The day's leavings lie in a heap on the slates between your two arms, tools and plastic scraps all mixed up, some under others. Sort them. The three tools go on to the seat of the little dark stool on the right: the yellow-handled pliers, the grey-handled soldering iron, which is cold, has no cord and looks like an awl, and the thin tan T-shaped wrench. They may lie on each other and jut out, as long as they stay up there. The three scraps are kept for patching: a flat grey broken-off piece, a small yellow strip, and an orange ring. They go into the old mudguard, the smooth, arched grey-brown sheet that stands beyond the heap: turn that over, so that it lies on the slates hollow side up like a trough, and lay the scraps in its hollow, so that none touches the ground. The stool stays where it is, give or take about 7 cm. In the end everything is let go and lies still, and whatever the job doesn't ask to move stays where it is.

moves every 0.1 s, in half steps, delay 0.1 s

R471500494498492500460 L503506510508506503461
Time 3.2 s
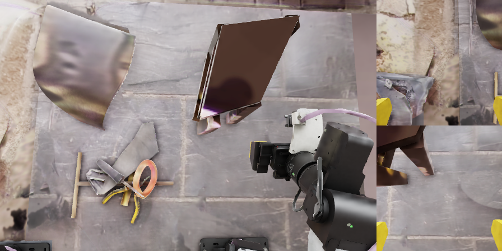C580 R560645263499588547600499505094 L386654265506586551600496494094

R441500490496482498460 L503512521515514508461
R415500485496476498468 L506514529521520511479
R410500476494476499489 L510502534528526514500
R415500471494478499494 L511494540532528514500
R417500469492480497500 L511492542535528513500
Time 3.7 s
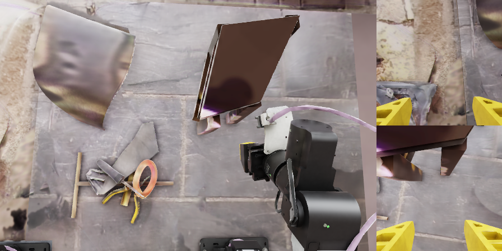C580 R547645263492589545598498521045 L386660269507583555599501486056

R417502469492480497500 L512494544535528513500
R419504471492480497500 L512494544535528513500
R421506474492482497500 L512492544536530515500
R422512478492482497500 L512490544536530515500
R422518482492484497500 L514488544536530515500
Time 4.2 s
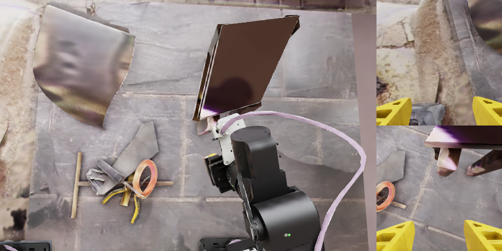C580 R529647258485590540592497540045 L387664275511575565596510473056

R423522484494484497500 L514486546539530513500
R425530486494484497500 L514486546539530513500
R425540488497486496500 L512486544539530513500
R425548490495486495500 L512482544538530515500
R426554492496486498500 L510480544538530515500
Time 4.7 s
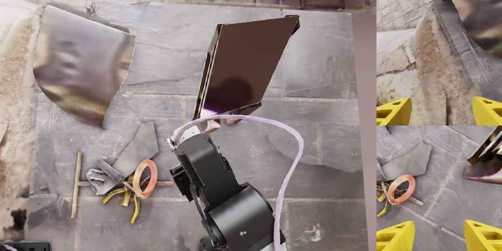C580 R513651255481592534584497554045 L389668282518566573589521460056

R430556495496488498500 L509480541538528515500
R432558495498488498500 L509482541538528515500
R428558495498488498500 L511484542538528515500
R428560495500488500500 L510486544539528513500
R430560495500488500500 L508488543539528513500
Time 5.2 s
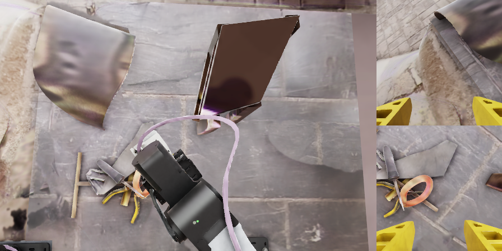C580 R499663253479594528577498564045 L391671289525554580580535451056

R430562497500488500500 L508492543537528513500
R428560497500488500500 L508492543534528515500
R428562497498486500500 L510490544536530515500
R430560495498486500500 L512492546540532517500
R432560493498486500500 L512498548544536518500
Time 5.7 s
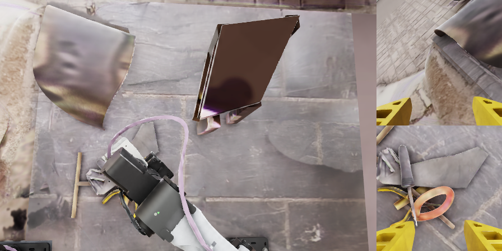C580 R486675251477594524570498572045 L392674296534543583569548446056

R437556490498486500500 L513500552546538520500
R439554488498488500500 L515496552548540520500
R447548489498488500500 L517492553552542521500
R453544490498490500500 L518490549552542521500
R461540491496490499500 L516492546551542523500
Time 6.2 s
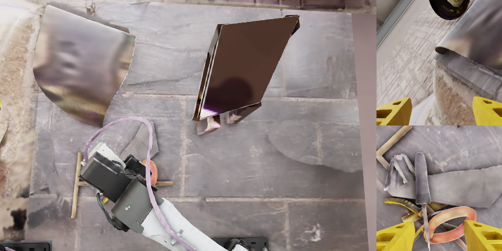C580 R473685250476595522563498578045 L395680308551528582551567446056

R465536489496490498500 L516492544551542523500
R471530490496492498500 L516488544553542523500
R473524490496492499500 L514482548555542523500
R477514493498494500500 L514478548555542523500
R481508493 L514482546555542523500
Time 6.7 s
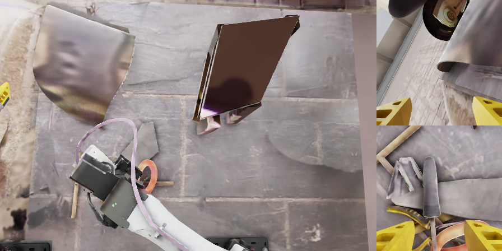C580 R469690250476595520560498580045 L397685316565517574533581452056

R485504494 L515490540551540523500
R488500496 L518500535550540521500
R490500497 L520510529548540520500
R490498497 L523516525548540520500
R492500497 L528520516544538520500
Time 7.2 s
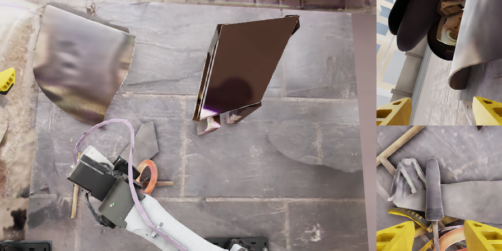C580 R468691249476595520560498580045 L400688325579507560514595471056

R492500497 L527520510540534519500
R496500498 L528518504534530517500
L522510501525522511500
L520510501519520509500
L518512502515518508500
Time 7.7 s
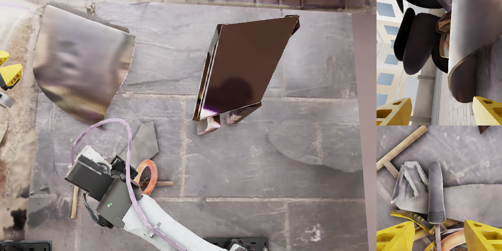C580 R467691249475595520559499581045 L404692327588504548502599489056

R504502497 L515514506515516508500
R502502498 L518520504511516506500
R502502498 L518522502511514506500
L518522504511514506500
L514516504509512505500
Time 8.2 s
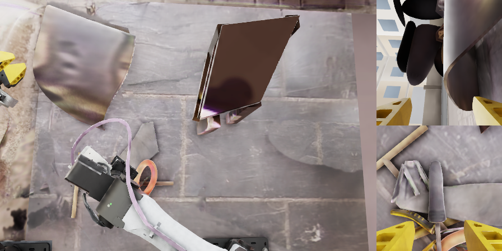C580 R467691249476595519559499581045 L406694328591504541497600497056

L510510503506508503500
L506508501502506502500
L506508503
L506508503
L506508503
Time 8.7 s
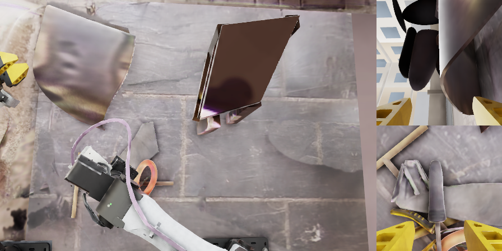C580 R467691249476595519559499581045 L407694328592504538495600502056

L504508502
L504510501
L502506500
hold
hold
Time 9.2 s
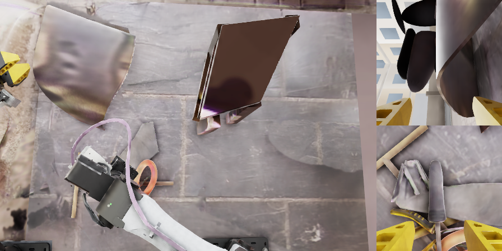C580 R467691249476595519559499581045 L408696328593504537495600500056

hold
hold
R505530495 L523496513
R507554489498500498500 L544496522
R508562487 L549496525
R501558494 L543500524
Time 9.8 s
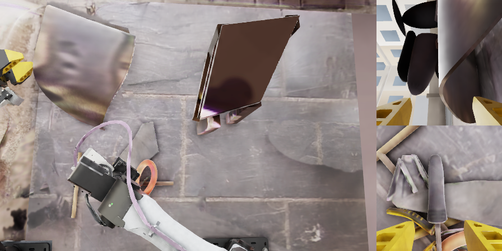C580 R468696248478596518558498581045 L412695329594504535495600502056

R492548503 L525504523498494500500
R491544505 L513504522498492500500
R491538505501502504500 L512504520498492500500
R491532505 L512502518498494500500
R493524505 L510502515500494500500
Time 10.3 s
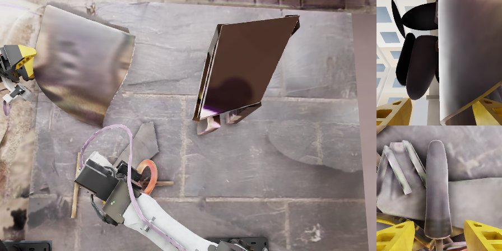C580 R469705247478596517558498582045 L419695332594504534495600501056

R493522505 L508502515500494500500
R493520505 L508504513500494500500
R493522507 L510502513
R493522507 L512502514
R495518505 L508502513
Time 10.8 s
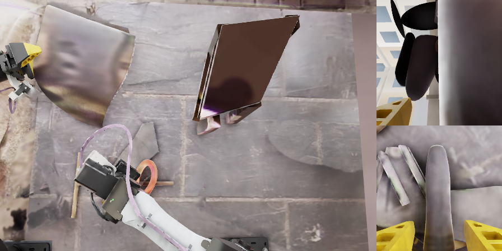C580 R467708248477596518558499582045 L422695334594504534495600501056

R498512504 L503502510
R499506504 L497502510
R500504502 L495502507
R502504502 L495502507
R502504502 L495502507
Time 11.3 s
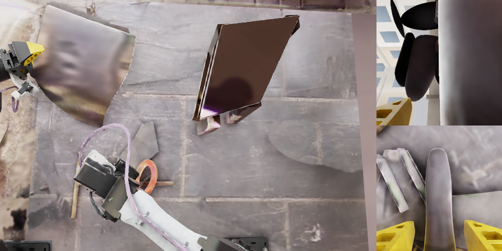C580 R466709248477596518558499582045 L423694334594504535495600501056

R502504500 L495502505
R502504500 L496502503
R502502500
hold
hold
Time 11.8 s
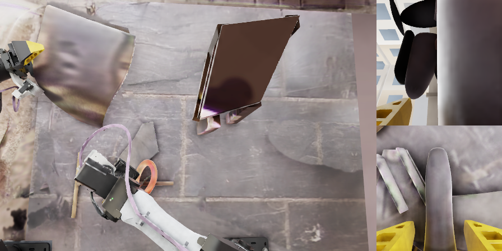C580 R466710248477596518558499581045 L423695335593504536495600501056

hold
R502500500500500498460 L498500500500500500460
R502500500500500498460 L498500500500500500460
R500500500498500500475 L500500500500500500463
R502500500498500500475 L500492500506500501481
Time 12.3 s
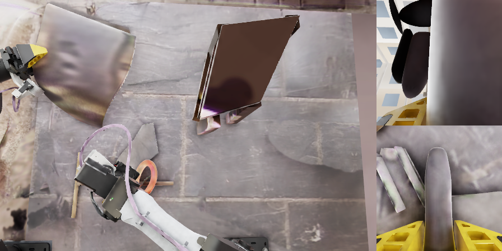C580 R466710248477596518558499581027 L422696335593505537496600497019

R500500500500500500474 L500486498510500501483
L500488498508500501484
L500490498506500501484
L500490498
R502454500 L500448498
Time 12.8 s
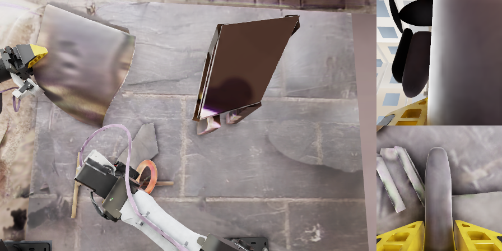C580 R466710248477596518558499581027 L423696335593505537496600498016

R502410500 L500404498
R519372496 L507368491491500495490
R533346494 L512336483477500487490
R538376491 L510358485479500487490
R558384487 L515362480470502482490
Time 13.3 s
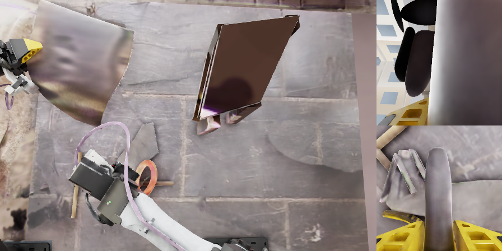C580 R468696247478596517559499581027 L423684335593505537497600495016

R573392485 L521372477458502478490
R560414488 L521400481462502481490
R535430494 L518412484476502487490
R512456500503496504490 L511430489489502493490
R504472501504496502490 L507444493493500495490
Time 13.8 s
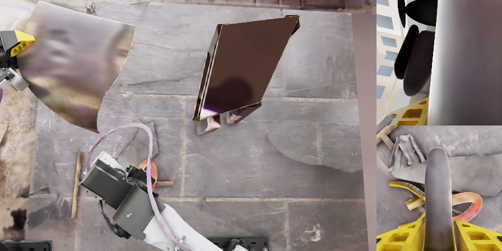C580 R478683245479596516560499580027 L425673332593504536504598480015

R501474504505496505490 L505444495497500496490
R497472508505496505490 L505442495
R497474508507498507490 L505442493
R497478506505500507490 L505450493
R500486502 L504472497
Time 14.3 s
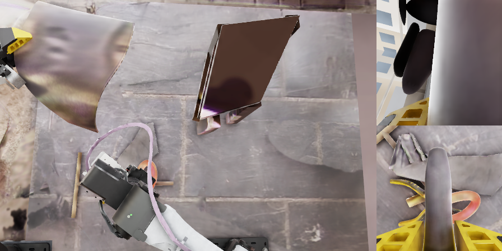C580 R478681245479596516558499581027 L425668332593503537506597477015

R500492502 L502498500
L500514502
L500518502
L500518502
R519480507502510500490 L500518502471500488490
R539458511504522501490 L500518502447500475490
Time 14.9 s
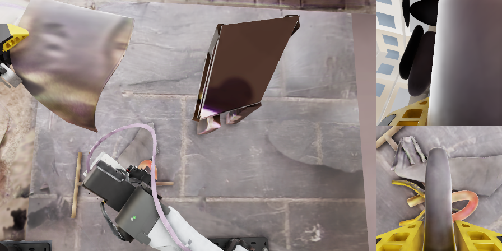C580 R478680245477596517558499581027 L425663332593502537507597478015

R553444513504528501490 L500518502431502469490
R563434514506534501490 L500516502420502463490
R569436513504536499490 L500516502414502461490
R569448511501536496490 L500516502416500461490
R571448509501538494490 L500516502412500460490
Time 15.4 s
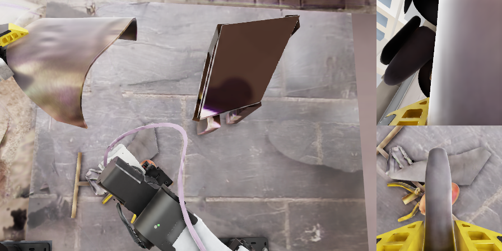C580 R487668248477594525571499571027 L426664331593499536523579443015

R571448509501538494490 L500516502411500458490
R570450507501538494490 L499516504414500461490
R571448509501538494490 L498516504413500458490
R575448510501538494490 L498516504411500458490
R571452509501536494490 L498514504414500461490
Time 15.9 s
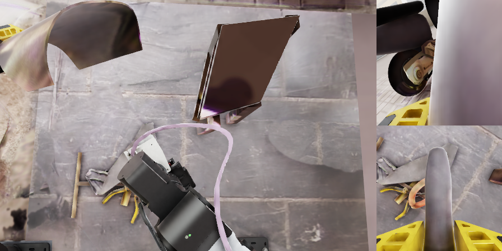C580 R498656250482593532584498554027 L426664330593495538537534413015

R573454513502538496490 L499514504409500458490
R574454518506540499490 L498514504403500455490
R562466516506534499490 L498514504418500461490
R564468522508534499490 L498512504416500461490
R565470531510534501490 L498512504411500458490
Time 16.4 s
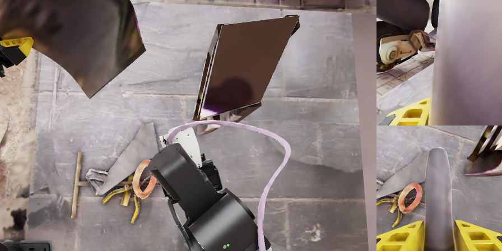C580 R510646254487591539594498534027 L427664329591493541538476411015

R556474534510532501490 L498512504422500464490
R557478542508532499490 L498530498439494474490
R556478550506532499490 L497546490456490484490
R559482556504534499490 L498558484465486491490
R556496566502534496490 L499556480471484494490
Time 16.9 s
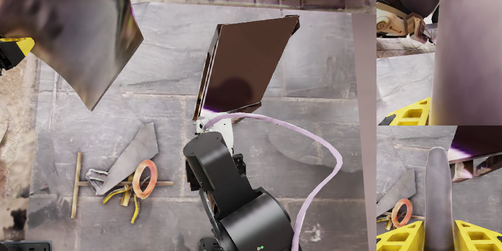C580 R521639260493587548599500514027 L427669327589496546532433433015

R553508571499532496490 L501538478480482497490
R553512575499532496490 L501522476488482500490
R554510582501532496490 L501516476492484501490
R552510583500532498490 L499516478492484501490
R551508585502532498490 L499522478490484501490
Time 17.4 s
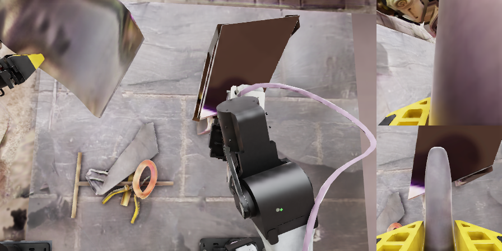C580 R532638273503587550600500494027 L427681323583505555535418454015

R551510587504532499490 L499528478488484500490
R551512585504532499490 L499530478488484500490
R551512585506532499490 L501526478490486501490
R553520588504530499490 L499528476490486501490
R551532585502530500490 L501528476490484501490
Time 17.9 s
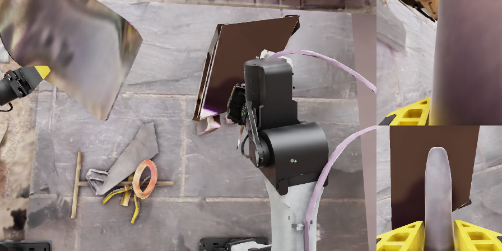C580 R541637287512585551597502475027 L427692319577516562538411475015

R545536576500526500490 L501520478492486501490
R532552563494520499490 L501530478494488501490
R524560549490514497490 L503536480496488501490
R517564539488510496490 L503538480498490502490
R514556532490508497490 L504534486506494503490
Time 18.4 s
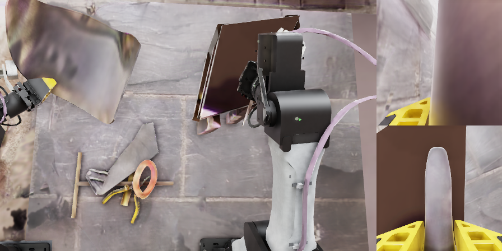C580 R548644299517586547593502464027 L427705313569529566539408499015

R513552526490506497490 L505526495516500504490
R509546523490506497490 L504522499520502503490
R507544521490506497490 L506526499520504503490
R505544521490504497490 L506524497518504502490
R506538519492504497490 L506518497518506504490
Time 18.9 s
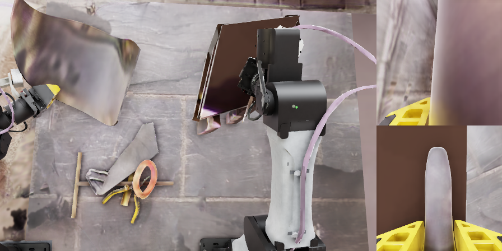C580 R549647300518588545593500463027 L427711312567529568539408502015

R508534517494504497490 L507518495516506504490
R508536517494504497490 L507522493516506504490
R506538515492504497490 L507526491514506504490
R504538515492504497490 L507526491512504504490
R504534515492504497490 L507522491510504503490
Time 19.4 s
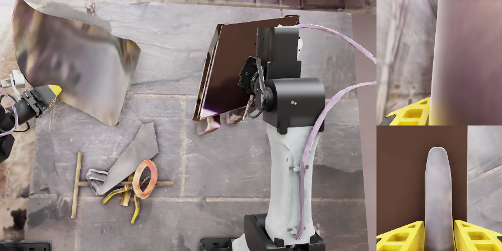C580 R549648301518588544593500462027 L427712312568527569539408498015

R504534515492504497490 L505520491510504503490
R504534513492504497490 L505520491508504503490
R504530513494504497490 L505520491507506505490
R504530513494504497490 L505516491505506505490
R505528511494504497490 L505512491504504502490
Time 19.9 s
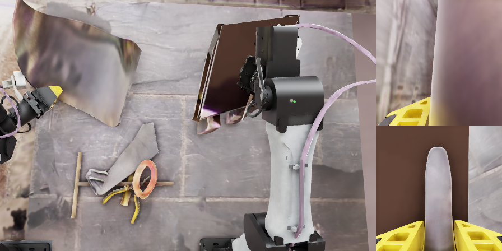C580 R550649302518588544593500462027 L428714312568525569539408495015

R503522506494504499490 L505510491
R502510502 L505508493
L505506495
L505506495
L505504495
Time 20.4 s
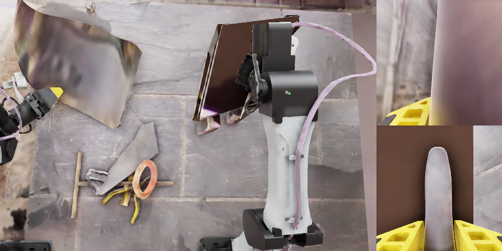C580 R550653303519589541592498461027 L428714312568524570540409493015

L505504495
L503504494
L505504495
L503504494
L503504494
L503504494
L503504494
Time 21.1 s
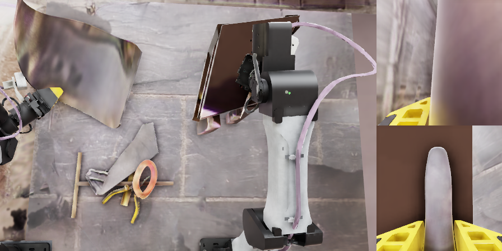C580 R550653303519589541592498460027 L428714312568524569540409493015

L503504494
L503504494
L502504496
L502504496
L502504496
L502504496
L502504496
R500494500502498500514 L502504496496502499522
R500488500502498500513 L502504496496502499522
R499466494506498499511 L479500477498500502518
R500448486510498499500 L448506465495494505500
R499444478512498500500 L426502450495490507500
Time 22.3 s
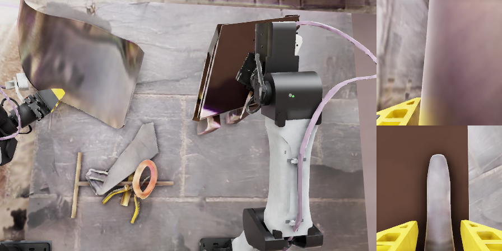C580 R550649303519588544592500460038 L430713308573522565537408490035

R499464478506498499500 L429504469495486507500
R504452452508498499500 L428480462497488522500
R507432428514498498500 L432458451497492536500
R511432415514498498500 L437438443496494548500
R515442415512498498500 L444430446497498554500
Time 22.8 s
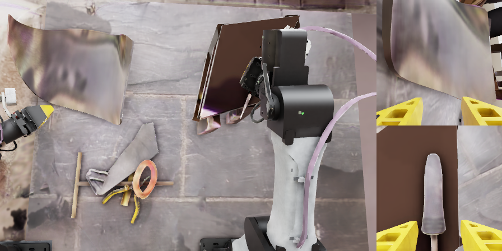C580 R551642297519585548592502460038 L422709296574529561541409492035

R511468445506498499500 L457468462492496547500
R509490459 L461484461487494551500
R507500461 L464484455485494556500
R505502464 L464482469490492549500
R505488458502498498500 L480468469495494554500
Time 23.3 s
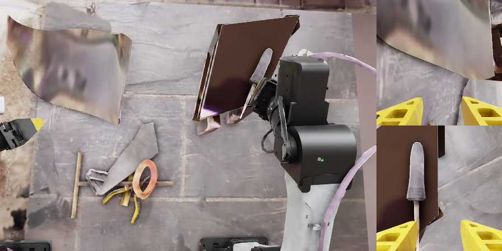C580 R553636286520584551591503460038 L421699284570545555559420491035

R504484454 L491476461495496558500
R503490462 L488486470494492550500
R504490468 L495486477498492550500
R504496470 L504494482499490552500
R504500470 L515494480499490552500
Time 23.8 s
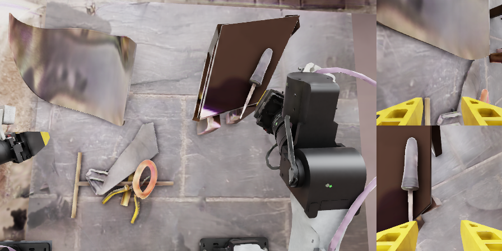C580 R554633281520582553591503460038 L427695274564561547573433488035

R504500470 L520490484503488551500
R502498472 L517488494506482549500
R501498474500496500500 L523490497506482547500
R499500478 L500488512509478539500
R498500482 L500486516511476538500
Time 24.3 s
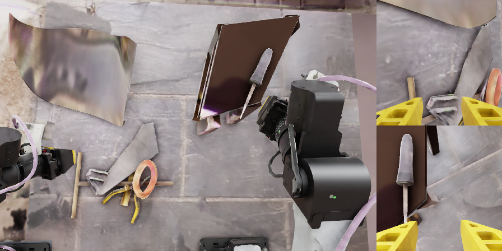C580 R555633278521582553591503459038 L442697263554576536584449482035

R498502486 L508490515511478540500
R498502486 L529492506510482544500
R496502485 L512490516511482536500
R496500487 L508490519511478536500
R496502487 L510490517513478538500
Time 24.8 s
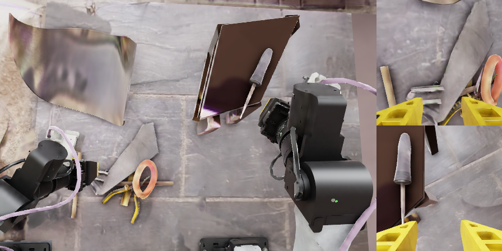C580 R556632277521582553591502459038 L453699257543584532590462479035

R496502487 L533488510513482540500
R496502487 L516488516514484534500
R495500491 L512488520516480534500
R495500495 L514488518517482537500
R496502499 L535486511517486541500
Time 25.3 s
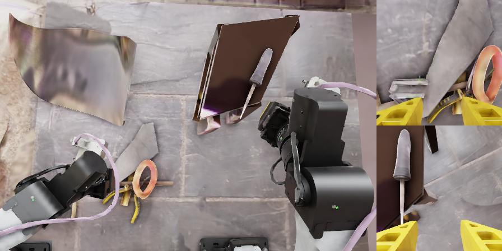C580 R556632275521582553592503460038 L463700251530591529594476477035

R498502504 L520486517518486533500
R498500504 L514486518518484535500
L516486516517486537500
L528486516517488539500
L520488515518490533500
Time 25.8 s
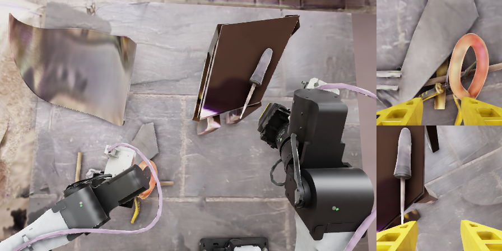C580 R555632275520582553592503461038 L476701245517595526596490474035

L503488521518490531500
L493484525520488531500
L498482530520490529500
L498484528521492527500
L492486529521492525500
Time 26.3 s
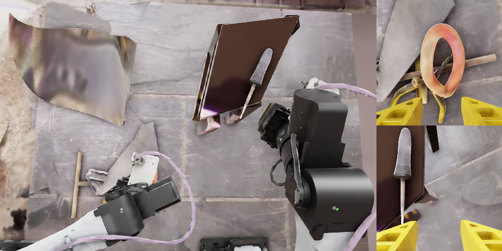C580 R555632275520582553592503461038 L486702240506597524596501472035

L486486532521492523500
L485484536522492519500
L485484536522492519500
L487484539524494519500
L489484537524494519500
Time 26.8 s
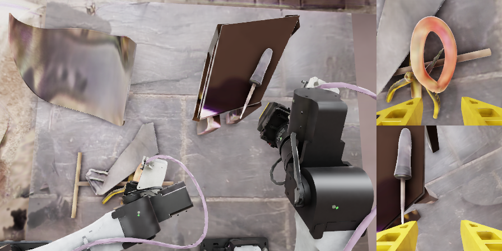C580 R555633275520582553592503461038 L488702238502597523596505472035

L485486538524494517500
L478484542522494515500
L474484545523492513500
L476482547525492511500
L478482548525492511500
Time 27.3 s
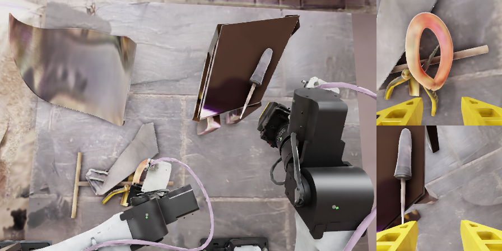C580 R555632275520582553592503461038 L489702237499597522595508471035

L480482548525494511500
L480484546523494511500
L483490538519496509500
L484494530515496508500
L487496524513498506500
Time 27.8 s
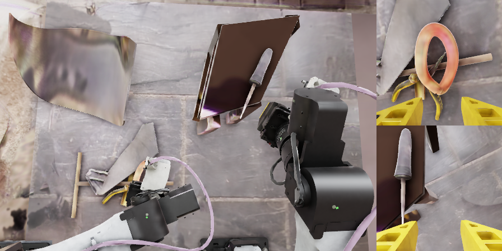C580 R555632275520582553592503461038 L488700240496596528596512473035

L492498517509500505500
L497498510
hold
hold
hold
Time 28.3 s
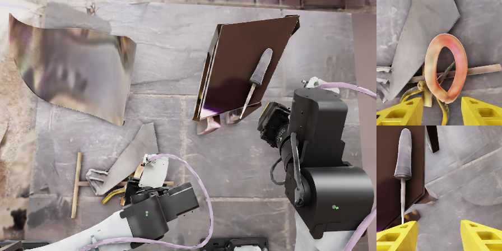C580 R555632275520582553592503461038 L486700243493594533595516475035

hold
L501522506499502496540
L498544512499502494540
L496564518499502494532
L500560516499504492512
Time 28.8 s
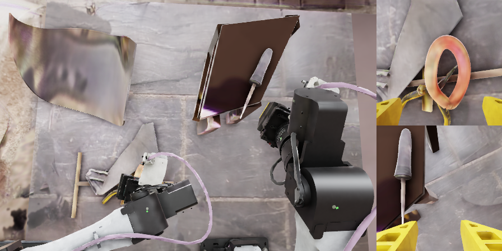C580 R555632275520582553592503461038 L485705245492594532595517475077

L513536512500504486506
L515528508500504486500
L514526504500504488500
L510526501499502490500
L506524499499502492500
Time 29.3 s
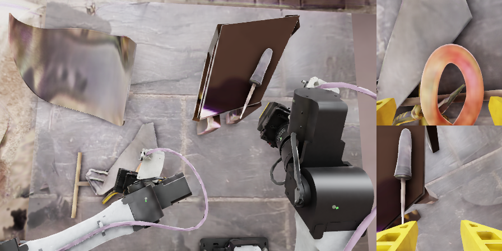C580 R555632275520582553592503461038 L484714247493594533595516474086

L506520499497502492500
L508518497497502494500
L510518497497502494500
L513520496497502494500
L513524494
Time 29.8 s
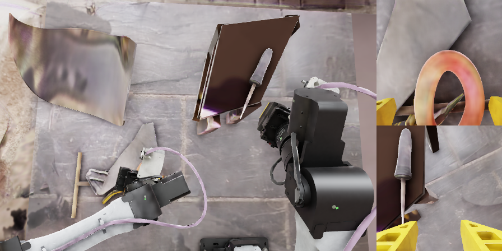C580 R555632275520582553592503461038 L485716248495594534596514474086

L509524491
L505520491
L503516490
L503512490
L501512490
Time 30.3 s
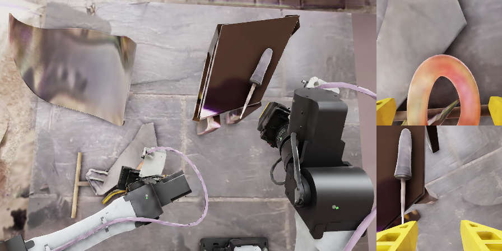C580 R555632275520582553592503461038 L486718249496594534596513474086

L502512488
L501510490
L503506494
L502502496
hold
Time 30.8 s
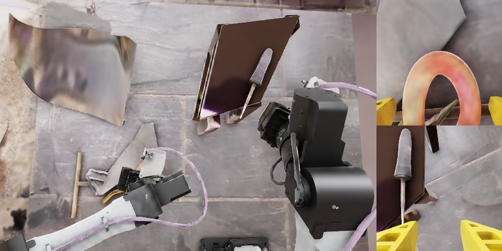C580 R555632275520582553592503461038 L486719248497595532596512474086

hold
hold
L500500498500500502460
L500500498500500502460
L498500500500500502460
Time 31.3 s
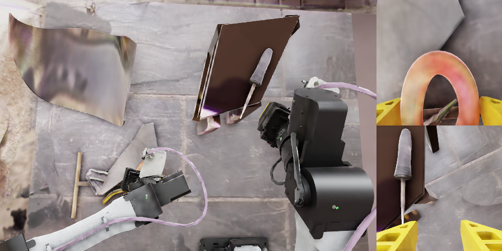C580 R555632275520582553592503461038 L486719248497595532596512473066

L498500502500500502460
L498498502500500502460
L498498500502500502460
L498466502
L498434502
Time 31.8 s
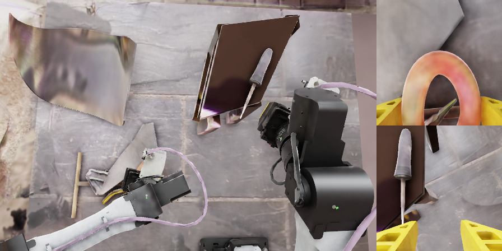C580 R555632275520582553592503461038 L486719248497595532596512473065

L493404507
L485388510
L466384514
L456376516
L461396517
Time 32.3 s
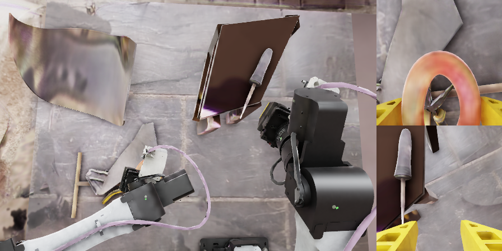C580 R555632275520582553592503461038 L484706249494595530595515473065

L474422511505500495490
L486452502503500494490
L494466501503500494490
L498466504505500493490
L499466504505500493490
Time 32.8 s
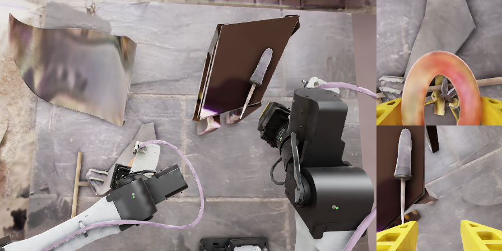C580 R555632275520582553592503461038 L481700250494595530595515473065

L499468504505500493490
L501472504505500493490
L501482504
L501494504
L501502504
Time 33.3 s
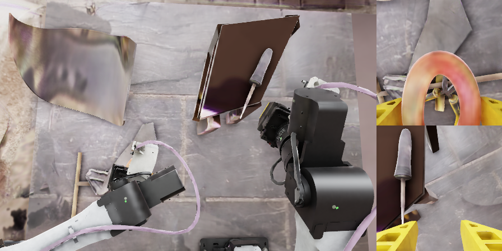C580 R555632275520582553592503461038 L481695250497595532595512473065

L501504504
L502504502
L502504502
L502504502
L502504502
L502504502
L502504502
hold
hold
L500504500
L500504500
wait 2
L500504500
R474500486504502499500 L485502522498498498490
R447500473506504499500 L470500546497496492490
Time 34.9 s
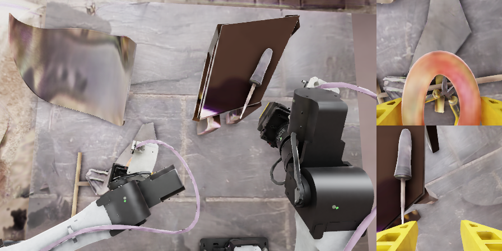C580 R555632275520582553592503461038 L481695250498595533596512473065

R425502460508504501500 L455498567498494488490
R447496461510508501500 L464496548495496489490
R455492460512512504500 L473482541498498484490
R451494457514516504500 L476478541499502480490
R435498453513514506500 L469480550497500477490
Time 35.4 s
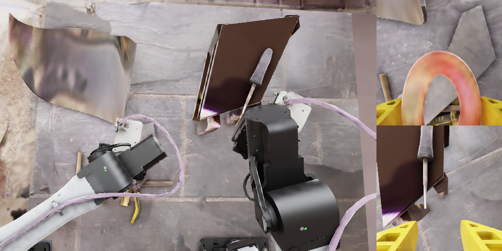C580 R540633269520579558592505462038 L473697264499595532597508478065

R455500462509512505500 L473482541496500481490
R463506461509516505500 L474484543496500481490
R459512456509516507500 L476486541496502481490
R442518448509514507500 L471484549497502479490
R461512459509514507500 L477484537498502482490
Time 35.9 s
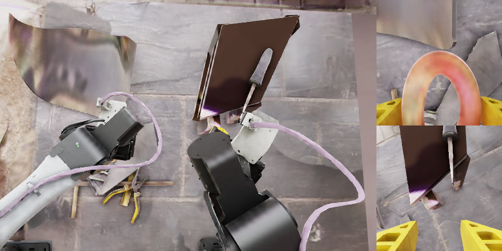C580 R527634264517577562592511462038 L466696274504595530598501482065

R469520462507516507500 L478482542499502480490
R469530460503516506500 L480480544499502478490
R453536456503514508500 L477478553499502476490
R468528466503512506500 L484478546501502480490
R474538468499514504500 L487478551503502480490
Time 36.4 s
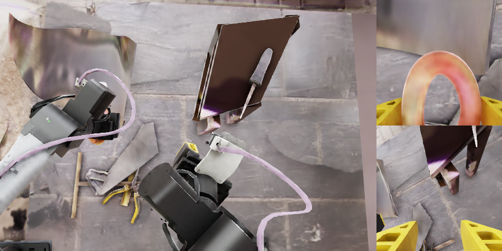C580 R515639256514576564590517460038 L457695285510595529599493487065

R474548470496514501500 L489486553501502480490
R460560465494510499500 L484494562497502477490
R471550474494508497500 L487502553496502481490
R473556476491510495500 L489512553496502483490
R473560476489510493500 L495516554494502481490
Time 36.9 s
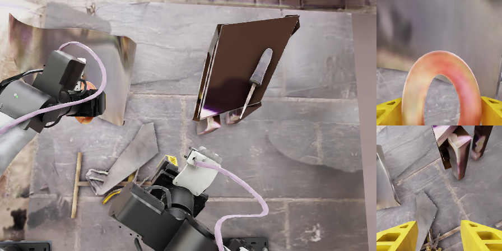C580 R506647251513578561588518457038 L449692297517594531598485491065

R465574471485508490500 L497516566497502479490
R477562475487506490500 L498514550496502481490
R475562473485506490500 L502528547496502485490
R472562468485506490500 L518538547496504483490
R463576461481506488500 L527548560496504483490
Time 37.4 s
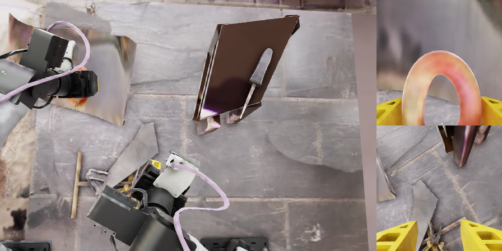C580 R498657249517581556588514454038 L446695309522592531598479494065

R476566467483506488500 L526544546496504485490
R478566467484506486500 L527546542498502488490
R478564465484506486500 L532546536498502488490
R469574460482506484500 L540550546502502486490
R478562465486504486500 L538544535500502488490
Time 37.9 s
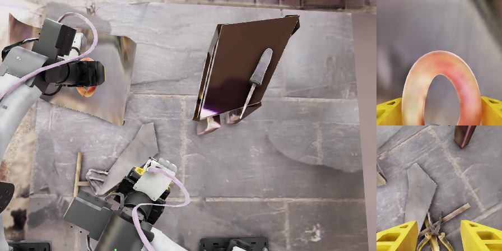C580 R489669245522584550587505452038 L449704318525592529597475494065

R478560467489506489500 L535546529500502488490
R478558467493506493500 L537540529502502488490
R473566462493506493500 L540538533504500486490
R482560467493504491500 L537534529504500486490
R488554470493506491500 L531530522502500488490
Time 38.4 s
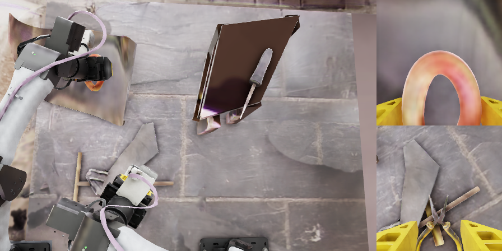C580 R480680240524585546587502451038 L452712324527592530596474494065

R493546475495506491500 L528520516500500488490
R495544473495504491500 L528514516502502488490
R497540475495504491500 L527514512501502490490
R503534476495504491500 L525514507499502490490
R509530479495504489500 L525514507499502490490
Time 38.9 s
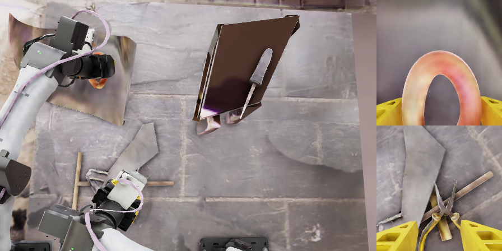C580 R474687238524586546586503449038 L453715326528591531596472494065

R511528479493502489500 L525514507499502490490
R511526479494502487500 L524514505499500492490
R513526479494502487500 L524514505499500492490
R513526479494502487500 L524514505499502492490
R514518482495502489500 L524512505499502492490
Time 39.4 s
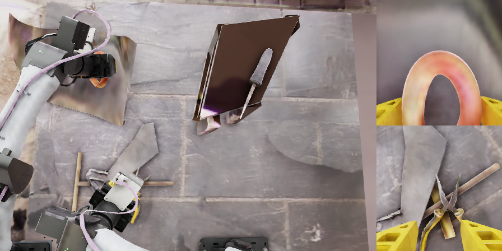C580 R472691237525586545586502449038 L453717327529591531596472494065

R516514484495500489500 L524510503499502492490
R520510486496500487500 L522510499499502492490
R522510487496500487500 L521510497497502492490
R522510485496500487500 L523510497497502492490
R522510485496500487500 L519510496497502494490
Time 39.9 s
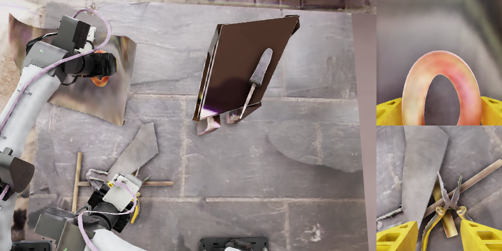C580 R471691236524586545586503448038 L454717328530590531595471494065

R522510487496500487500 L516510498
R521508491496502487500 L512504500
R517504494497502492500 L508496503
R510500497 L506492503
R506498499 L506494503
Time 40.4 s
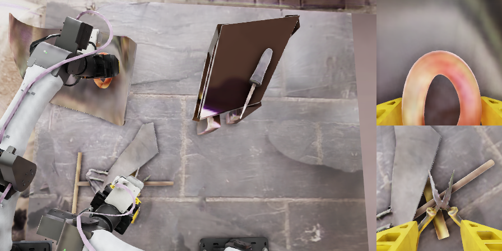C580 R473693235529585543585498448038 L456719327531590530595469494065

L504496501
hold
R498496502
R498496502
R498496502
R498496502
R498496502
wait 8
R503508492500484498495 L500490500500500500520
R506518483499468496495 L500480500500500500520
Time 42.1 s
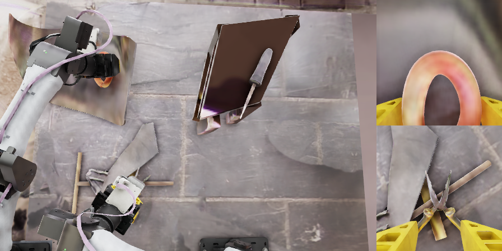C580 R473693235530585543585497448038 L456718328532590530595468494065

R509524477499458494500 L498456486500500500518
R503520478501454496500 L494442469
R494516485504456499500 L484436456494498503500
R493518489506458499500 L479408447
R493518491506456499500 L479388441500500502500
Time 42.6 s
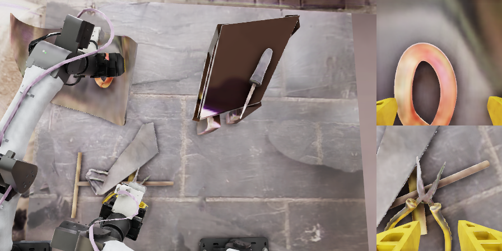C580 R477698229524586546594491468034 L458712326533589530594468492083

R495518491506458499500 L479388443500502502500
R495518491506456499500 L483406431501508506500
R493518489506456499500 L486430422499514510500
R493518491506458499500 L488450420498518512500
R492530497506464501500 L490460434501518510500
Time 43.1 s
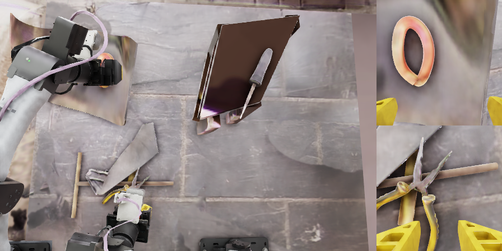C580 R480702225515585550599487491034 L460696315535589529594468487083

R491538505506472501500 L485472448503516510500
R491540507506478503500 L479480459503512508500
R487536508508482503500 L478480467505510509500
R489530509507484505500 L481476477507508507500
R489524509508486503500 L482474484507506505500
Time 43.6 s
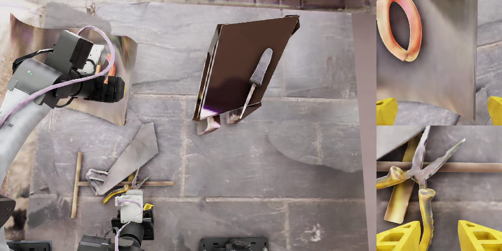C580 R482709224510585551599486505034 L461694305535591524593470477083

R489520511508490503500 L482474484507506505500
R486516514508494503500 L480478481505506507500
R488518515506496503500 L481478479505506507500
R492522517506496499500 L481478477505506507500
R496524516504496497500 L479480479505506507500
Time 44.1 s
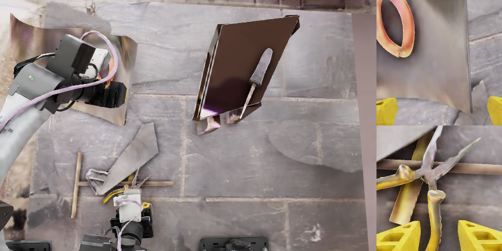C580 R480711225505585552599489509034 L463694302535591523592471472083

R500524514504498497500 L478478485505504505500
R500518512504498497500 L477478493507500505500
R503516510 L476480495505500505500
R503516508504498497500 L476480495505498505500
R503514508 L476480495505498505500
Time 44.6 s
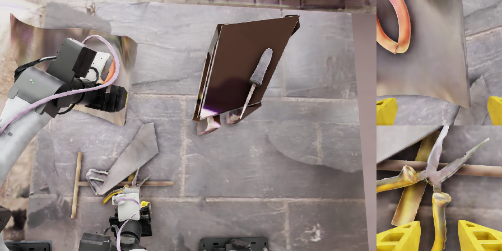C580 R479712225504585552599488510034 L463693300535591523591472470083

R505514509 L478482497503498504500
R505512509 L484488500
R503508506 L488498500
R499502506 L492504499
L494504499
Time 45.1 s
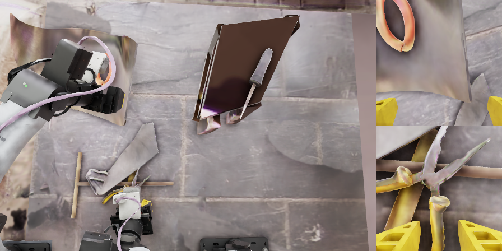C580 R480714226505584553599487511034 L461690300534591525591474469083

L496504501
L498502502
hold
hold
hold
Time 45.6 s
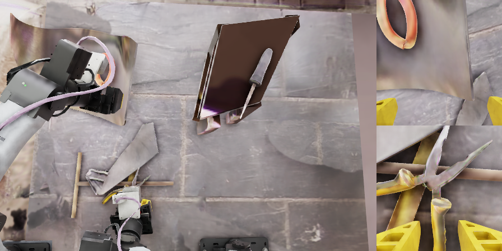C580 R480714227505584554599487511034 L460691299533591524592475469083

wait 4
L500504502
L500504502
L500504502
L500506500
L500508500
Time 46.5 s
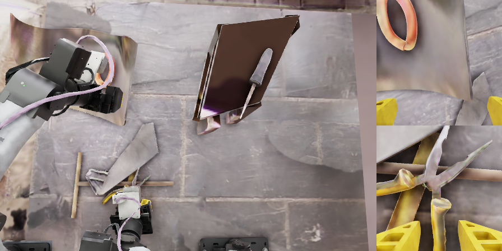C580 R480714227505584554599487511034 L460690300534591525592474469083

L500508500
R500500498500500500467 L500508500
R500500498500500500467 L500508500
R500500498500500500486 L500506500
R502500498500500500491 L500506500
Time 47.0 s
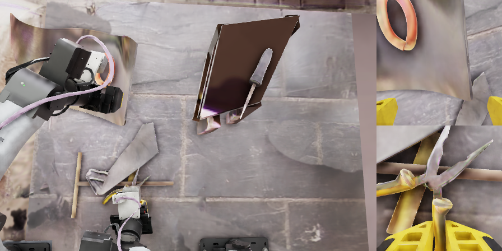C580 R479714227505584554599487511010 L460690300534591525592474469083

R502500498500500500491 L500506500
R502500498500500500491 L500504500
R502468498
R502436498
R510404499
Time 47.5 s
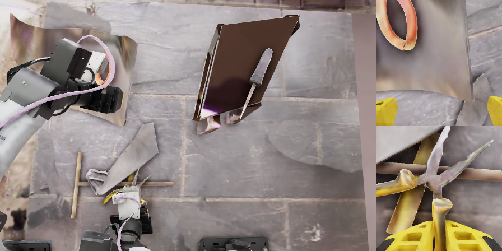C580 R480714226506584554598486511010 L460691300533591524592474469083

R510376501
R509362505505500511491
R515362508506500513491
R513400508505500509491
R509434509505500507491
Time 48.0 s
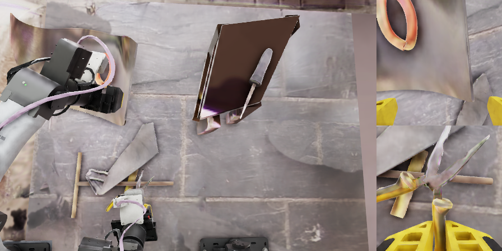C580 R484697225508585552598484511010 L460691300533591524592474469083

R499458510505500507491
R491466509505500509491
R485466510506500513491
R483466510506500513491
R483466510506500513491
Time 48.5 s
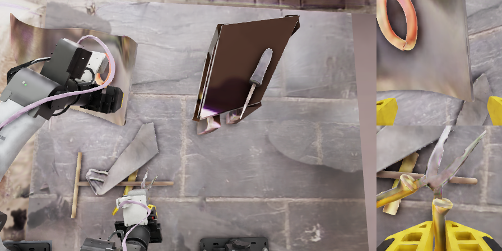C580 R486694225510585552598482512010 L460691300533591524592474469083

R485472508506500513491
R491482507505500507491
R497494506
R497500506
R497500506
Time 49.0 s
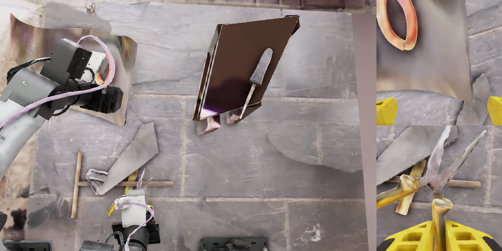C580 R485690226505585553599487511010 L460691300533591524592474469083

R498500504
hold
hold
R498504502
R498504500
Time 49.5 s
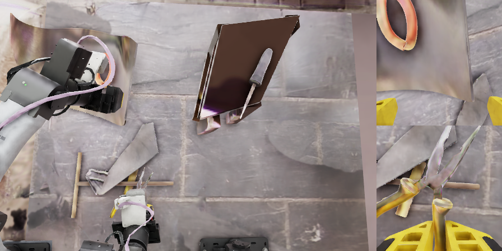C580 R485690226505584554599487511010 L460691300533591524592474469083

R498504500
R498504500
hold
hold
hold
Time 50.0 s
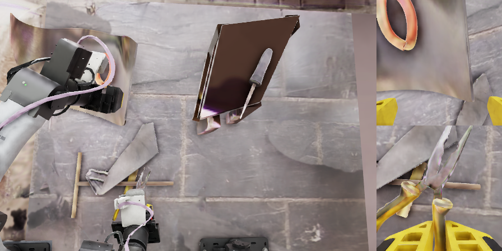C580 R485690226505584554599487511010 L460691300533591524592474469083

hold
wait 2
R510476513
R519450527498500502491
R528428536
R527434526496496503491
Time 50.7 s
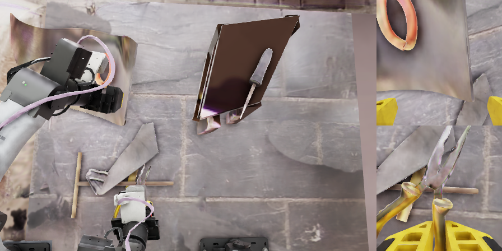C580 R485688230506584554599487510010 L460691300533591524592474469083

R532430518496494503491
R534430519494492501491
R535424525492492501491
R526438516492492503491
R527438512490492503491
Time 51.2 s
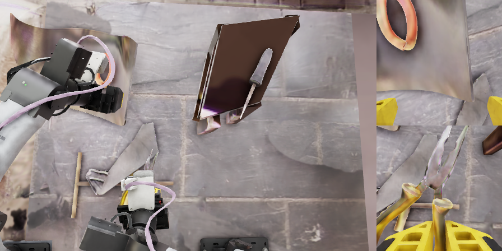C580 R490674238506583555599487509010 L460691300533591524592474469083

R527438510490490503491
R530426518487492504491
R523440511491492505491
R523442511489490505491
R524444513487488504491
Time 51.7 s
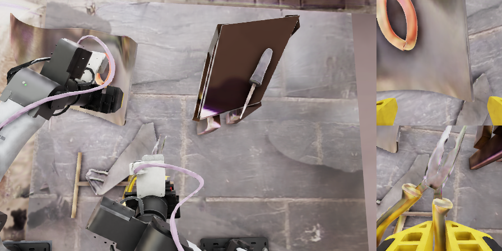C580 R495661245505584554599488510010 L460691300533591524592474469083

R527434522487490506491
R518450516491492505491
R516462518489488505491
R519472525486486502491
R523464539487488506491
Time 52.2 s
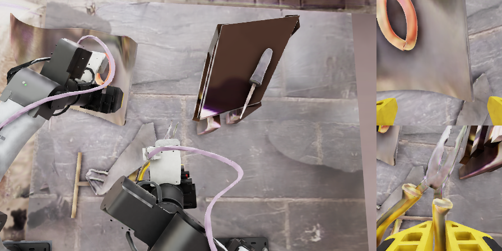C580 R502648251504585553599489511010 L460691300533591524592474469083

R514468530491490509491
R512474530493486509491
R513482538493484511491
R517480553494484513491
R508482543496486514491
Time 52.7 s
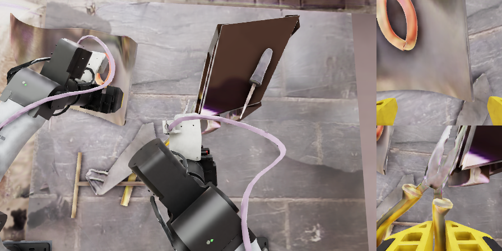C580 R511642261504586551599488511010 L460691300533591524592474469083

R504486545496484514491 L505502478502510502500
R503492551496482516491 L509502459503518504500
R512494564494482515491 L516502440505526507500
R505496553496484514491 L518476452510524501500
R499494554500482516491 L526458453516528498500
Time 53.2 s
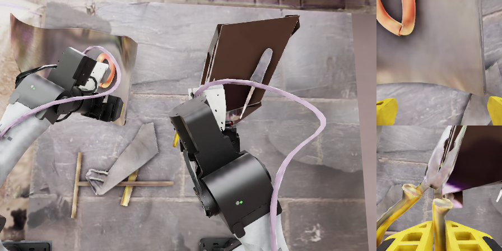C580 R521640273505588548599489511010 L459697294530594518591477466083

R501494557502482518491 L524458453518530498500
R505492569503482521491 L522470438516532500500
R502492559504486519491 L523474450514528500500
R498494562508482517491 L523480450514528500500
R498492564510482519491 L523486447514528500500
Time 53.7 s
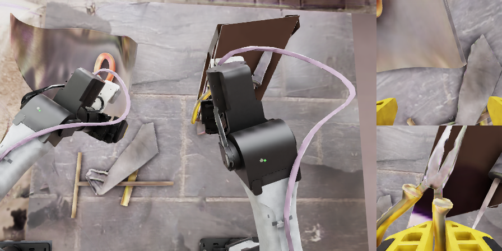C580 R529640284504589546599489513010 L463696283531594516585480451084

R504488577513482522491 L521494432514530502500
R501484571514484520491 L521488446512526500500
R499492572514484518491 L523490447514526500500
R496500574514482518491 L523498447514526498500
R500504579512482520491 L521506434514526500500
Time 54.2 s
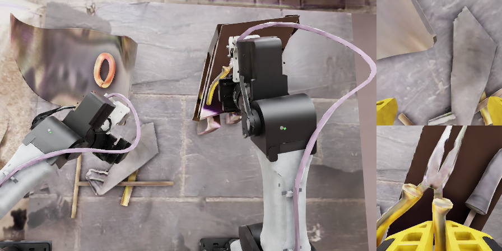C580 R537641295502588547598490515010 L465700272530595513577484438084

R493500568512484520491 L521496448512522498500
R485510555508486517491 L521490460513520496500
R474518533502484516491 L518490470513516496500
R468518528500486518491 L514494468512516498500
R468522528500486518491 L514492468510514497500
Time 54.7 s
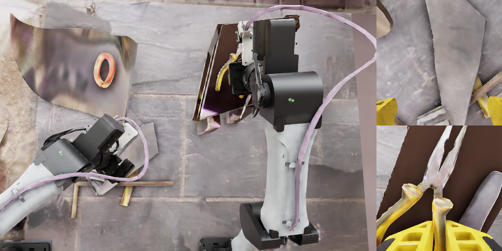C580 R542646304502589546598490517010 L467704261529595510569487429084

R470520526500488518491 L513488476511512495500
R473514521502490518491 L511484481511510495500
R473510519502490518491 L510484483509510495500
R471510518502490518491 L510484483509510495500
R471514520500490518491 L511484481509510495500
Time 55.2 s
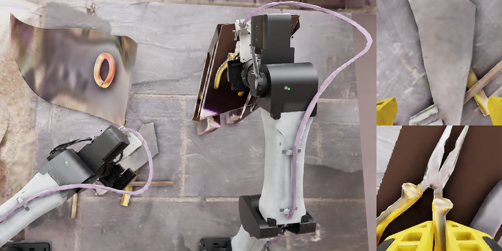C580 R543650306501591542598490518010 L468707257528595510566488425084

R471516520500492518491 L509486479509510495500
R473516519500492518491 L508482485509508495500
R476514517500494516491 L507480491507506495500
R476514515500494516491 L507478495507506495500
R476514515500494516491 L506478497507504495500
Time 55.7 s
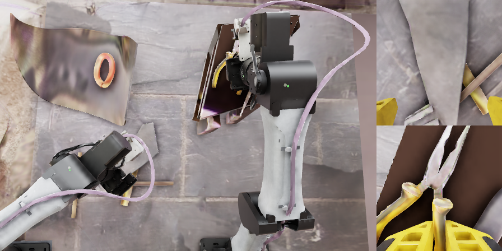C580 R542651307499591542598492520010 L468708255528595510564489424084

R476514515500494516491 L504478497507504495500
R476514515500494516491 L506478497507504495500
R478514515500494514491 L504480497507504495500
R484512512500496512491 L504488497504504497500
R489512509499496508491
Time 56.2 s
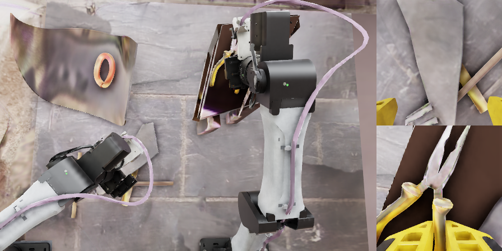C580 R541651308495591542598495521010 L469705255530595512562490422084

R493510505 L498504498
R500508502 L498506498
R504508499 L500504498
R508506497
R508506497
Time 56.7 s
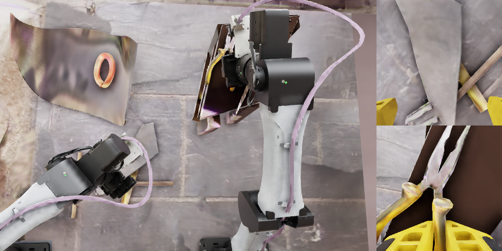C580 R538652309490590543597500523010 L469705254531594512561490422084

R508506497
R508506497
R506500497497502496514 L507530509499496496505
R504496499497502496513 L514558514497494494506
R504496499499502496511 L514564516497494494500
R498474482504500501500 L514578514495494495500
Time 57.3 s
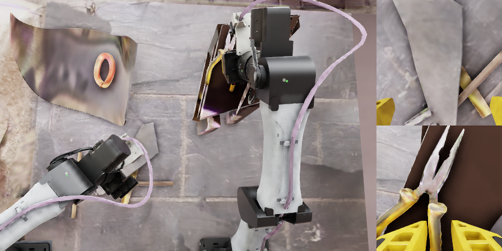C580 R539652311492590544598498522022 L470708255532594513561490422089

R496446467514498502500 L517586512497496496500
R496448467514498502500 L513568510497496496500
R492424451518496502500 L513554512497496496500
R486404436522492503500 L517536512497496496500
R483410443520490505500 L515526510497496496500
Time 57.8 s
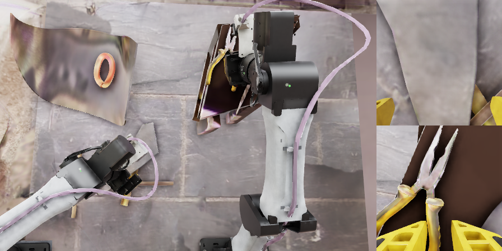C580 R540649308493588547598497522022 L472720256532594513562490422089

R473420428516484504500 L509528505494496497500
R466438423508478503500 L505524505494496499500
R460454416502476502500 L506524503494496499500
R460456420501476504500 L502524500494496501500
R456464422501476506500 L502520502494496499500
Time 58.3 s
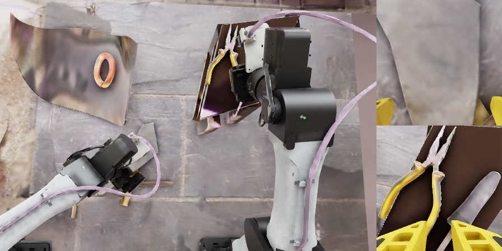C580 R541641299492586551596493526022 L473721257534593514562489422089

R455468428501476506500 L500518502494496499500
R456468434501478506500 L500518502494496501500
R459468442503480506500 L500520498494498501500
R461470446503482506500 L498520498494498501500
R463472447501484508500 L500516500494498501500
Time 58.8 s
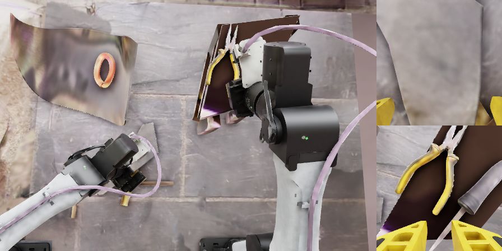C580 R539639293489586550594493533022 L473723257534593514562489423089

R464470449503484508500 L500508500
R465470447503484508500
R464472449503484508500
R465470455503486508500
R467474461503488508500
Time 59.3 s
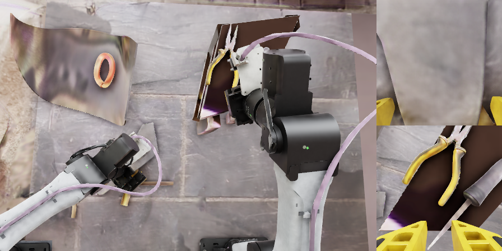C580 R538638290488586549593493536022 L474724257534593512563487423089

R468476464501490508500
R468476464501490508500
R470476464503490508500
R476476469503492506500
R487482478503494504500
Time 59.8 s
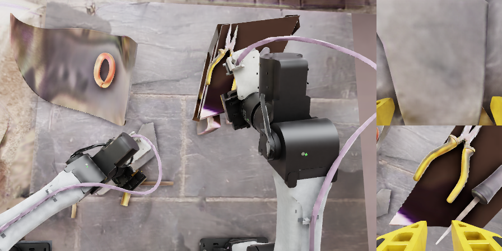C580 R536637287484586549592494539022 L474724257534593512563487423089

R493494491
R496504501
R499508504
R499506504
R501506506
R501506506
R501506506
R499506506
R501506504
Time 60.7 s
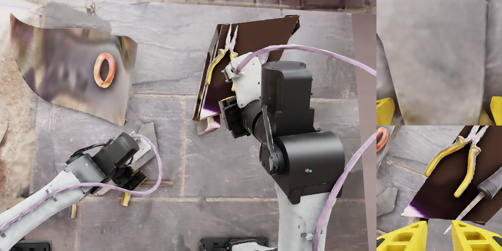C580 R535635284482585550591495541022 L474724257534593512563487423089

R501504504
hold
hold
L498500500500500500460
L500500500500500500460
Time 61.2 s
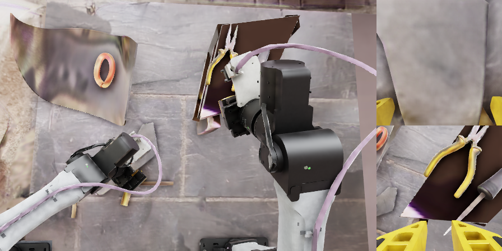C580 R534635285482585550591495541022 L474724257534593512563487423080

L500498500500500500460
L500498498500500500460
L500498498500500500460
L500498498500500500460
L500462498
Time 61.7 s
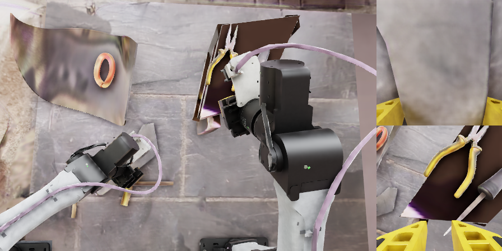C580 R534635285482585549591495541022 L473724257533594512563487423067

L500424498
L504388501
L507360505505500495490
L504348502507500493490
L499348496505500495490
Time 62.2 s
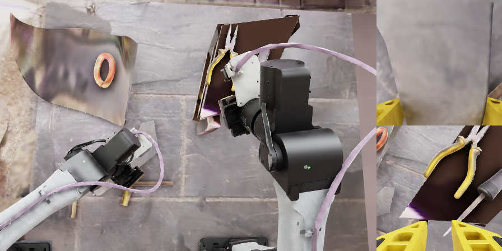C580 R534635285482585550591495541022 L474712258531594510563487424067

L493392493
L489436489
L488468486
L493474491
L500472498505500495490
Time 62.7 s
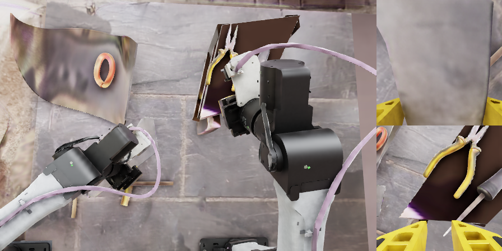C580 R535635285482585550591495541022 L474700257531595509563487424067

L504470501507500493490
L504470502507500491490
L504474502507500493490
L504486502505500495490
L504500502
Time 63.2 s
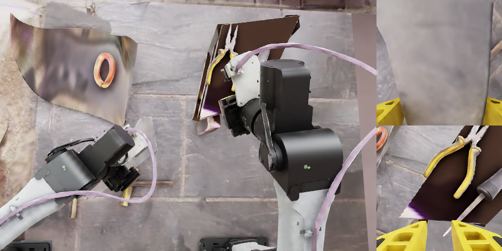C580 R535635285482585550591495541022 L473696257533594512563487423067

L504506502
L502508502
L502508500
L500508500
L498508498
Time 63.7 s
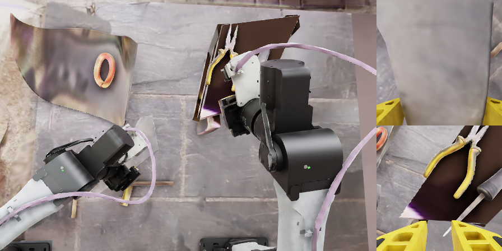C580 R535635285482585550591495541022 L474695258534593513563487423067

L498508498
L498506500
hold
hold
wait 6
R474500484498494500512 L483500520500490502490
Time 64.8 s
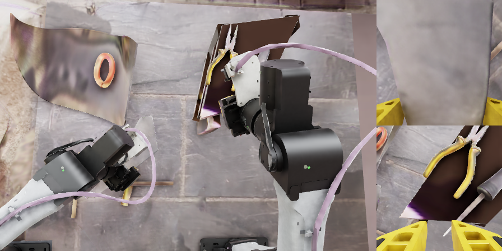C580 R535635285482585550591495541022 L474696258534593512563487423067

R448500469498488500512 L466498542499480504490
R425500454496482499507 L452496562501472504490
R445494459500488500500 L461492549502476502490
R452482453502490500500 L461488549504476502490
R448478447504490501500 L461486551504474502490
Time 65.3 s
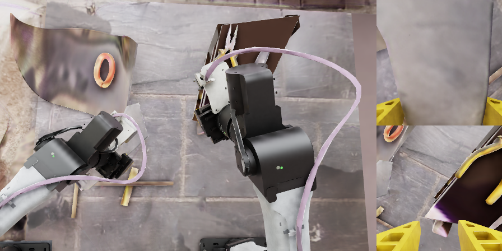C580 R524638281478587544586495551034 L467696266531594516573488432067

R433478441504486501500 L453484565503470504490
R450482449502490502500 L461486553503476504490
R458490452500490502500 L457488551503476504490
R454498450500490500500 L455488551501474504490
R439504442500484500500 L450486562503470504490
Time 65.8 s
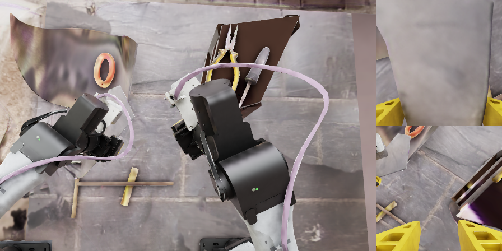C580 R513638275475587542580495560034 L461695275527594521582489443067

R452494453502488502500 L459490551503476504490
R459500462504488502500 L455490549503474506490
R456508464506484503500 L455490549501474506490
R443522454504478502500 L450486562503470504490
R456506466505482505500 L455490549503476504490
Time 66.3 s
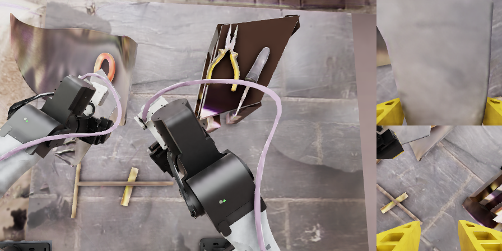C580 R502644267472590535571495570034 L454694285522594526590491457067

R459510473507482507500 L451492548501474506490
R459518475507480507500 L453490550501472506490
R450536463503472504500 L450488562503468506490
R457518472505476507500 L456492547501476506490
R457520476505476509500 L454502546501474506490
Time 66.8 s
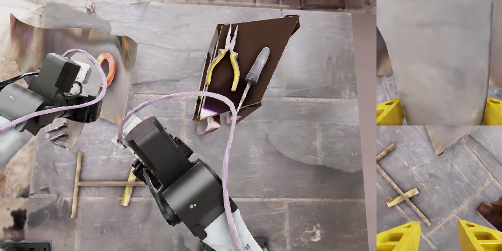C580 R494653261470591529561495579034 L446693297515594531596493472067

R457524476507474509500 L455510553501474506490
R448538467503468506500 L451516566501470506490
R459520473505476509500 L457512551501476506490
R457520476505476509500 L466522548501478506490
R455528476505474509500 L474532547501480506490
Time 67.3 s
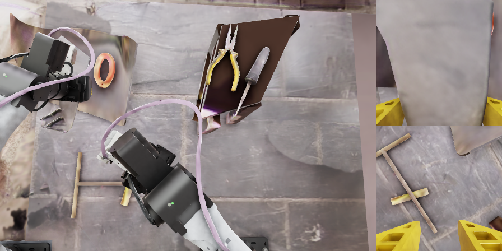C580 R487663257467592523549495587034 L438696307509594532599495488067

R448542467501468506500 L476544561503480504490
R457526474501474508500 L480538546503484504490
R455530476501474508500 L482542544503486504490
R451542475499472506500 L490540545506488503490
R444562466498466502500 L497548554508490503490
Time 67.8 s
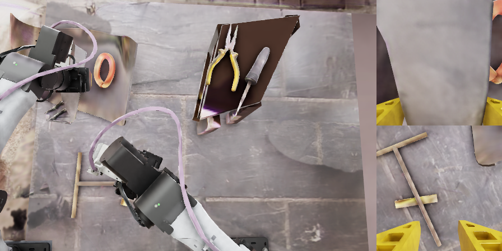C580 R480672254463591518535495594034 L436705315504595531600497496067

R455546474498474502500 L494538544508490503490
R455544476498474504500 L491536539506490503490
R451542475499472506500 L491530541508490503490
R448552469498470504500 L494532546508492501490
R457546470496474503500 L493528537508492503490
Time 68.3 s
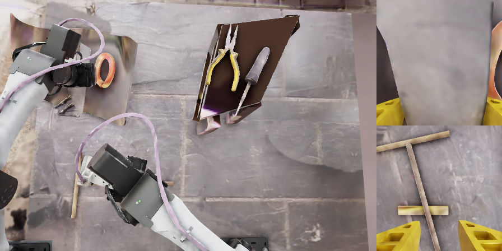C580 R472685249462592510517497598034 L437716322503595532600497500067

R463538475496478503500 L490522529506494503490
R466528479497480506500 L491512523506494503490
R466526479498480504500 L491504525506494503490
R471526476498482502500 L491508523506494503490
R477522479496484501500 L489510519504496502490
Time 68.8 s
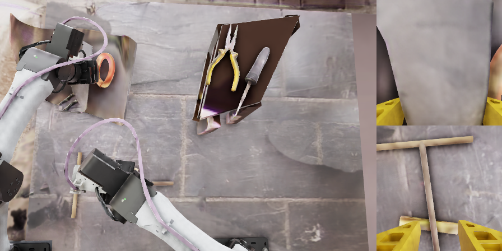C580 R466691247462592505507497600034 L437719324502594533600497501067

R480516481496488503500 L490512515504496502490
R484514482496488503500 L490514517504496502490
R484514482496490501500 L490516517504496502490
R484516480496488501500 L489518519504496502490
R484516480496490501500 L489518519504496502490
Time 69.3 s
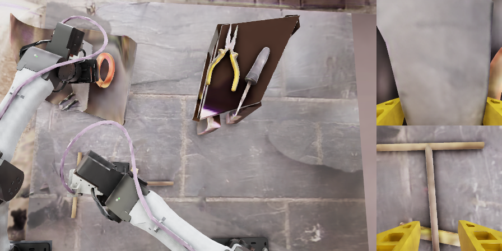C580 R464695246461592503501497600034 L437719324502594533600497502067

R488510482496492501500 L489518519504496502490
R492506485496494501500 L489518519504496502490
R494502485496494501500 L489518519503496504490
R496502485494496501500 L490518515
R498502486494496499500 L491518509
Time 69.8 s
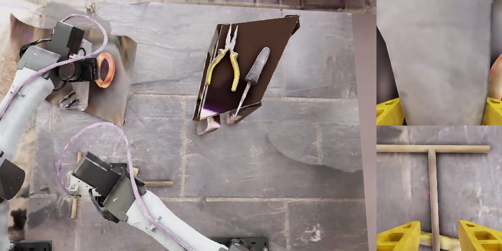C580 R462696246461592502499497600034 L437719326501594535600498503067

R498502486494496499500 L492518503
R498502488 L492518501
R499500490 L494518501
R501498494 L494516501
L492516499
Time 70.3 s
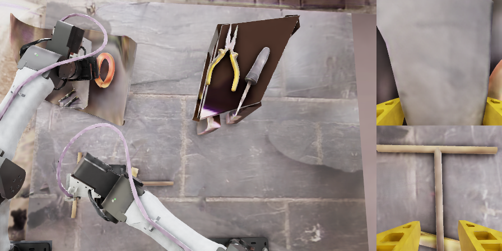C580 R462697244461592499497499600034 L437719327501593536600498503067

L492516499
R500496502 L492516499
R498496504 L494516499
R498496504 L494516499
R498496504 L494516499
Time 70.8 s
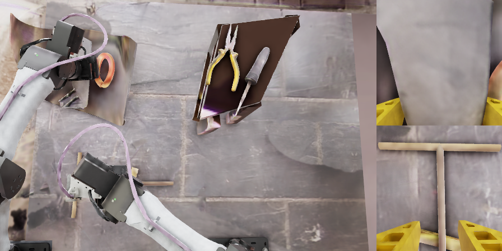C580 R462697244461592499497500600034 L437719327501593536600498503067

R498496504 L494516497
R498496504 L494516497
R498498504 L494516497
L494516497
L494516497
L494516497
R488528500502500502500 L494506497496500501514
R476556497501500504500 L496496499496500501514
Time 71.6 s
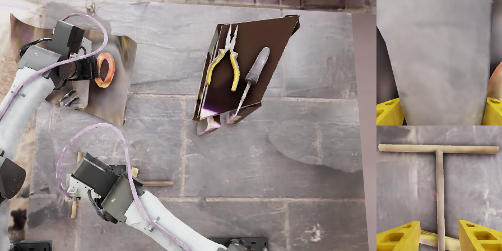C580 R462697244461592499497500600034 L437719327501593536600498503067

R474564497 L496494498496500501513
R481576491 L493474477494500503500
R483574494499502504500 L493446463492500503500
R484562496501502506500 L492434457492500503500
R486550498 L492406451494500501500
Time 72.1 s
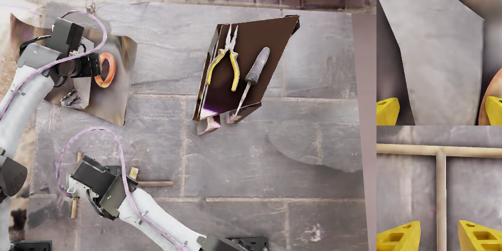C580 R458709244460592498495500600034 L437718329501593537600498504080

R486534500 L493380447
R488524500 L495366449
R494522499 L497350449
R499520496 L498350451506502499500
R501520496 L499360449504504499500
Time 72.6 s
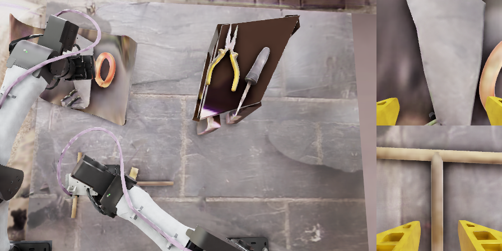C580 R456714245458591500495498600034 L435709323499595532600499504080

R503518494 L500386456
R503516494 L499408445502506498500
R503512494 L502422440502508498500
R503512494 L504426438502510498500
R505512493 L510424453508512497500
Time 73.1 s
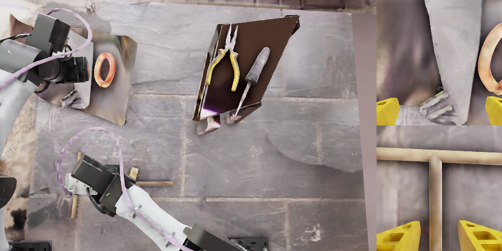C580 R455715245458591500495498600034 L433700317498595531600500504080

R505510495 L515428462509512495500
R505510493 L515436462506512497500
R505508493 L515438462506512497500
R503506494 L513440459506512497500
R500504498 L513438459507510495500
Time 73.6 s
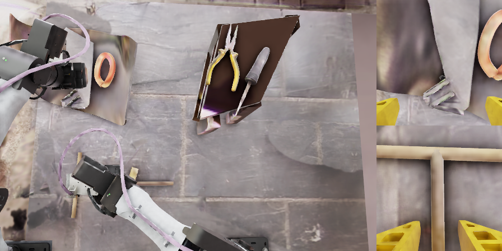C580 R456716244458591499496499600034 L433698313499595531600501501080

L512436467509510495500
L514438474509508495500
L513442476507508495500
L513446476507508495500
L513446476505508495500
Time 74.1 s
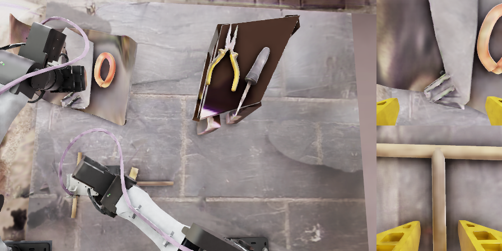C580 R456716244458591499496499600034 L433697312499595532600501500080

L513446476505506495500
L513448477505506495500
L508458483504504497500
L502476488
L499494496
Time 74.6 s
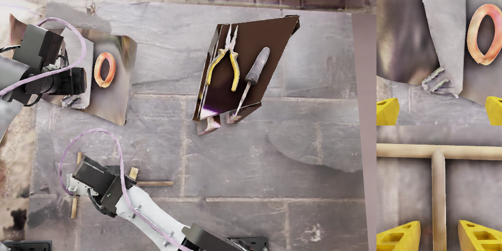C580 R456716244458591499496499600034 L435690309502594535600499497080

L498508500
L498510500
L500510502
L499508504
L499508504
L499508504
L500508502
L500508502
L500508502
L500508502
L500508502
L500508502
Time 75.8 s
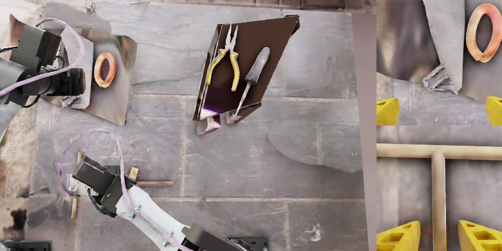C580 R456716244458591499496499600034 L434689308503594534600499497080

L500504502
hold
hold
hold
R502500500500500500466
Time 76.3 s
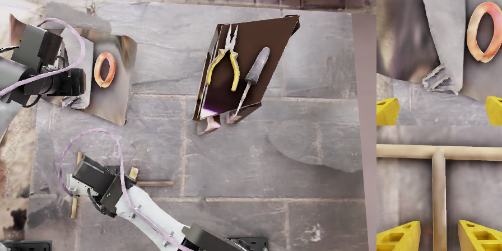C580 R456716244458591499496499600034 L434690309502594534600499497080

R502500500500500500466
R502500500500500498486
R502500500500500498490
R502500500500500498490
R502500500500500498490
R502468500
R504436501
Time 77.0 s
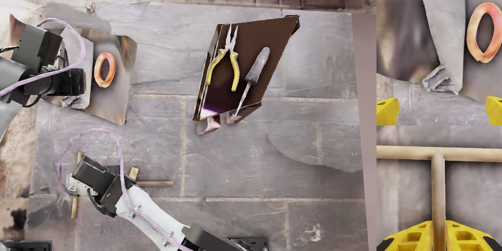C580 R456716244458591499496499600011 L435690309502594534600499497080

R508404499
R512378502
R515354506505502511490
R517332512510502517490
R502344516513502524490
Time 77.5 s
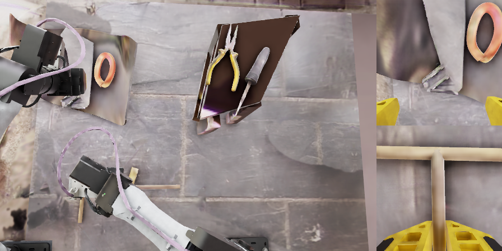C580 R461711241469595493496506600011 L435690309502594534600499497080

R487368524515502526490
R479400523515500526490
R477420519513500524490
R477424519513500524490
R475424521513500526490
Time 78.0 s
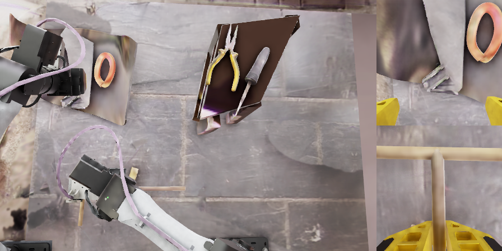C580 R463702241469595493496506600011 L435690309502594534600499497080

R475424521513500526490
R475430519513500524490
R476446513510500519490
R481472506504498513490
R490496501
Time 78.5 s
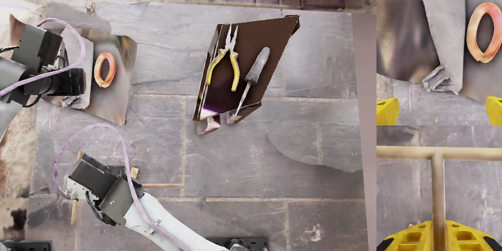C580 R461693244460592499496499600011 L435690309502594534600499497080

R496510498
R500512498
R500510500
R519490507500510498490 L500500500500500500462
R539466513500518498490 L500500500500500500462
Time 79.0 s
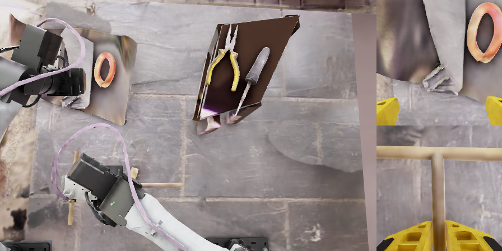C580 R461692244458591499496499600011 L434690309502594534600499497072

R558446520500528500490 L500500500500500500479
R555448515500526498490
R561442514502528498490
R565448512501528496490
R573446515499532494490
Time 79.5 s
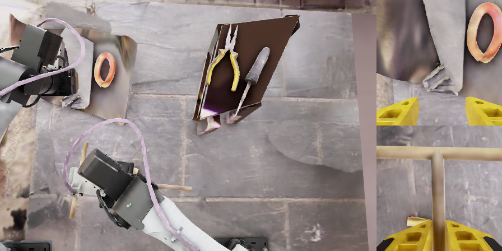C580 R467682246455589505507498600011 L434690309502594534600499497043

R560458516501528494490
R560452518501528494490
R558442518502530496490
R564430522502532496490
R554440521504528499490
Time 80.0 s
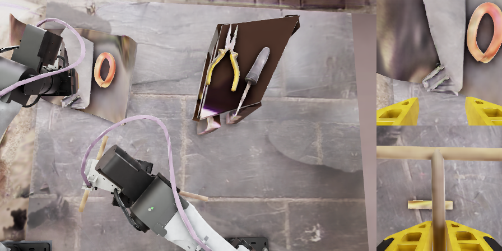C580 R477674248458590510522500598011 L434690309502594534600499497043

R556436521504528499490
R558440518502530496490
R568436521502534496490
R554448517502528496490
R558446518504528497490
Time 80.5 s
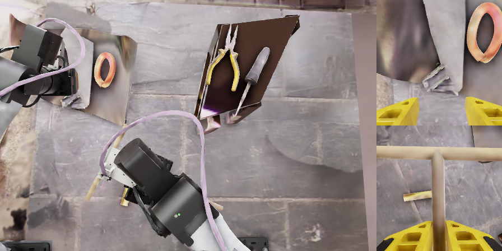C580 R487662252458589518537499593011 L434690309502594534600499497043

R560444518502530496490
R568436523502534496490
R556448519502528496490
R558448520504530497490
R562452522502532496490
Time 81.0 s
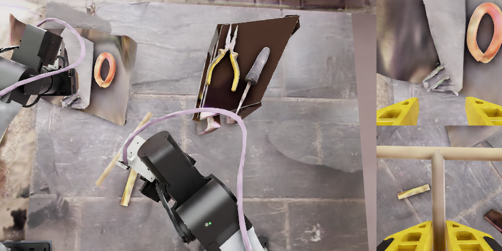C580 R496651255460588526551498586011 L434690309502594534600499497043

R569448529501536496490
R575448542502542496490
R572456550502546496490
R561478546499540494490
R554494553497540494490 L514500474500504500500
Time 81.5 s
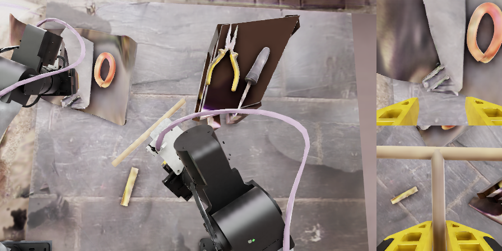C580 R508638259463585537568498573011 L434690309502594534600499497043

R549500561497540494490 L529502447500508500500
R548500565499540494490 L538500426498510500500
R547498573502540496490 L547478419504512497500
R547498575504542497490 L548462424511510493500
R545500574504542499490 L542464427511508493500
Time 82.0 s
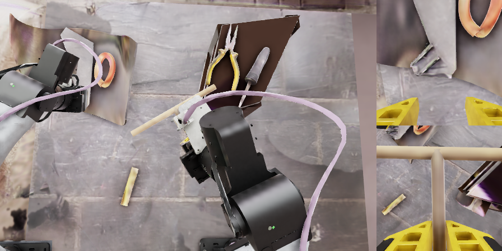C580 R516635267471585543582499557011 L440695298502596529600501490043

R544504578504542499490 L540472427509508495500
R544506582506544499490 L540480425505508495500
R544506584506542499490 L538486424504506497500
R543504590510544499490 L538488422504506497500
R544500594512544500490 L539490420504506497500
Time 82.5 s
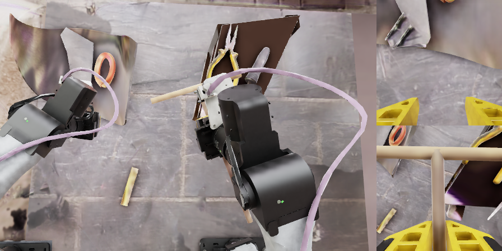C580 R523635276480585548592500538011 L449693283505595530598500482043

R542498594514544500490 L534492422504506497500
R544498594514544500490 L534498422505504495500
R546498597514546498490 L534502422505504495500
R546496593514544498490 L532504427504502497500
R550496593514546498490 L534506428504502497500
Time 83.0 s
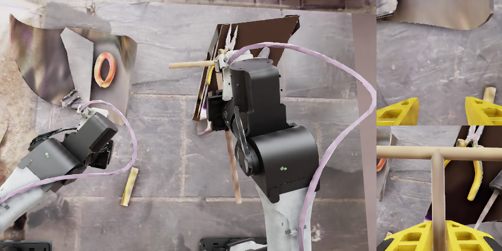C580 R528635287489584553598502517011 L457696267507595529597500475043

R553498592514548498490 L534510428505500495500
R553498588514546498490 L530512427503500494500
R554502584516546498490 L532512427503500494500
R556506578518546498490 L531512429505500495500
R555504576520544499490 L529512433504500497500
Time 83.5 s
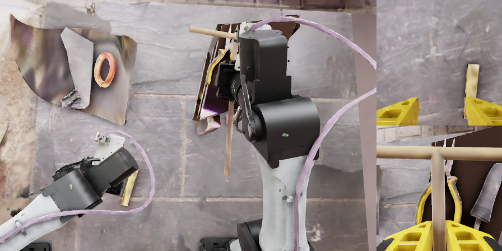C580 R534635299498581558600505496011 L465701253509595529596500470043

R544498566521536497490 L516504454
R540514568515528494490 L511500465503496494500
R538526565509522493490 L506502469502496496500
R538534565505520493490 L504504466
R536534561505518493490 L507502465502500498500
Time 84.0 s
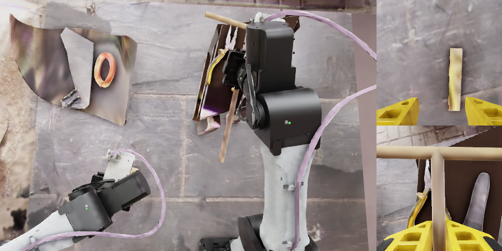C580 R538637305504579561599507484011 L470705244510595529595499469043

R533526557507516493490 L502502470
R528514550509514491490 L497502475
R526508546511514491490 L497502479
R526512546509514491490 L497502479502500500500
R528512546509514493490 L495504479
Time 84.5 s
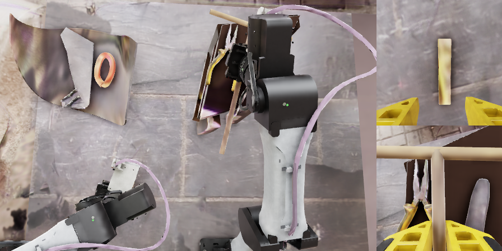C580 R540641309506581558598506482011 L473705240511595530595498468043

R530514546509514493490 L495504479
R527508542509514491490 L492502485
R521500539511512491490 L489500489
R518496535511510491490 L487500492
R518494533513510492490 L487502492
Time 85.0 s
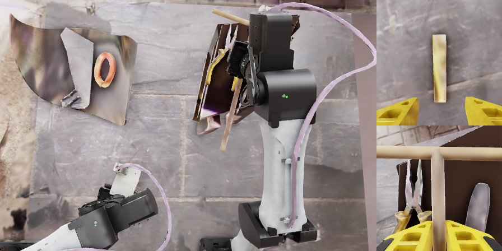C580 R542644311507582557598506480011 L474706238512595530595498468043

R518492531513510492490 L487502492
R518492531513510492490 L487502492
R517496526511510493490 L489498493
R516500520507510493490 L493494495
R510506513502508496490 L496492498
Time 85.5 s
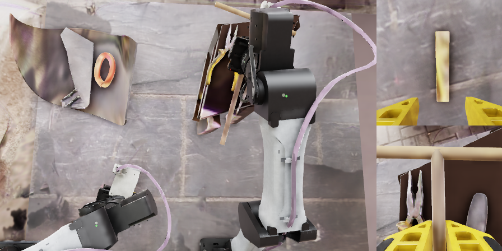C580 R543643313509579561597505478011 L473707237510595530595500468043

R507510507 L498490500
R502508502 L500494500
R500504498
hold
hold
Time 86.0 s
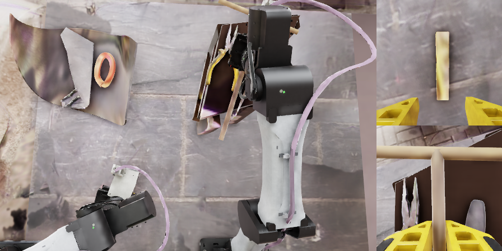C580 R544644315512578561597504475011 L473706237512594531595499468043

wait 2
R502510500494498499490 L499530504
R506522503490498499490 L499556506498502500500
R508526503490498499490 L499566508
R506526499488496498490 L504568513
R505520495490496499490 L512564516
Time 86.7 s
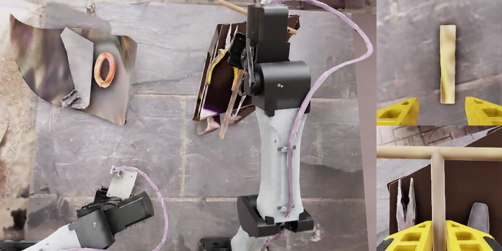C580 R544647317513580558597503474011 L471712236511595530595499468043

R501516492490496499490 L508566515
R499516492490494501490 L506560513
R499518492490494501490 L505550511
R499522492488494500490 L509542511
R497526494488494500490 L509538511
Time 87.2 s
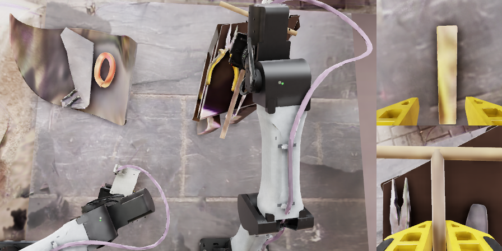C580 R545648317513581557597502474011 L472719238512594531595499468043

R497528494488494500490 L507540509
R495522491490494501490 L503536506
R495526491488494500490 L503534506
R493532491486494500490 L503532504
R495532491486494500490 L501530504
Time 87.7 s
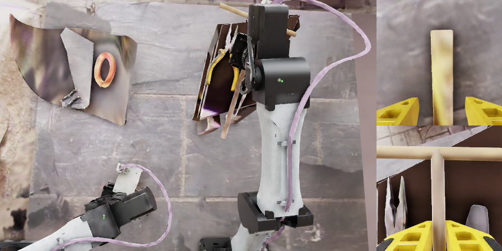C580 R545649317513582556597502474011 L474722238513594531595498468043

R495532491486494500490 L499528504
R495532491486494500490 L499524504
R495532491486494500490 L499524504
R495532491486494500490 L498524504
R495532491486494500490 L498524504
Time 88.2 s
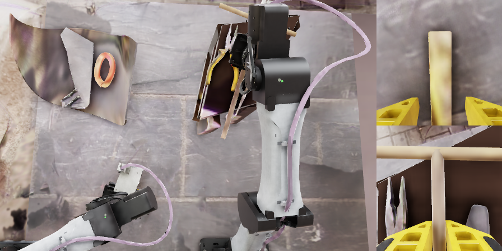C580 R545650317513582556597502475011 L474723239513594531595498468043

R497530492486496500490 L498520502
R497526490488498498490 L500510500
R499518490490498499490 L500504498
R499514490492500499490 L500504498
R499514490492500499490 L500504498
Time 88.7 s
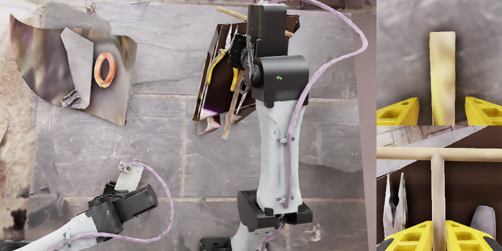C580 R545651317512583554597502477011 L473725239511595530595499467042

R499514490492500499490 L500504498
R499514490492500499490 L500504498
R501514490492500499490 L500504498
R501514490492500499490 L500504498
R501514490492500499490 L500504498
R499512490492500499490 L500504498
R501514490492500499514 L500504498498500500460
R501514490492500499500 L500504498498500500460
R501514490492502501496 L498474498498500502480
R507516489492504501487 L498444500498500502482
R505514491494504501494 L500440500500500500482
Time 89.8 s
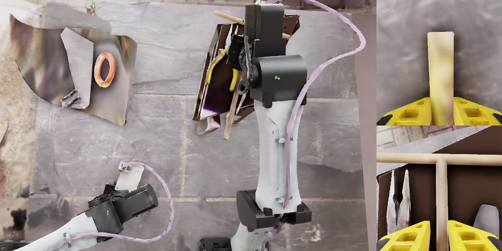C580 R544651317512583554598500478012 L474725239511595530594499467019

R501512492496502503500 L501420506502500496482
R501512494 L495414509
R501512492496502503500 L496406512
R501512494496502501500 L499422510
R501512492496502503500 L495434507
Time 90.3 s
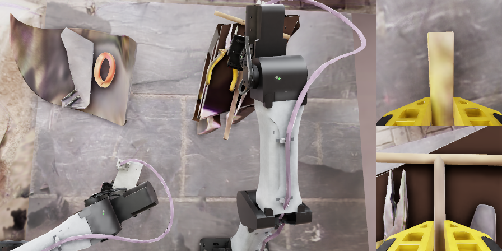C580 R544651317512583554598500478009 L473715240511595529595499468019

R501512492496502503500 L491444505
R501512492494502503500 L493442509
R501512494494502503500 L497438510
R501512494494502503500 L499440508503500494490
R499512494496502501500 L499442506503500494490
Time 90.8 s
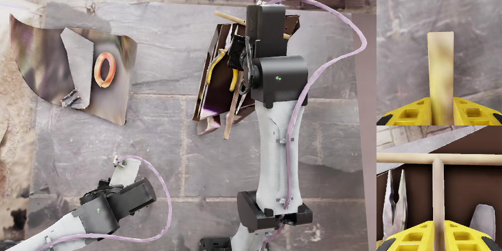C580 R545651317512583554598500478009 L472711242509595528595501468019

R499512494 L499446506503502494490
R499512494 L499446508505502495490
R499512494496502501500 L499450506505500493490
R499512494494502501500 L501452504505500493490
R499512494494502501500 L501456504505500493490
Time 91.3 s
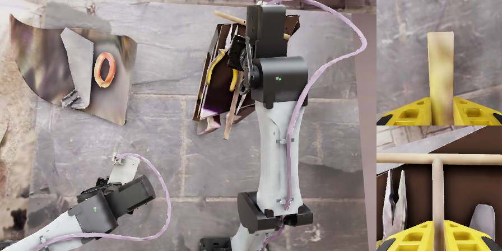C580 R545651317512583554598500478009 L471708243509596528594501467019

R499512494494502501500 L503460504505500493490
R499512494494502501500 L503460504505500493490
R499512494494502501500 L506462503505500493490
R499512494494502501500 L506466503505500493490
R499512494494502501500 L502478502503500494490
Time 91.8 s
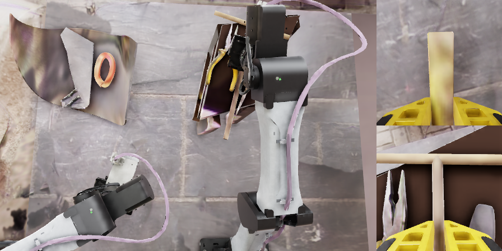C580 R545651317512583554597500478009 L472704243511595529594499467019

R499512494 L500494500
R499512494494500501500
R499512494 L500504500
R499512494 L500504500
R499512494 L500504500
R499512494 L500504500
R499512494 L500504500
R499512494 L500504500
R499512494 L500504500
R499512494 L498504500
R499512494 L498504500
R499512494 L498504500
R499512494 L498504500
R499512494 L498504498
R499512494 L498504498
R499512494494500501500 L498504498
R499512494 L498504498
R499512494 L498504500
R499502492496500501509 L485500524500496502490
R497494490496500501509 L469494550500494502490
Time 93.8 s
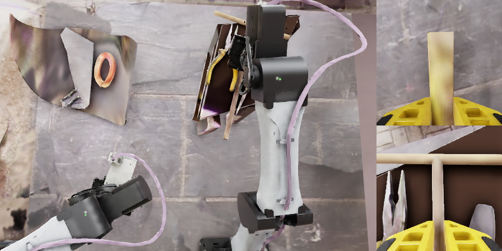C580 R545651317512583554597501478011 L472702243512595529594498467019

R500486488498502500505 L458490573502490502490
R502488488 L470488559
R497464473504502501500 L477484555502498500490
R495438461510500501500 L478482562502498500490
R491414448516500500500 L472480573502496500490
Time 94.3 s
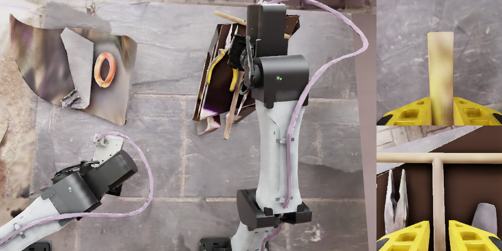C580 R545651316512584553597501477017 L464701255509595530597499474019

R491412448516500500500 L476486561
R502408438516500500500 L476488557502498502490
R508408440518498500500 L474486559500498502490
R515410431516498500500 L470484573500496502490
R513418449518498500500 L474486561
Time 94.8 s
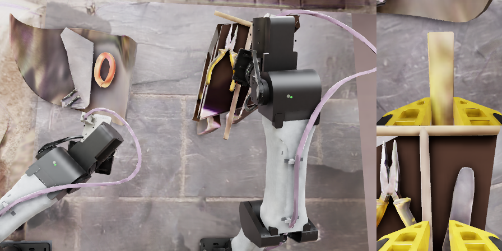C580 R546644303512587548597500476017 L456698269506595531598500480019

R514428455518496500500 L474486559502498502490
R515438462518496500500 L474486561500498502490
R517444460518496498500 L470484575500496500490
R512440473522494499500 L474488561
R511436477524494499500 L472488557500496500490
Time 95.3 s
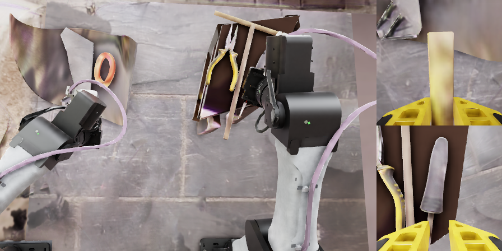C580 R550641292513589544597499474017 L448696283504595532599501486019

R511436479526494499500 L474488559500498502490
R514442474522494499500 L470484573502496502490
R510444483524494499500 L474490559
R508440487526494499500 L470494559500496502490
R508444485524494499500 L472498563500496502490
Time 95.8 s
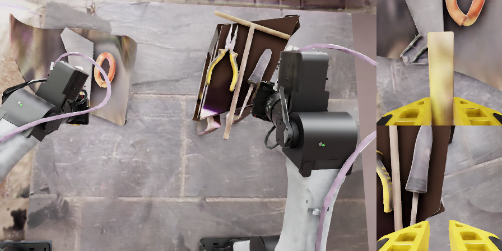C580 R552639287513589544597499474017 L443694294502595532599501490019

R508444483524494499500 L470498579500494502490
R507446489527494497500 L474500559
R506446489527494497500 L479516556498496502490
R505446493527494497500 L485530555498498502490
R507444495527494497500 L487540571500496502490
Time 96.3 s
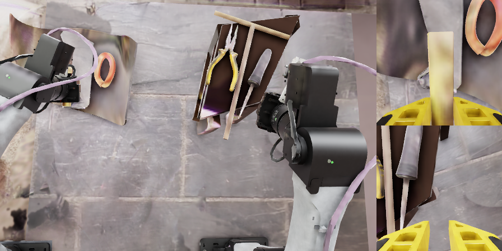C580 R554638281513589544597499474017 L437694307500595533600502494019

R506448501527494497500 L491536555
R504450501526494499500 L494544550
R502450500524494499500 L500550546502498500490
R504448501527494497500 L509556558
R502448502527494497500 L507552551
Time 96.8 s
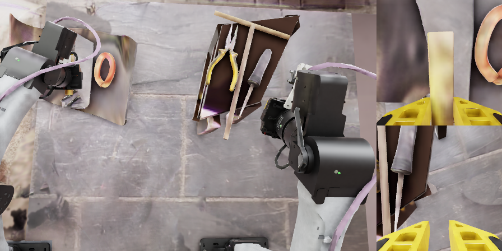C580 R556637279512589544597500474017 L435703316498595531600503496019

R502450502527494497500 L506548549
R499450506527494497500 L506536543506498499490
R499452510525494497500 L508528543508498497490
R498452512525494497500 L509528538506498499490
R498452512525494497500 L506526531
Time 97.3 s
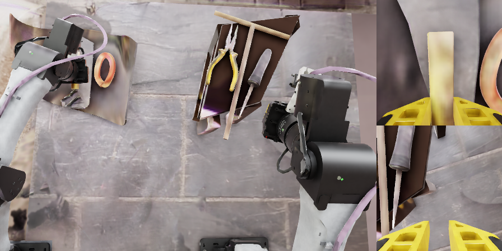C580 R556637277512589544597500474017 L436713322497595531600504497019

R498452512527494497500 L504522529
R500452512525496497500 L501520522
R500460512522498499500 L501518522
R500476512514498500500 L501518520
R500492512506500499500 L502520518
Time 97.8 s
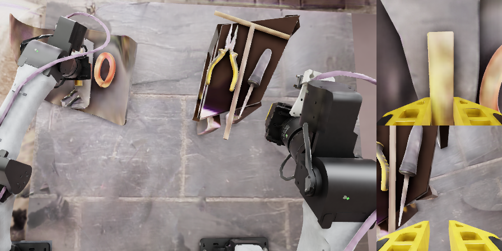C580 R556632277512584552597501477017 L437716326498595532600503497019

R501500508 L500518514
R499502504 L500512512
R500504502 L499508508
R500504502 L499508506
R500506502 L497508506
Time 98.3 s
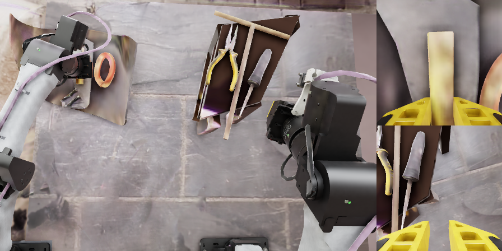C580 R556631278512583555597501477017 L437718327498595532600503498019

R502506502 L497508506
R502506502 L499508506
R502506502 L499508506
L498508504
L498508502
L498508500
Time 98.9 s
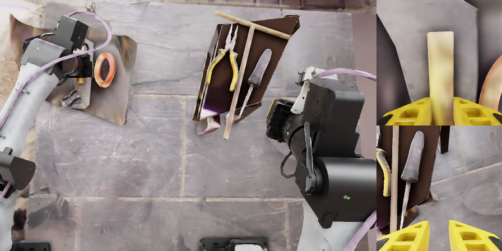C580 R556631278512583554597501477017 L437718328498594533600503498019

L498508500
L498508500
L498508500
L498506500
L498506500
L498506500
L498506500
L498506500
L498506500
L498506500
L498506500
R500500498500500500540 L498498500500498500524
R500500498500500500540 L498490500500498500524
R500500500500500500524 L497462490502498500520
L499428480504500499500
L496400469506500497500
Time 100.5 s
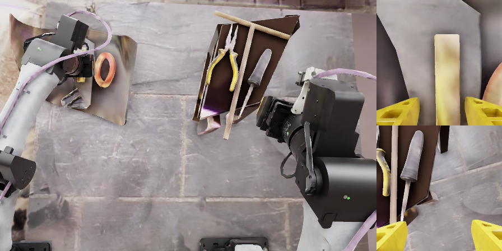C580 R556631278512583554597501477059 L437718329497594533600503498042

L496400471506500497500
L492376467509500495500
L490358466511500493500
L486344456511500493500
L490362464511500493500
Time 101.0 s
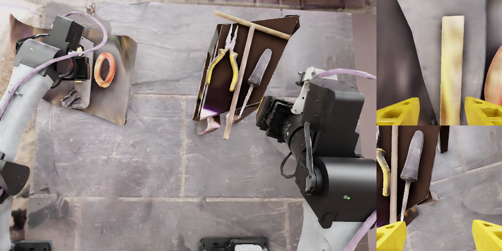C580 R556631278512583554597501477060 L434712324496595531600505498042

L496390471511502493500
L485404462504502497500
L471404446
L458384434501502496500
L468382448507502495500
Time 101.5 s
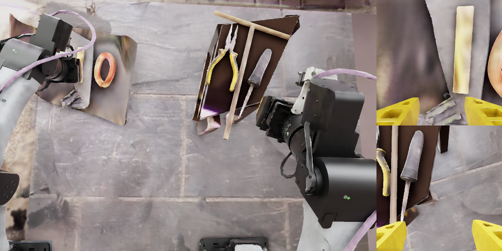C580 R556631278512583554597501477060 L430704318495596529600506499042

L472378450511504493500
L470394440509506493500
L465402429507506493500
L471404446511504491500
L479404457513504490500
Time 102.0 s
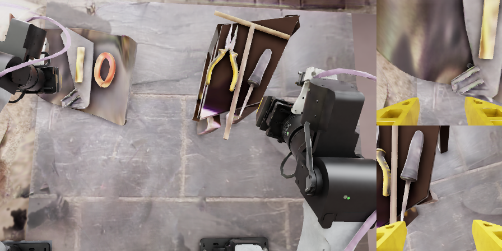C580 R556631278512583554597501477060 L420694308493596527600507500042

L489412464513506490500
L491422461511506491500
L493426463511506491500
L494426465511506491500
L498426469511506489500
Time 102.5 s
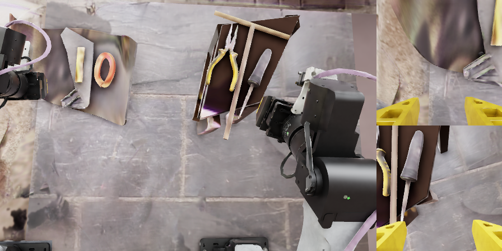C580 R556631278512583554597501477060 L415688304493596527600507500042

L500428470511506489500
L500432468511504491500
L502434466511504491500
L502432468511504491500
L503434474511504491500
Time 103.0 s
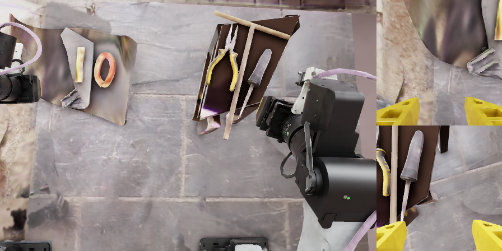C580 R556631278512583554597501477060 L413686301493596528600507500042

L505438478511504491500
L509442477509506491500
L511442477509506491500
L511442477509506491500
L511442477509504491500
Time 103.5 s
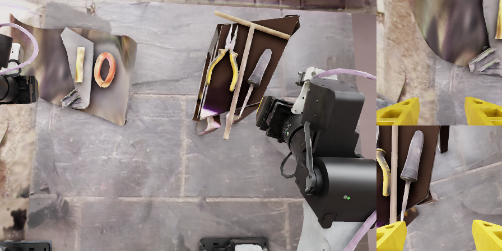C580 R556631278512583554597501477060 L412685301494596528600507500042

L509446481511504491500
L507458489509502493500
L507476495504502497500
L504498501
L503504504
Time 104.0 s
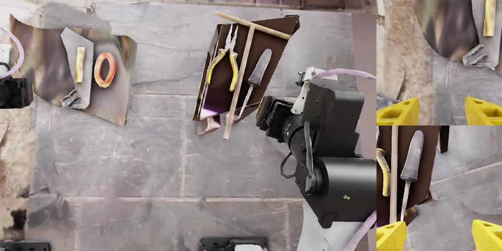C580 R556631278512583554597501477060 L413677298498594533600503499042

L501504506
L501504506
L501508506
L499510504
L499510504
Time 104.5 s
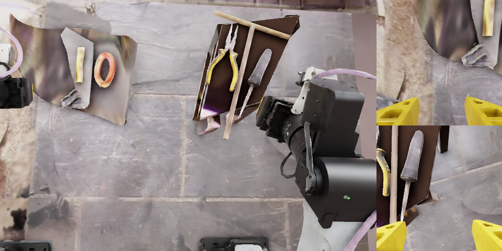C580 R556631278512583554597501477060 L413677298498594533600502499042

L499508504
L499506504
hold
hold
hold
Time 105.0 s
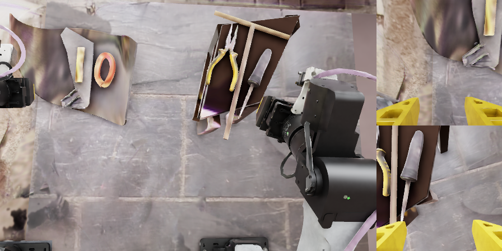C580 R556631278512583554597501477060 L413678298498595532600503499042

hold
hold
hold
hold
hold
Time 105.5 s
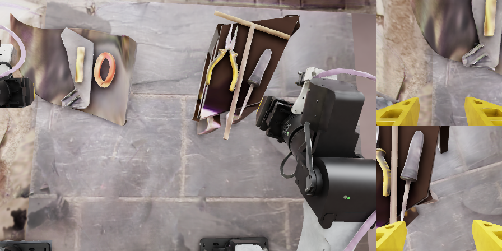C580 R556631278512583554597501477060 L413678298498595532600503499042

hold
hold
hold
hold
hold
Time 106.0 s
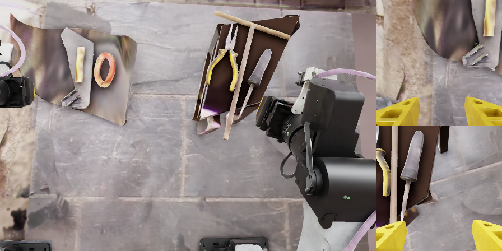C580 R556631278512583554597501477060 L413678299498595532600502499042

done
